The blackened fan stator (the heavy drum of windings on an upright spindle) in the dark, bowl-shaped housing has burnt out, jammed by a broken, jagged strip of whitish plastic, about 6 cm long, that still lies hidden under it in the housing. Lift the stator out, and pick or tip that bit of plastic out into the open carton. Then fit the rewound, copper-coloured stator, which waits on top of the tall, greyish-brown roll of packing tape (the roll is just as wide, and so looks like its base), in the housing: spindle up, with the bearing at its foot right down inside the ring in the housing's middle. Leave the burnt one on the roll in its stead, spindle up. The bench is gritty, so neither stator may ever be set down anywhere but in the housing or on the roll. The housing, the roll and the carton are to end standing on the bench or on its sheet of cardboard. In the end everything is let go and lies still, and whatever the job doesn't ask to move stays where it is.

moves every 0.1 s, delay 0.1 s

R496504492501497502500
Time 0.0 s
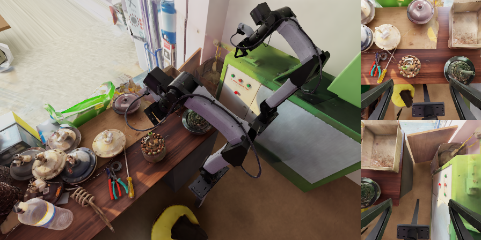C555 R574649464465588532569501573098 L477649363469589533572499569098

R492508485502494503500
R486511472503489506491
R482509463504486508491
R483507464503487509495
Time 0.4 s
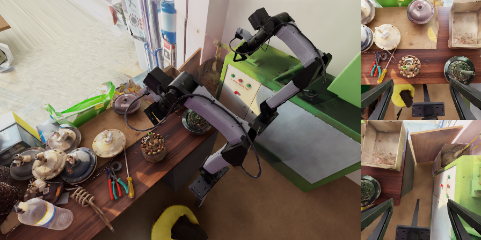C555 R572653461464588531566501575094 L477649363469589533572499569098

R482509464502486509493
R481512463501486509493
R481513461501486509500
R481512460501486510493
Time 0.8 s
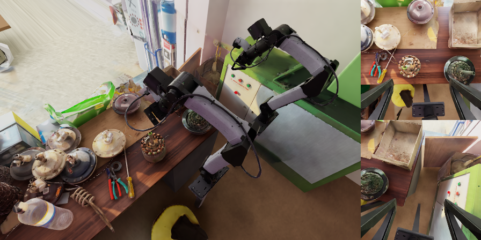C555 R566658448451583527551502586083 L477649363469589533572499569098

R481512460501486510493
R483512461500487509500
R483512461500487509492
R483513461500487509492
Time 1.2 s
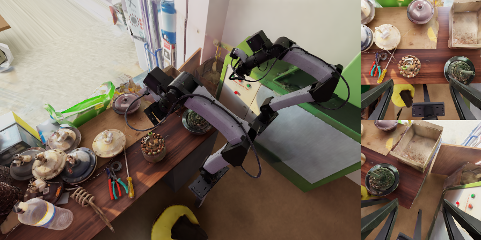C555 R560663435440577520535503594075 L477649363469589533572499569098

R484513463500488508500
R485514463501489507493
R485514464501489508493
R487514467501491507500
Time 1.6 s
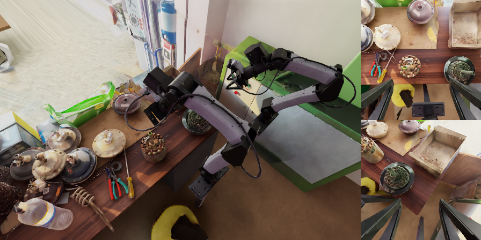C555 R554668421430571509517504598065 L477649363469589533572499569098

R486515469502491507493
R483517470502490507493
R485517473502491507500
R483519476502492506494
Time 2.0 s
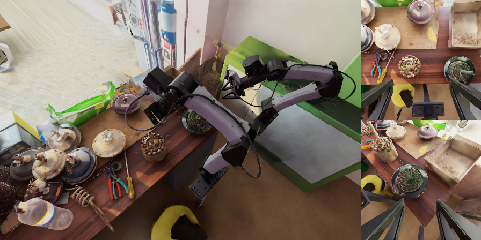C555 R548673409423564499501503600056 L477649363469589533572499569098

R479520478502492505495
R480521481502493504500
R480524486501496501500
R482523490
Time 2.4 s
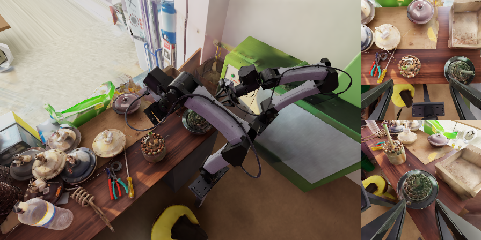C555 R541679402419558492491501600051 L477649363469589533572499569098

R482518493
R485515494
R489513496
R493508497
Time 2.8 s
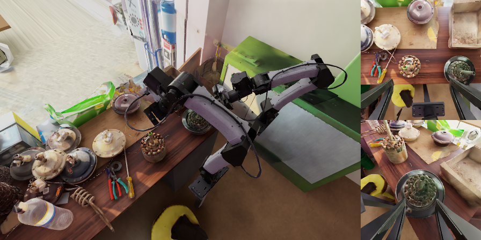C555 R535685399420559491489500599051 L477649363469589533572499569098

R494506498
R493505499
R492506499
R493506499
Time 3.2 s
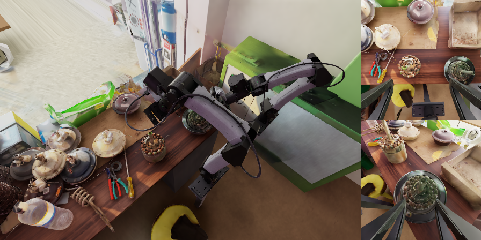C555 R532687398420559491489500599051 L477649363469589533572499569098

R493506499500502501500
R494504499
R497504499
R499503499
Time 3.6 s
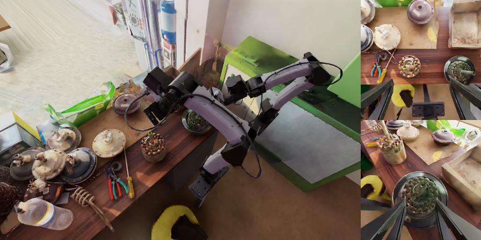C555 R530688398419559492490500599051 L477649363469589533572499569098

hold
hold
hold
R494503501497502501500
R488506503495502500500
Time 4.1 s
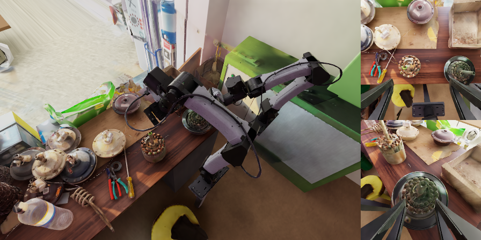C555 R529689398419558492490500600051 L477649363469589533572499569098

R482509503492502500500
R477507502490501501500
R476504499492500502494
R477502496494499502494
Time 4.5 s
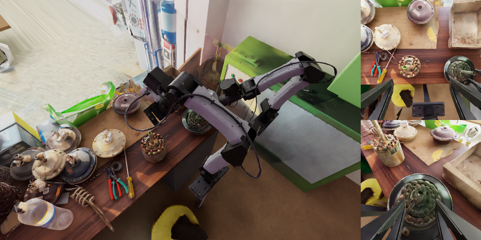C555 R524694399419558491493505600050 L477649363469589533572499569098

R477498495496499503492
R477495496497499503495
R483492497497499503500
R487489498498499504500
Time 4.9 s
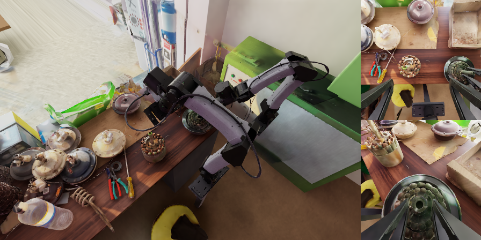C555 R519698398420559490493508599042 L477649363469589533572499569098

R490486498498499504500
R491486498498499504500
R491486499498499503460
R491487499498499503460
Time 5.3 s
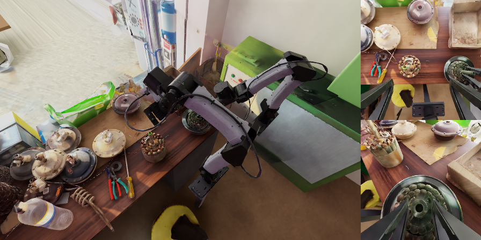C555 R518698398420559490493508599030 L477649363469589533572499569098

R493489498499499503482
R494490498499499503486
R495491498499499503486
R495491498499499503486
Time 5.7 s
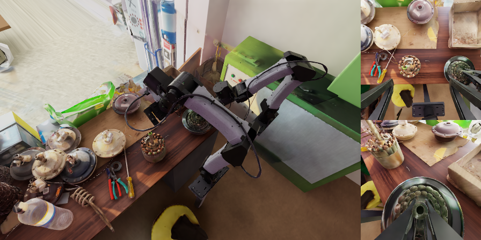C555 R518698397420559489493509599015 L477649363469589533572499569098

R490477498499499507490
R485463498499499512490
R481449499499499516490
R478435498499499521490
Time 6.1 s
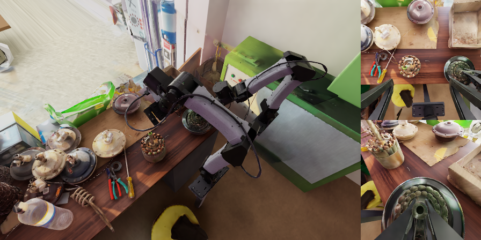C555 R518698397420559489493509599015 L477649363469589533572499569098

R480425498499499521490
R481426499499499521490
R480426499499499522490
R481427499499499523490
R481427499499499523490
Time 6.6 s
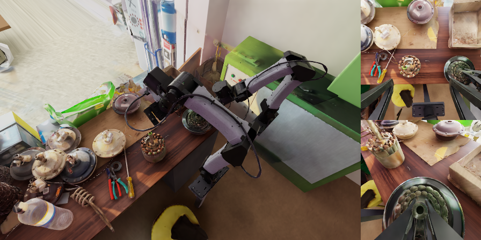C555 R518697397421560488492509599015 L477649363469589533572499569098

R481427499499499523490
R481427499499499522490
R482430499499499522490
R488425499500500520490
R495433501500500516490
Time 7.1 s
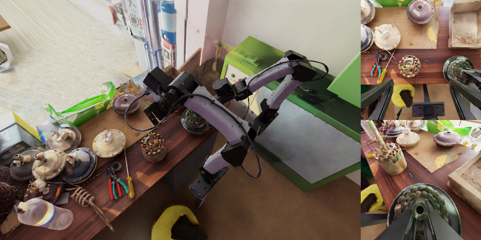C555 R515692397418555487491510599015 L477649363469589533572499569098

R502450502501501509490
R504478502
R505499503
R504506503501502497490
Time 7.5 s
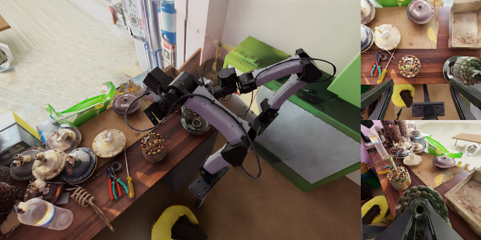C555 R512672396410541486488509599015 L477649363469589533572499569098

R503504503
R503501503
R502501503
R502501503
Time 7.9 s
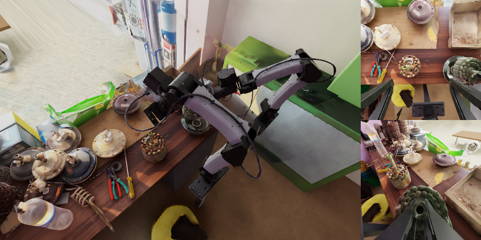C555 R513673396411543486489510599015 L477649363469589533572499569098

R502500503
R502500503
R509509512501504497490
R516519520500507494490
R516520520500506494490
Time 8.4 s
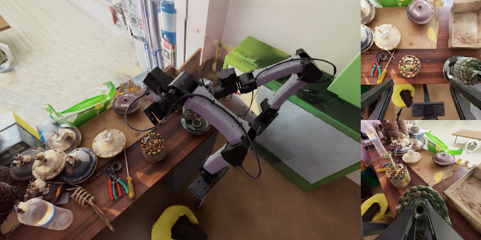C555 R514673397411544487490509599015 L477649363469589533572499569098

R521525526500509492490 L504506503498500499494
R527532530499511490490 L508512507497500498494
R530535532498512488490 L510516508496500498500
R528527534498513490490 L513521511494499497487
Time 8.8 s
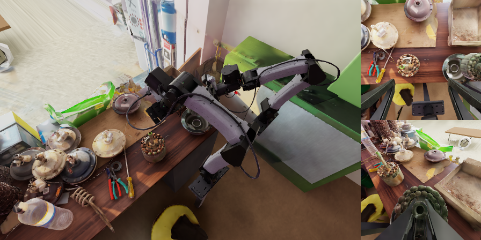C555 R519674406412547495499509600015 L479652365472591532573499568093

R524517536498513492490 L516525514492497496487
R522507537498513495490 L518529516491496495494
R516507526498510496490 L510522510493495497500
R513502525498510497490 L510523509493494497485
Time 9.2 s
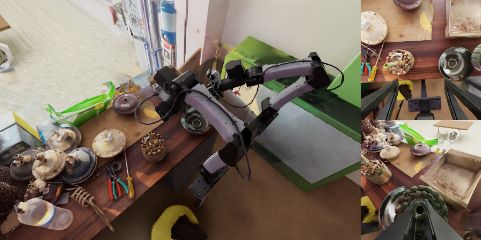C555 R526675418415552508514509599015 L486661370478595524575500566080

R513497527497510497490 L514524512492495497485
R514490532497511498490 L519529516491496496493
R508486527498509500490 L513524512493495497500
R507482526499508502490 L513523511493495498486
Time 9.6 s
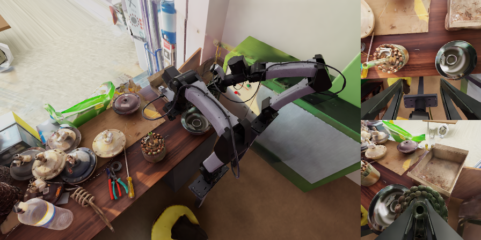C555 R531676428419556518527509596015 L492670374484598515575502566066

R510484526499508501490 L516525513492495498486
R516489531498510499490 L520531516490496496493
R512496524498508498490 L514524512492495497500
R510498522498507498490 L514523512493495498486
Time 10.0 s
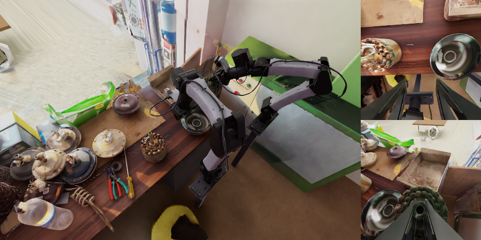C555 R536671437421555527538509592015 L498678379489599505575505566052

R510497522498506498490 L516524514493496498486
R512495527498507497490 L521531516490497496493
R509495522499506498490 L515525511492496497500
R504494516500503499490 L515525512493496497485
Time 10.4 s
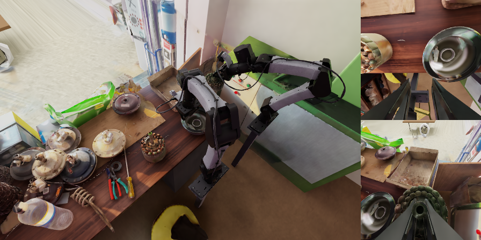C555 R541670446426558535548509587015 L504687383493600495575509566038

R502496511499501499490 L517526514493496496485
R504497511499502499490 L522533517491497495493
R502499508 L516524513494497496500
R499501503 L513523509497496497495
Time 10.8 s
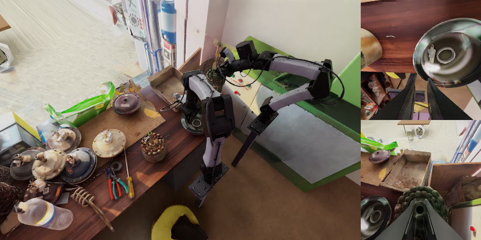C555 R543668450427557539552509585015 L510696387497599484575513565024

R497501500 L511524507498496497495
R497501500 L511524503497497497500
R497501500 L510525500497498497500
R497501500 L507521500
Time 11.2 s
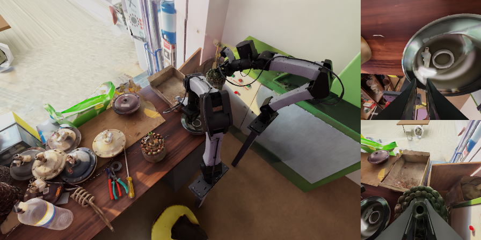C555 R544668451428557539553509585015 L512704389499598481574513566019

R497501500 L506520499
R497502500 L506518498
R497504500 L505512499
R498506501 L504510500
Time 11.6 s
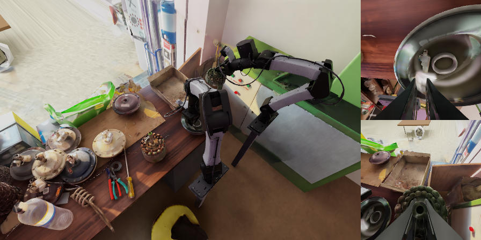C555 R543666451427556539552509585015 L513709388500598481574513566019

R499507501 L504510500
R499506501 L504512499500499499500
R500504500 L503512498
L503512499
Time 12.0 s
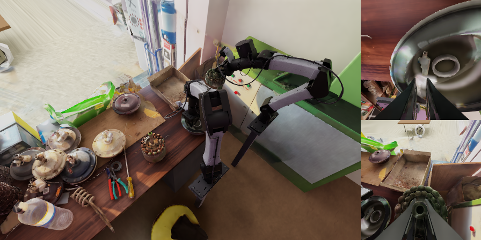C555 R543667451427558538552509585015 L513712388499598482574513566019

L503509499
L503507499
L503504500
L503504500
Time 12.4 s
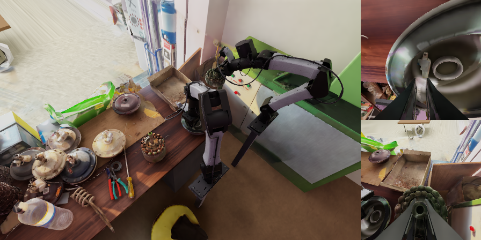C555 R543668451428558538552509585015 L513714388499598482574513566019

L503503501
L503503501
L502503500
L502502501
hold
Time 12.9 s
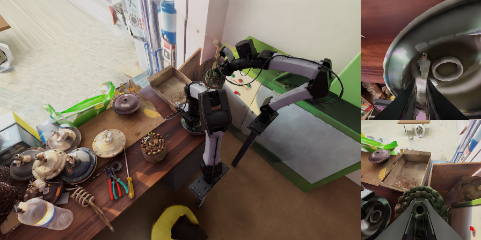C555 R543668451428558538552509585015 L513714388500598481573512567019

hold
hold
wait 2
L502502500502498501500
L504504500503497501500
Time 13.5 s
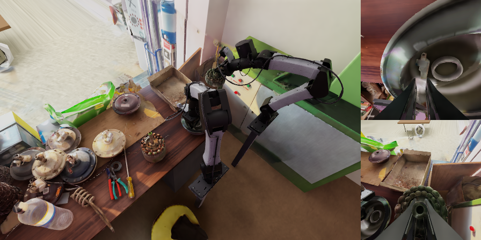C555 R543668451428558538552509585015 L514715388501598482573512567019

L505507497501496500500
L503508497501496500500
L501508498501497500500
L500509497
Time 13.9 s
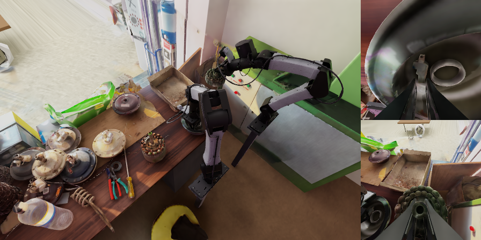C555 R543668451428558538552509585015 L515718388501599483571512570019

L500506498
L499505498
L499504499
L499503498
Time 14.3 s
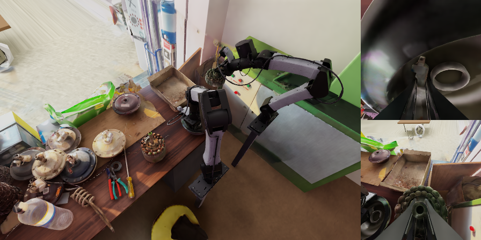C555 R543668451428558538552509585015 L515720387501599484570511570019

L499502498500500500495
L499502498500500500495
L499502497499500501493
L499502497
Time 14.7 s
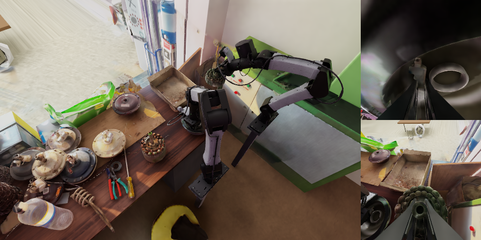C555 R543668451428558538552509585015 L515721388502599484570510571014

L499502497499500501494
L499502497499500501495
L499502497499500501495
L499502497499500501506
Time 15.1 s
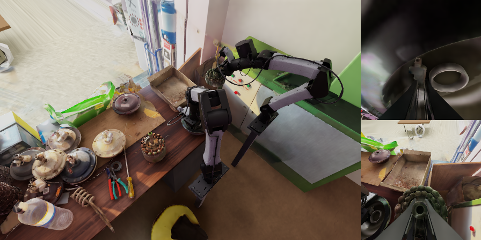C555 R543668451428558538552509585015 L515721388502599484570510571013

L499502497
L499488501501500501500
L499474505503500502500
L500466508504500502500
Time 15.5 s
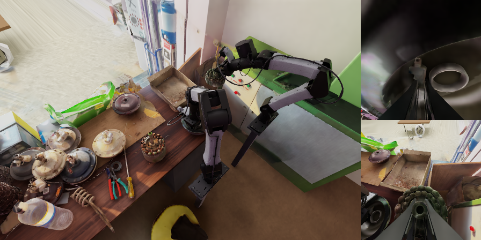C555 R543668451428558538552509585015 L515721388502599484570510571013

L500461513507500502500
L502457518508500503500
L505455517507500502500
L505453517506499502500
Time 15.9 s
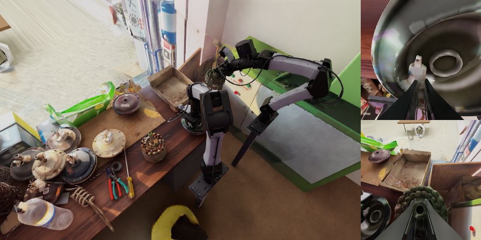C555 R543668451428558538552509585015 L517713386502598480570512570013

L503451515506499502500
L501458514506499502500
L500466513506499501500
L499475510506499501500
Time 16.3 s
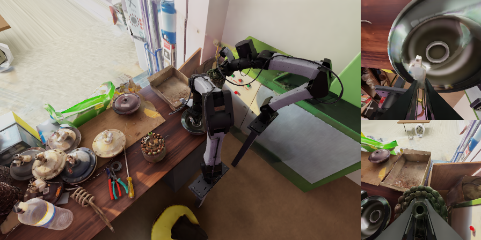C555 R543668451428558538552509585015 L519704388502598479570514570013

L499480509506499501500
L499484508506500501500
L498484509506500502500
L498484509506500502500
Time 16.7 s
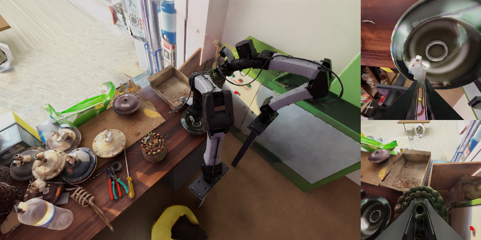C555 R543668451428558538552509585015 L519702388502598478570514570013

L498484509506500502500
L499486506505500501500
L500490503504500501500
L500495502
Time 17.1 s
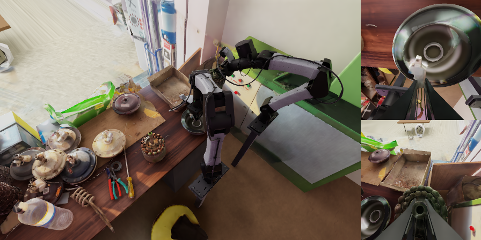C555 R543668451428558538552509585015 L519699390501598483569512571013

hold
hold
hold
L493504509
L487508519502500500500
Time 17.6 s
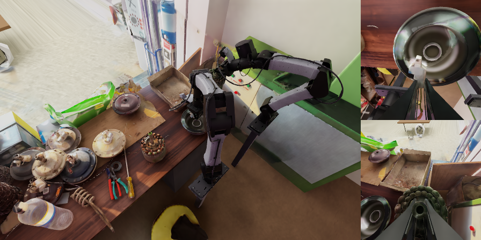C555 R543668451428558538552509585015 L519697391501599485569511571013

L481506529504502501500
L478507533504503502500
L477505535506504502500
L476504536507505503500
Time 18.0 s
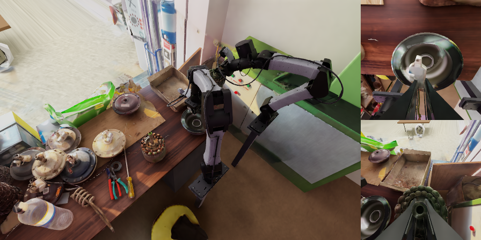C555 R543668451428558538552509585015 L515696400500600492570506572013

L475505536506505503500
L474506537506505503500
L474508539506505504500
L475509539506506504500
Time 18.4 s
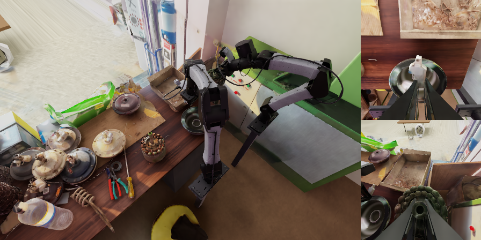C555 R543668451428558538552509585015 L509694413497600504572500570013

L475510539507506504500
L475512539507505504500
L476514539506505503500
L477515539506505503500
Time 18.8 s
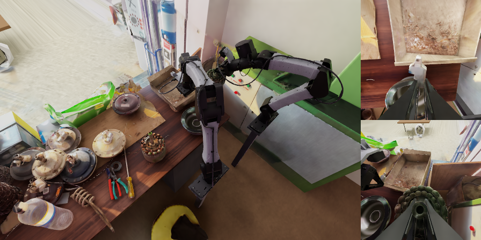C555 R543668451428558538552509585015 L503693427493598516575494566013

L478516540506505503500
L478517540506505503500
L478517540507505503500
L479524538507506503500
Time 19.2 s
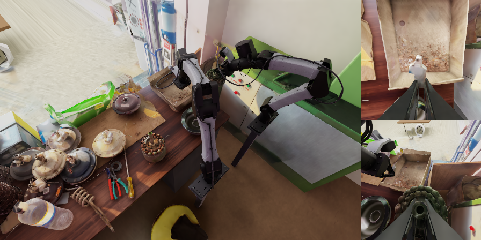C555 R543668451428558538552509585015 L497693441489596527577491563013

L479529537507506503500
L481533532506506502500
L486542526502505500500
L489546519499504499500
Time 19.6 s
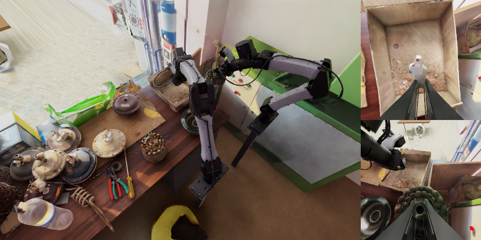C555 R543668451428558538552509585015 L491697454486591539580487558013

L492542513498503499500
L494540507497502499500
L495536503498502499500
L496537501497502499500
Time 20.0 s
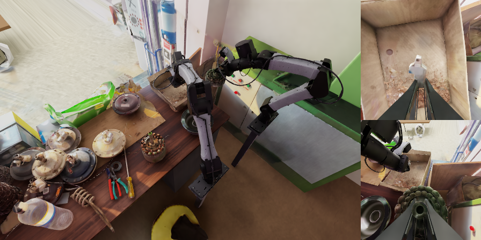C555 R543668451428558538552509585015 L490705459486590541581486557013

L498541496495502498500
L499546492493502498500
L500546491492502497500
L500544491492502497500
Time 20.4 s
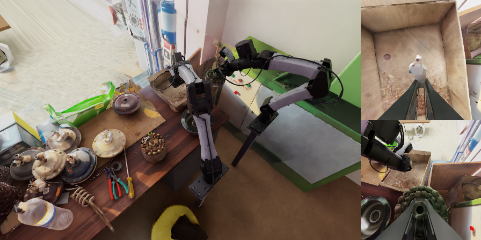C555 R543668451428558538552509585015 L489707461486589543581486556013

L500541493494502498500
L500540495495503498500
L501540495495503498500
L501538494494503498500
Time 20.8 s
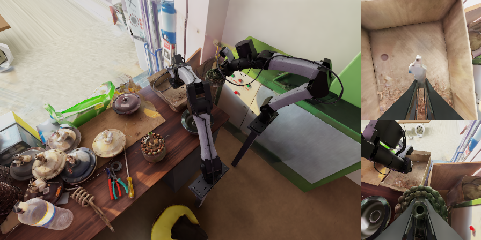C555 R543668451428558538552509585015 L489710462486589544581485556013

L501536492493502498500
L502535491493502498500
L501533492493502498500
L500532491494502498500
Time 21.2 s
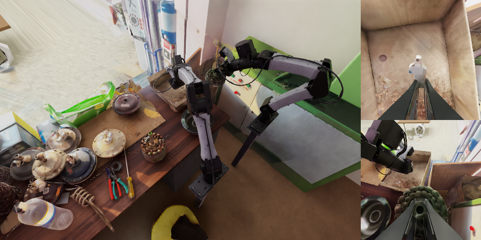C555 R543668451428558538552509585015 L489711462486589544582485556013

L500532492494502498500
L501528492494502498500
L500518495496501499500
L499507497
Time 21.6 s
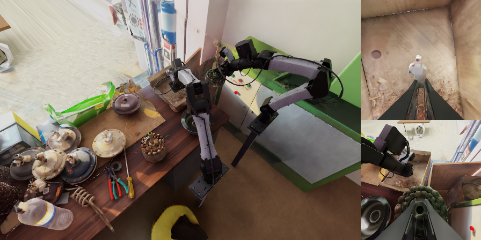C555 R543668451428558538552509585015 L490718461488591540582487555013

L498500499
L498498499
L498497500
L499497500
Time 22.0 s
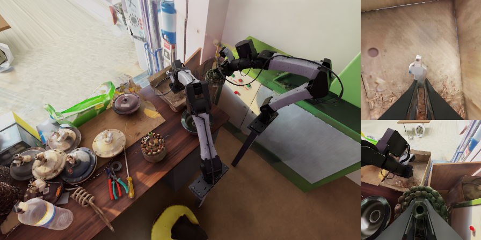C555 R543668451428558538552509585015 L490720460488591539582487555013

L499497500
L500497501
L500497500
L500497501
L500497501
L499497501
L499497501
L500497501
L500497501
L499497501
L499497501
L500497501
L500497501501500500517
L499498501501500500517
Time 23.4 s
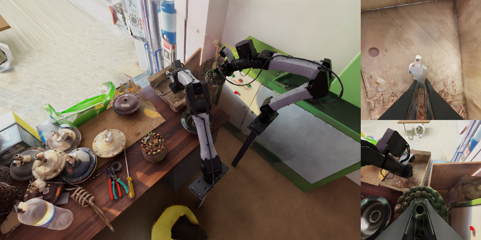C555 R543668451428558538552509585015 L490720460488592539582487555016

L500498501501500500510
L500498500
hold
hold
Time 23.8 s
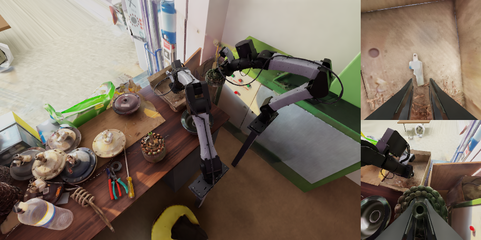C555 R543668451428558538552509585015 L490720460488591539582487555029

L503475500503500501500
L505451502506500502500
L506431500508498503500
L506418500509497504500
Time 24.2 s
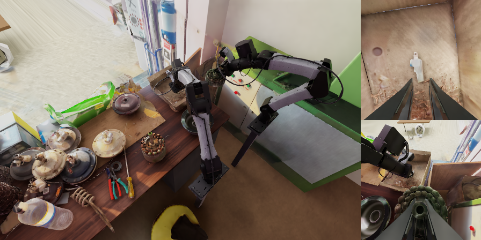C555 R543668451428558538552509585015 L490715459488591539582487555029

L505417496508494505500
L504420493508493506500
L501431482506491506500
L499440472504490506500
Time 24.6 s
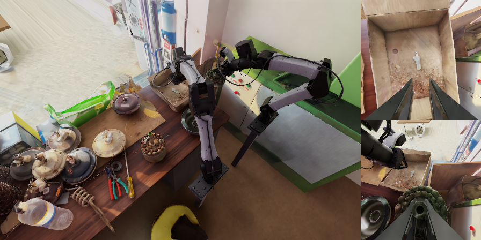C555 R543668451428558538552509585015 L491693455484589543580486558029

L495455464503489506500
L493472458501490505500
L493486461499491504500
L491492461499491504505
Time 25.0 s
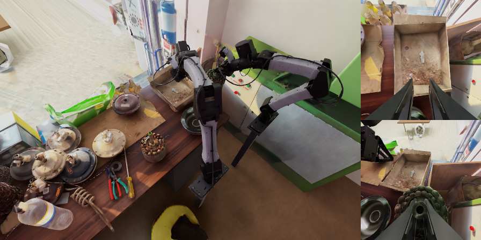C555 R543668451428558538552509585015 L492679444477587545576487564029

L488493459500491505505
L489491460501492505500
L489489459501492505500
L490490458501492505500
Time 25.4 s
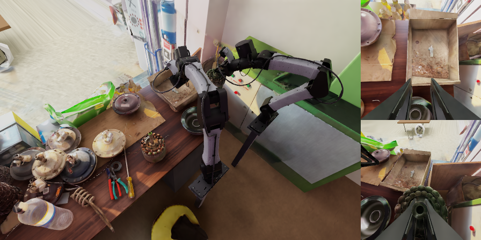C555 R543668451428558538552509585015 L490677431472586543572489569034

L490493458500493505500
L490494458500493504505
L490494457499493504505
L491495457499493504500
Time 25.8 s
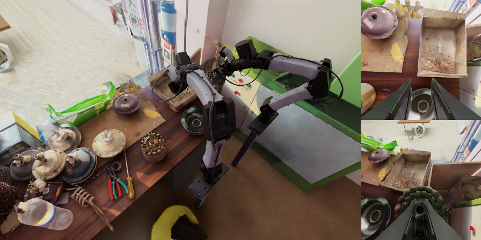C555 R543668451428558538552509585015 L488674417467584542568490573037

L492495457498493505500
L492496456498494504500
L492498455497494504500
L492498453496494504505
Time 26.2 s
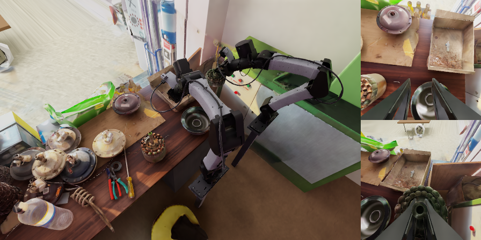C555 R543668451428558538552509585015 L486671403462583541563490577038

L493498454496495504505
L493498455496495504500
L493498455496496504500
L493498455496496504500
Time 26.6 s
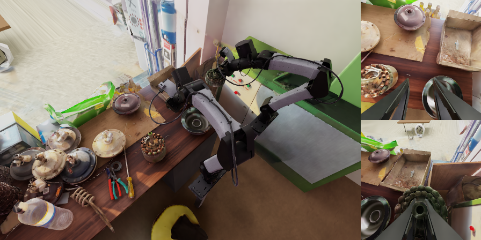C555 R543668451428558538552509585015 L485669388457582539558492581043

L494498458496496504500
L495498459496497504500
L495499458496497503500
L495500460496498502500
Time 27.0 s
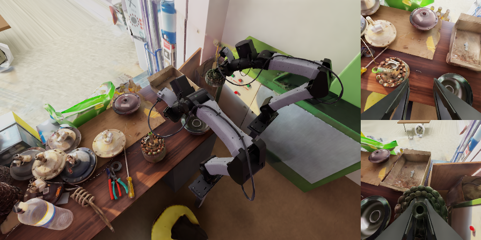C555 R543668451428558538552509585015 L483666375452580536553494585043

L494500461496498502507
L494502462496499501507
L495504467496500500500
L491510476497501500500
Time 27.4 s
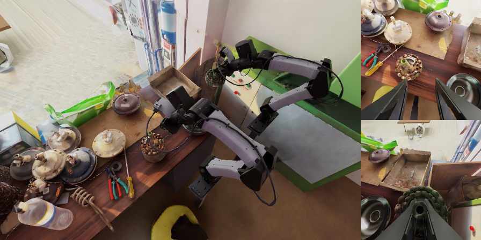C555 R543668451428558538552509585015 L479664359445578530545497589049

L489516485497503500500
L487518490497503499500
L489516493498503499500
L493511496498503499500
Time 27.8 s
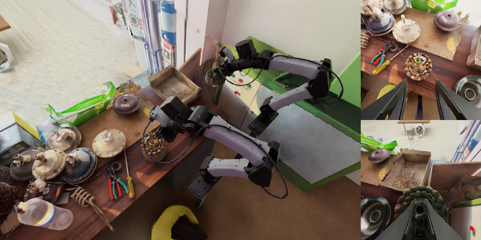C555 R543668451428558538552509585015 L475667351443577528542499591049

L495512501498504498500
L495512504499504498500
L495514505499503498500
L495515504498502497500
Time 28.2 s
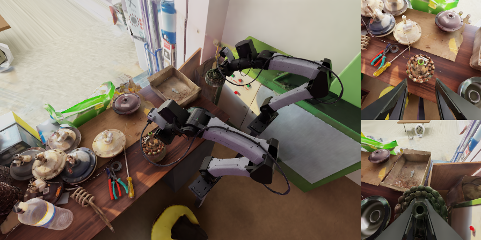C555 R543668451428558538552509585015 L473668351442576529543499590049

L495514504498502497500
L495514504498502497500
L496514503498502497500
L497512503498502497500
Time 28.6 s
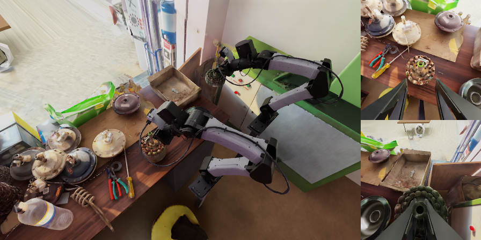C555 R543668451428558538552509585015 L472670351442576529544499590049

L498509502498501497500
L498508502498501497500
L499507502498501497500
L499507502498501497500
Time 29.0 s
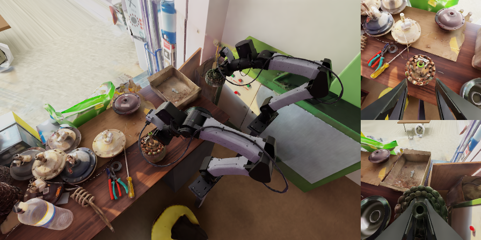C555 R543668451428558538552509585015 L472672351443577529544499590049

L499505502
L500503501
hold
hold
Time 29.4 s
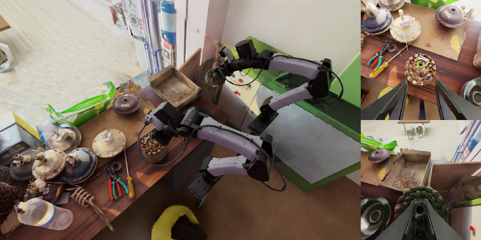C555 R543668451428558538552509585015 L471673352445579528544499590049

hold
L496507503
L491514505
L487523506
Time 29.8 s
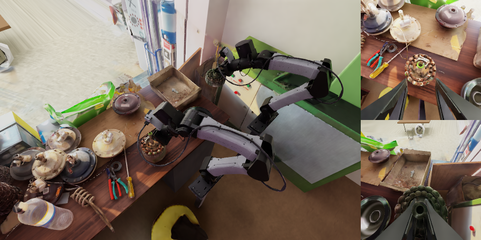C555 R543668451428558538552509585015 L470674352445578528544499590049

L486529506
L487528506
L487525505
L488522505500499499492
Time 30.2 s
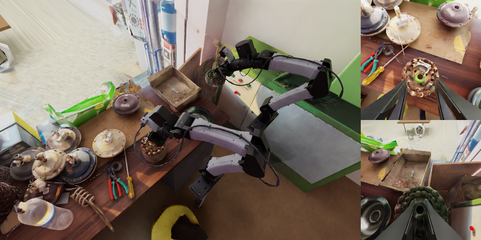C555 R543668451428558538552509585015 L465682355445578528545500589049

L489520504500499499492
L494515502500499498495
L498509500
L499503499
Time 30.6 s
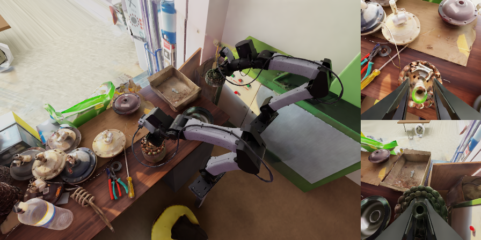C555 R543668451428558538552509585015 L462687356446579528545500589042

L499502499
L499502499500499500460
L499502499500499500460
L500502499500499500484
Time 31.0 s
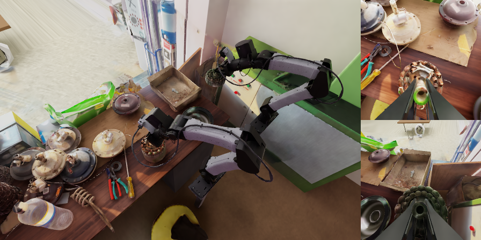C555 R543668451428558538552509585015 L462687356445579527545500589016

L501502500500500500485
L501502500500500499485
L501502500500500499485
L496490503503500504490
L491477505505500508490
L491467505505500509490
L490457505505500509490
L490450505505500509490
L491441505506500510490
L488437507507499511490
L484433508508499513490
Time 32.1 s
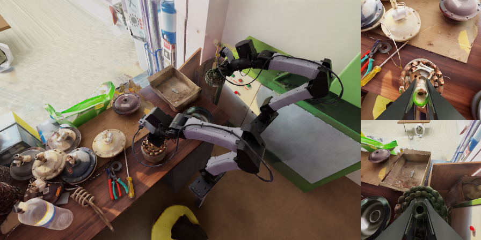C555 R543668451428558538552509585015 L464687355449582525545500589016

L481434510509499516490
L479434511510499518490
L479436510510499518490
L479436510510499518490
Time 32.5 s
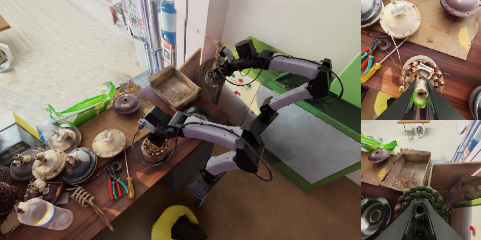C555 R543668451428558538552509585015 L465687355452584524545500589016

L479436510510499518490
L479436510510499518490
L481440509509499517490
L485448507508500515490
L490459505506500512490
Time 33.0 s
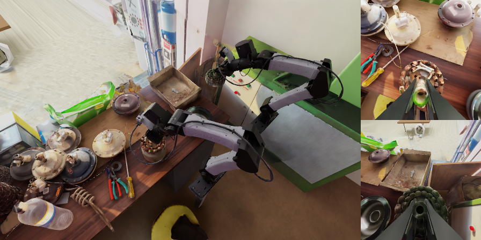C555 R543668451428558538552509585015 L462680356447580527544499590016

L494471503504500508490
L496483502502500505490
L498492501
L499498501
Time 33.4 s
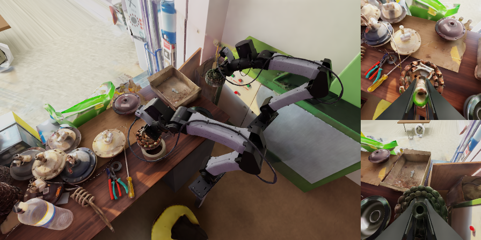C555 R543668451428558538552509585015 L460672357440574530544499590016

L499498500
L499498500
L508497507500504501490
L516497514500507502490
L525497523499512501490
L532500530499516500490
L529505526498514498490
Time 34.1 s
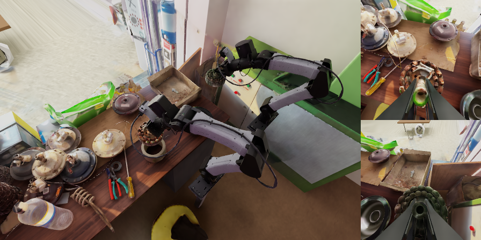C555 R543668451428558538552509585015 L463669361440572534549500587016

L529506525497513498490
L530504526497514499490
L531502528497514499490
L532502527497514499490
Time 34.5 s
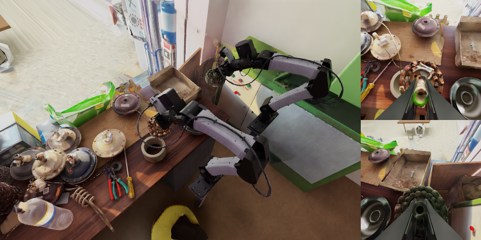C555 R543668451428558538552509585015 L474669372449573544565500576016

L532502526497514499490
L530504524497513499490
L531506522496513499490
L533508521495514499490
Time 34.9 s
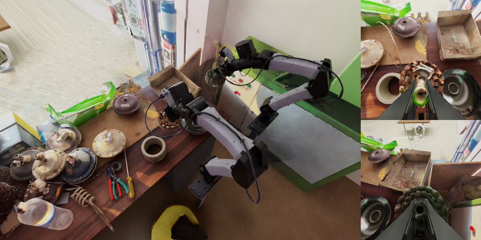C555 R543668451428558538552509585015 L484669381457574552577499564016

L530510519494513499490
L532511518494513498490
L533512517493514498490
L530514515493513498490
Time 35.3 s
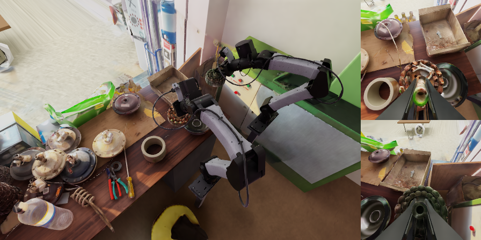C555 R543668451428558538552509585015 L496669389468575558588500548016

L532515515493513499490
L536515514493514499490
L536514513493514499490
L532523510492514499490
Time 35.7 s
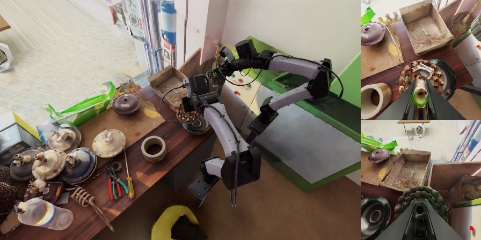C555 R543668451428558538552509585015 L508670394478576561594501533016

L525530507492512499490
L521535505491511499490
L516536502491509499490
L514544498490507499490
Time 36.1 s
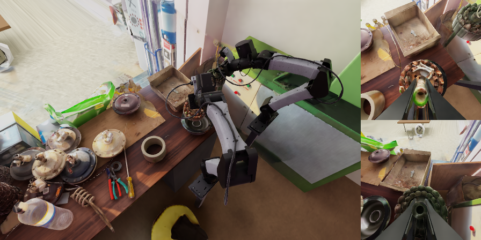C555 R543668451428558538552509585015 L515669398485575564597500523016

L512549496489505499490
L511550495489503500490
L509546494489502500490
L507543494490501500490
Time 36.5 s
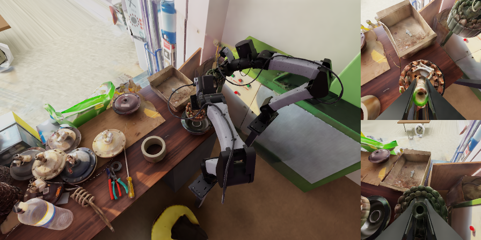C555 R543668451428558538552509585015 L519674400488575565598500518016

L503542494491500500490
L501542494491499500490
L500543493491499500490
L500541492490499500490
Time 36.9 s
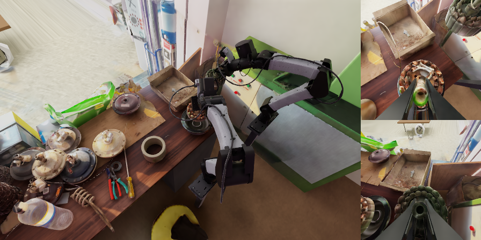C555 R543668451428558538552509585015 L520676401489574566598499517016

L500538491490499500490
L501536491490499500490
L500535491490499500490
L500534491490499500490
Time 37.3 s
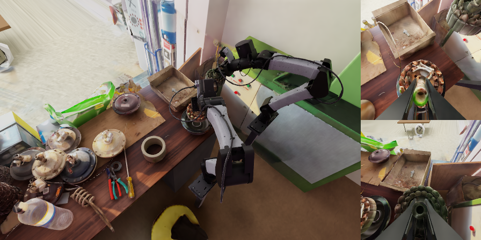C555 R543668451428558538552509585015 L519678401489574566598499518016

L501534491490500500490
L501531491491500500490
L501521493493500500490
L500509496497500501490
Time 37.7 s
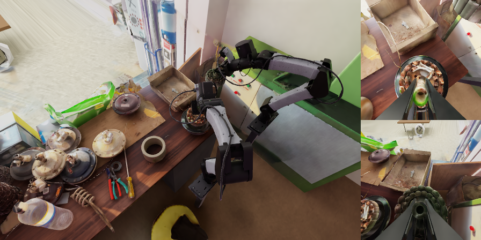C555 R543668451428558538552509585015 L519684400489578562598500518016

hold
hold
hold
hold
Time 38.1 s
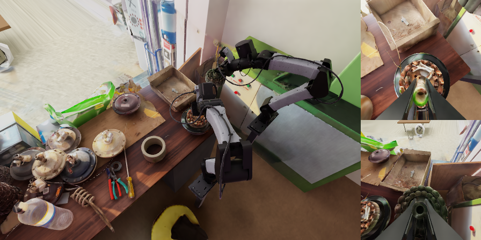C555 R543668451428558538552509585015 L520686399488580559598501518016

hold
L501506500498501499490
L502512500495501499490
L502517500493501499490
L502521500492501499490
L501520500492501499490
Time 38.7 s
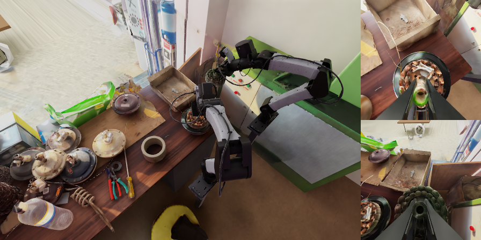C555 R543668451428558538552509585015 L520689399489582557598501518016

L501518499493500499490
L501514499495500499490
L500512500495500499490
L500515501495500499490
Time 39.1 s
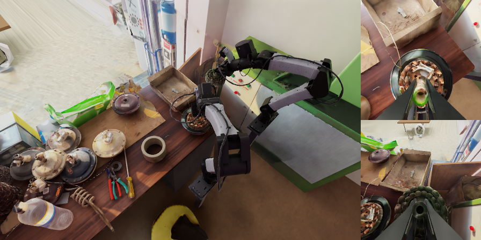C555 R543668451428558538552509585015 L520692399489584554598501518016

L500516501494500499490
L500518500493500499490
L500521499492500498490
L500521498492500498490
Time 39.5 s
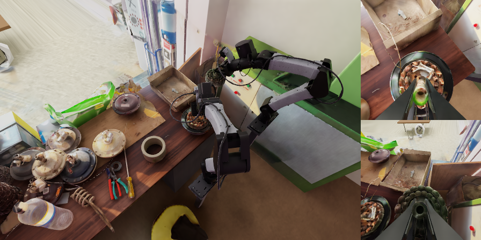C555 R543668451428558538552509585015 L520693401489583554598502518016

L501515497494500499490
L501513496494500499490
L501513496494500499490
L501513496494500499490
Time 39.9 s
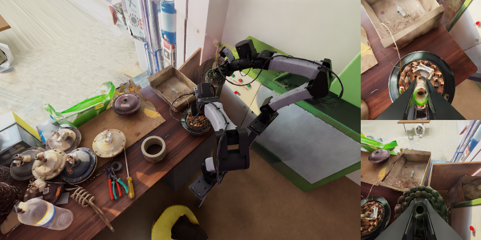C555 R543668451428558538552509585015 L519694401489584553598502518016

L501513496494500499490
L501512496495500499490
L501512496495500499490
L501512495495500499490
L501512495495500499490
L501511494496500499490
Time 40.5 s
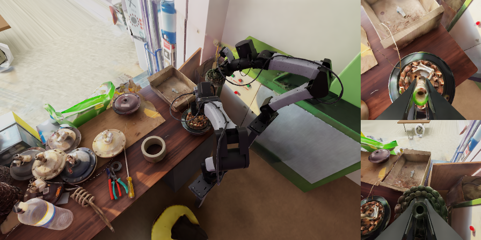C555 R543668451428558538552509585015 L519694402489584553598502518016

L501511494496500499490
L501511494496500499490
L501511493496500499529
L501511494496500499529
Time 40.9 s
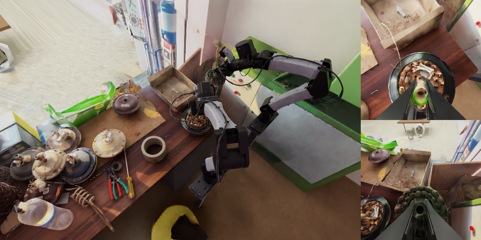C555 R543668451428558538552509585015 L519694402489584552598502518019

L501510494496500499521
L501506494
L501505494
L501505494
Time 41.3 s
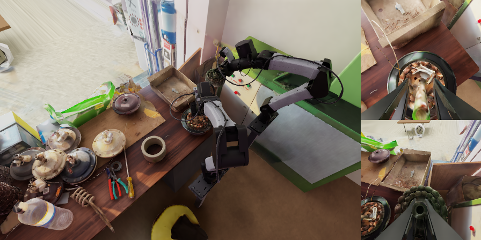C555 R543668451428558538552509585015 L519696402489585551598502518043

L502490493500500499500
L502472492502500500500
L500466498506500500500
L500452502509500501506
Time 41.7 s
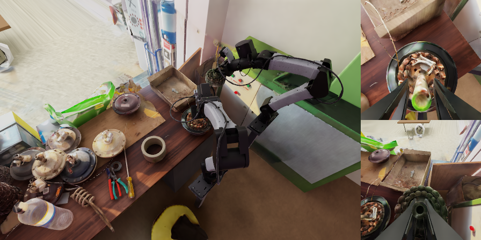C555 R543668451428558538552509585015 L520696397490588546598502518043

L502448497508500501506
L502448494507500501500
L501446493508500501500
L499446490507499501500
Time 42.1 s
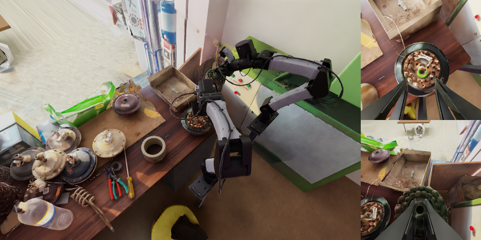C555 R543668451428558538552509585015 L521685393490588547598502518049

L498446489507499501500
R494497494499498500490 L488453485508495501508
R489494489499496500490 L479462480508491501508
R485492486500495500490 L474470477507489502500
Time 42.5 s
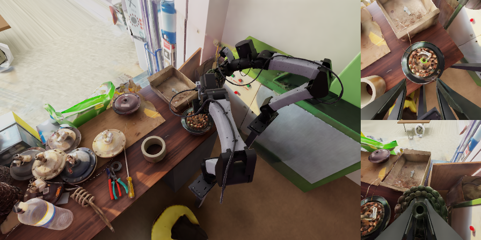C555 R543668450428558538551509585015 L519674386488587547598502521055

R477486479499493501490 L473477477506490502500
R470479477500492501490 L471484476505490502500
R466473476500493502490 L470489474503490501500
R475474485500496503490 L482492483502495501500
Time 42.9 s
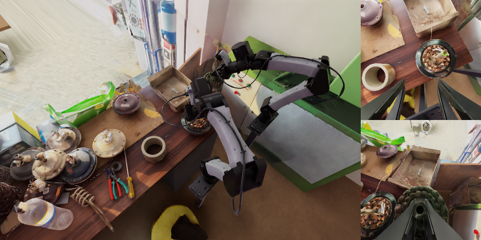C555 R537667442426560530543508590015 L509670377479586546593502537057

R476474485500497504490 L484493484502496501507
R474477483500496502490 L481492481503495501507
R468477477500494501490 L475490475504492502500
R474479481499495502490 L483491483503496502500
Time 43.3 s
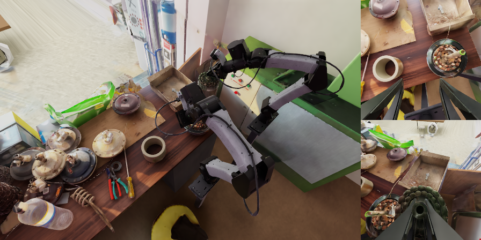C555 R529662436423559525536508593015 L501669369473586544587502549063

R474479480499495503490 L485491483503497502500
R472478478499495503490 L482490479503495502500
R467478473500494502490 L477486474504492503500
R474481479499496502490 L485486483504496504500
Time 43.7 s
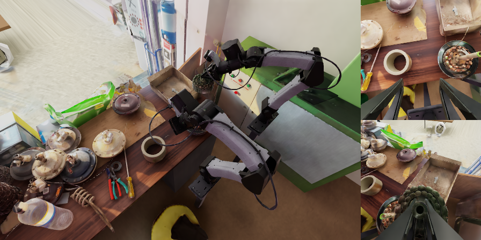C555 R523659429421559519529508595015 L495668362469586541582502557063

R474482478499496503490 L486485484504497504506
R473483477500496503490 L483483480504496504506
R467483473500494503490 L478482474504494505500
R473484478500495504490 L484481483504498506500
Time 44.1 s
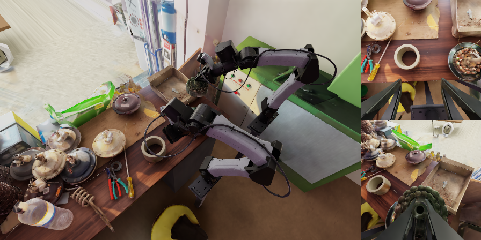C555 R513657419420559511520509598015 L488667352463585537573502569069

R473483477499495505490 L485483483504498506500
R471482475499495505490 L484484479504497505500
R466481469500494505490 L480484473503494505500
R472481475499495506490 L485485483503498505500
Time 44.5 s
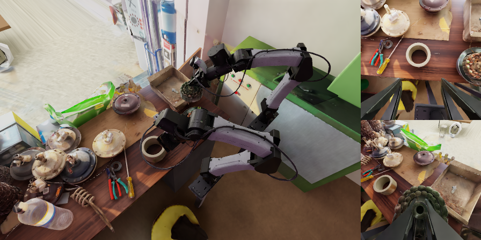C555 R505657411420559505512509599015 L482666342457584534564502577069

R474483474499495506490 L485486481503498505500
R473484473499494505490 L484485476503497505500
R468485468500493505490 L481485470502495505500
R475484474500494505490 L485486481502498506500
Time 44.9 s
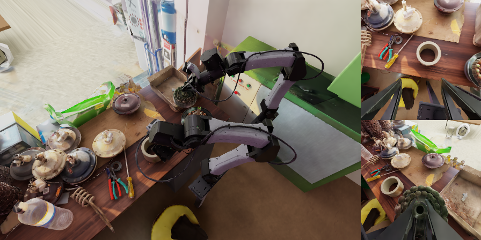C555 R498657402419558498504509599015 L478665332454584530556501583069

R477485472500494505490 L485487480502498506500
R476485470500494505490 L482487475502496506500
R471485465500492505490 L478486468501494507500
R477484472500494505490 L482486478501497507500
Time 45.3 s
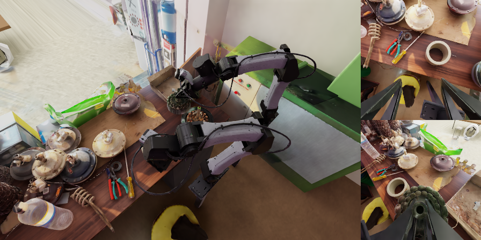C555 R490659393419559492497510599015 L474666322453584526547499588069

R478485471500493505490 L483487479501497507500
R477485469500493506490 L482486475501496507500
R473485464500491506490 L479486469500494507500
R480485470499493506490 L483487478500497507500
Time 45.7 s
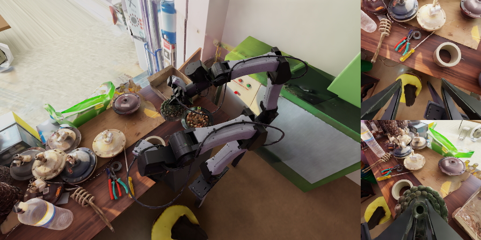C555 R483661384420559487490509599015 L470667313450584523539498592069

R481486467499492505490 L486487485500498506500
R481487465499491505490 L488487488500499506500
R476486461499490505490 L487488486501498506500
R483485469499491505490 L489488490500499506500
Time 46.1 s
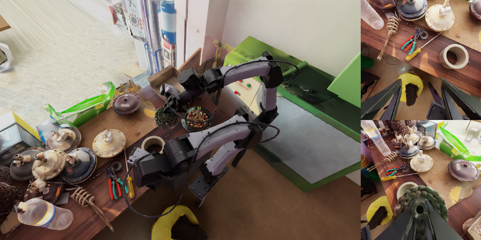C555 R477665374421558481483509598015 L467668307449584520534498594069

R484489468499491504490 L491486495500501506500
R483493467499490503490 L492485498500502506500
R478495465499490504490 L492485498500502506500
R480499467499492504490 L493486498499502506500
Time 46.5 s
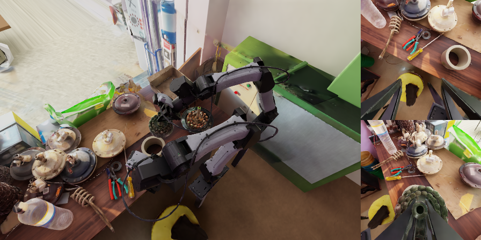C555 R470669366423559475476509597015 L466668306449584520532497595069

R485500471499494503490 L493486499499502506500
R488496476498495504490 L495489499499502505500
R490489480498496505490 L496493500500501503500
R492483485498498506490 L498496500
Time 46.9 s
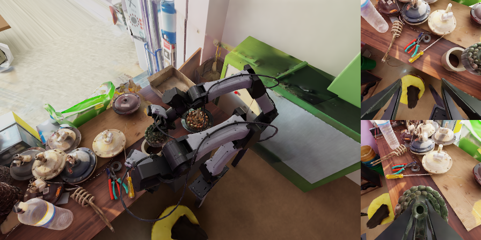C555 R466678358427562472471509595015 L465665306446582520534499594069

R492478488498498507490 L499498500
R493476490498499507490
R494477490498499507490
R495479491498499506490
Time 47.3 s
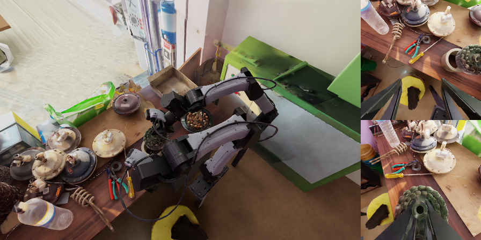C555 R465681357427562471471509595015 L465664306445581521534499594069

R495482490498499505490
R495484491498499505490
R496483491498499505490
R497479492498499505490
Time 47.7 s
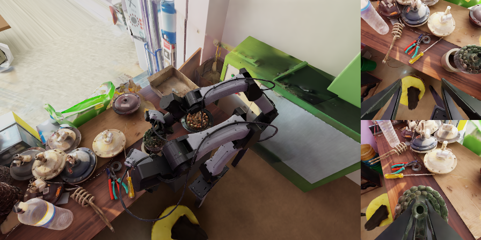C555 R464683356427562471470509595015 L465664306445581521534499594069

R498477492498499505490
R498476492498499505490
R498476492498499505490
R498476492498499505490
R499477493498499505490
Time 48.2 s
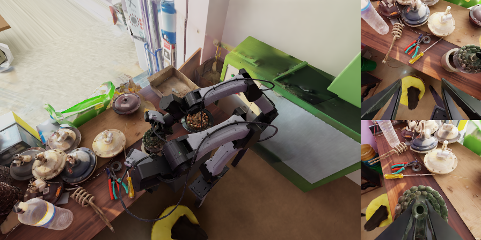C555 R463683356426561471470509595015 L465664306445581521534499594069

R499481495499500504490
R500488498
R500491502
R500493503
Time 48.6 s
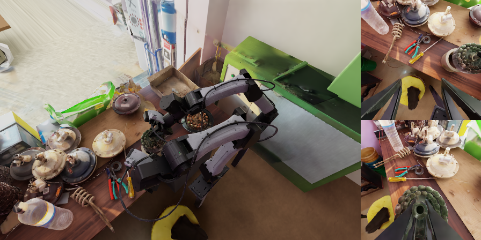C555 R463680353425559469468509594015 L465664306445581521534499594069

R500493504
R500494504
R498501504
R496508505
R495516506
R495526506
R499538506501501496490
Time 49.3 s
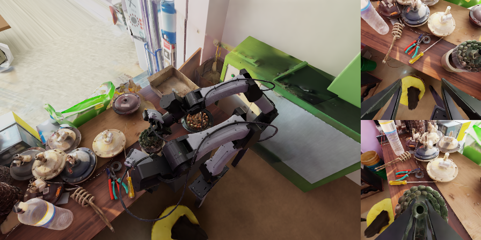C555 R461677353423555468468509594015 L465664306445581521534499594069

R502550507502501494490
R504558506502501492490
R505558506503501491490
R505553505503500491490
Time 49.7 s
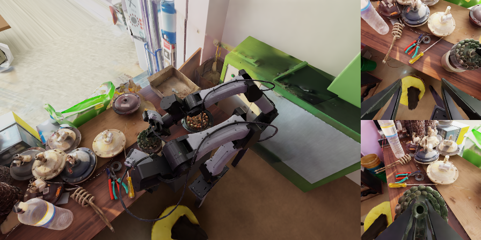C555 R460679352421552468468509594015 L465664306445581521534499594069

R504546504502500492490
R504545504502500493490
R504548503502500493490
R505551503502500492490
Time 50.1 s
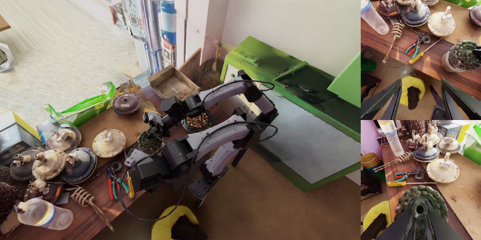C555 R460681352420551468468509594015 L465664306445581521534499594069

R506554503503500491490
R506552503503500491490
R506550503503500491490
R506546504503500492490
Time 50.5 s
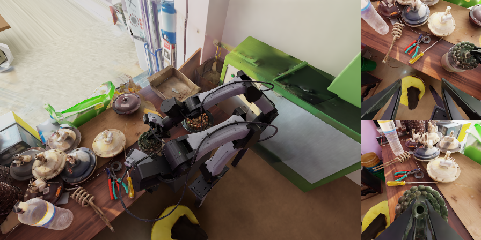C555 R460683352421552468468509594015 L465664306445581521534499594069

R505544504502500492490
R505543505502500492490
R506542504502500492490
R506540503502500492490
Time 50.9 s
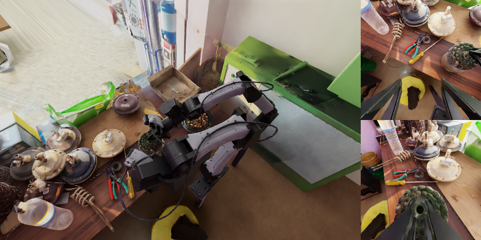C555 R460685352421552468468509594015 L465664306445581521534499594069

R505532502502500494490
R503517501501500497490
R504513501501500497490
R504513501501500497490
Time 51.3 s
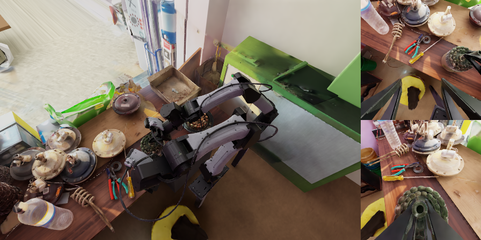C555 R460691352423555469468510594015 L465664306445581521534499594069

R504513501501500497490
R504513501501500497490
R504512501502500496490
R504512502502500496490
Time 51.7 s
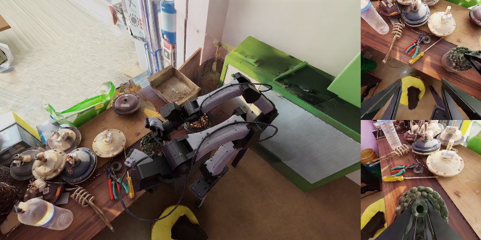C555 R460691352422554468468510594015 L465664306445581521534499594069

R504512502502500496490
R504511502502500496490
R504511501502500497490
R503511502501500497530
R503511502501500497530
R503511501501500497522
R503516501502500496500
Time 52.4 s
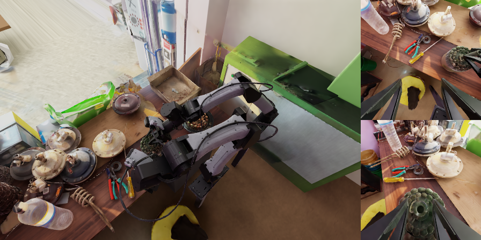C555 R460689352421553468468510594043 L465664306445581521534499594069

R503519501502500495500
R502518501501500496500
R507509503501499497500
R513503505
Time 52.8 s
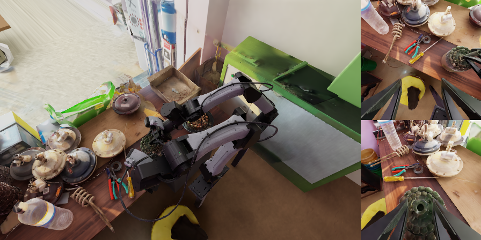C555 R461690353422555468468510594044 L465664306445581521534499594069

R526487510
R535465514
R539444516500501502508
R539437518500502502508
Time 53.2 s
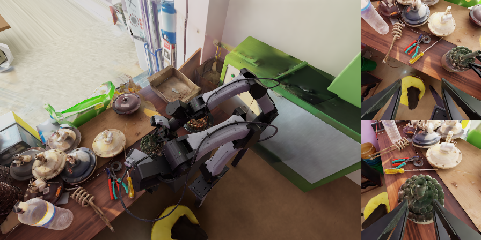C555 R470688355425559469468509594046 L465664306445581521534499594069

R540443520502504500521
R540453522503505497518
R537469525503506497511
R534480526503506498500
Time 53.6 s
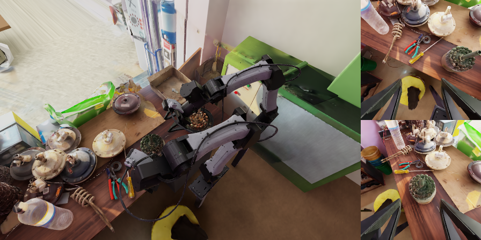C555 R484667361425559471470508595069 L465664306445581521534499594069

R533489528503506497500
R533496531504506496500
R534498532503506497500
R535498531503505498500
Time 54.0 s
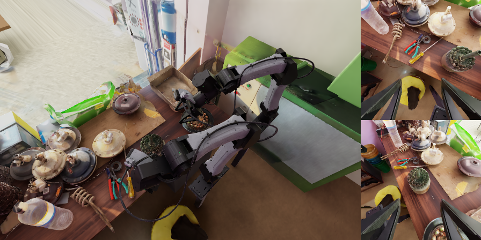C555 R495661368425562475474507596070 L465664306445581521534499594069

R523500523503504498500
R523501522503504498505
R526504524504504497505
R534505530504505496500
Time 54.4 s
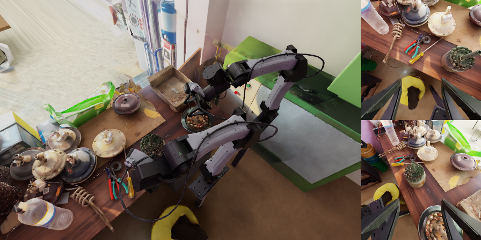C555 R505659375425563479477505597074 L465664306445581521534499594069

R522500523503504498500
R520500520503503498500
R519505518503503497500
R521507520503503496500
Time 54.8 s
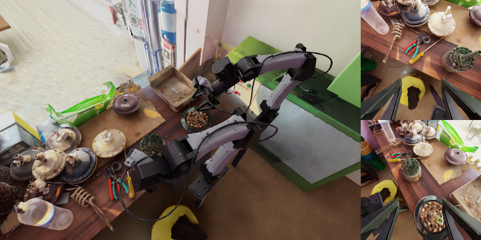C555 R513657382426565482479503598075 L465664306445581521534499594069

R518504518503503498500
R515504515502503498500
R510507511502502498500
R508508510502502497500
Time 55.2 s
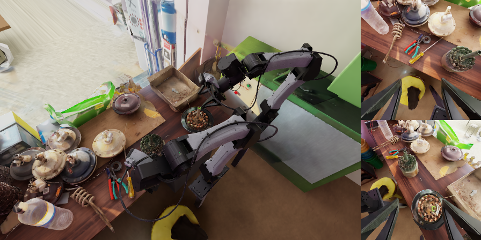C555 R519656386426565484481502598075 L465664306445581521534499594069

R508508510502502497500
R508507510502502497500
R508506510502502498500
R508507510502502497500
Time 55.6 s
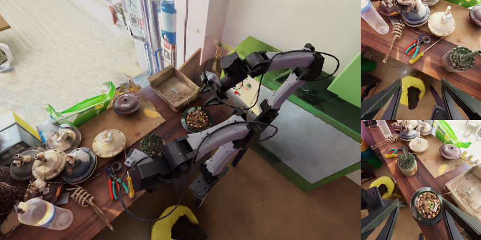C555 R521656388426566485482501598075 L465664306445581521534499594069

R508508509502502497500
R505508508501502497500
R502508506
R501508505
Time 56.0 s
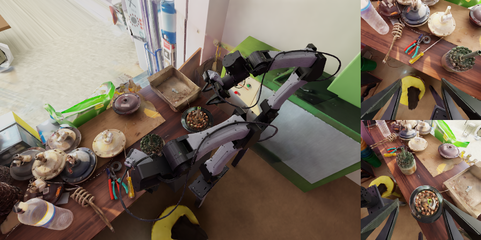C555 R523656389426566486483501598075 L465664306445581521534499594069

R501508504
R501508504
R500508504
R500507503
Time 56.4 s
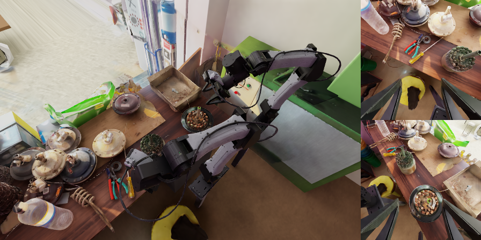C555 R524656390427567487483501599075 L465664306445581521534499594069

R500506502
R500505502
R499504501
R499503501
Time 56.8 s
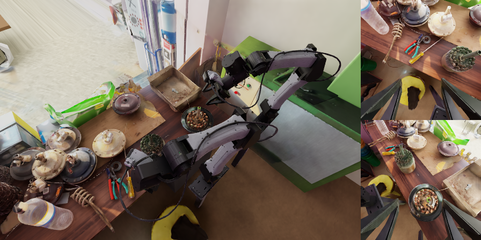C555 R524657390427567487484501599075 L465664306445581521534499594069

R499502500
R499502500
R499502500
hold
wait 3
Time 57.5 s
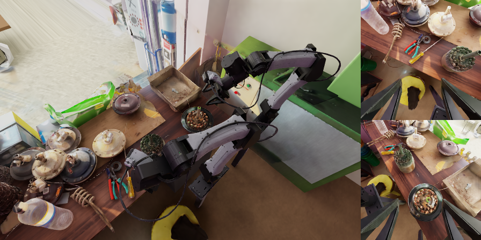C555 R524658390428568488484501599075 L465664306445581521534499594069

hold
hold
hold
hold
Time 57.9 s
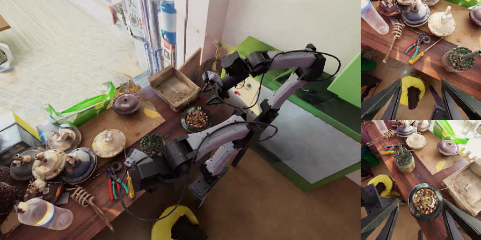C555 R524658390428568488484501599075 L465664306445581521534499594069

hold
hold
hold
hold
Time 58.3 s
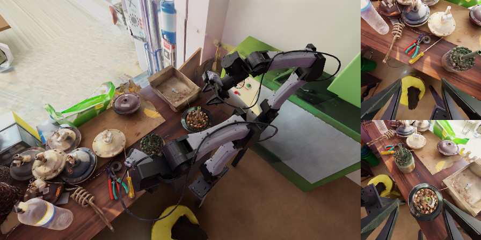C555 R524658390428568488484501599075 L465664306445581521534499594069

hold
hold
hold
hold
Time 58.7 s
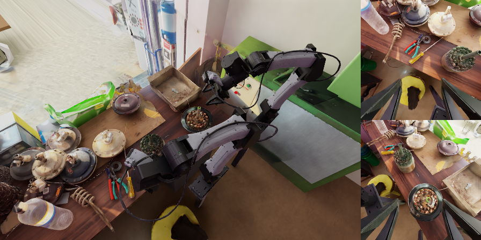C555 R524658390428568488484501599075 L465664306445581521534499594069

done
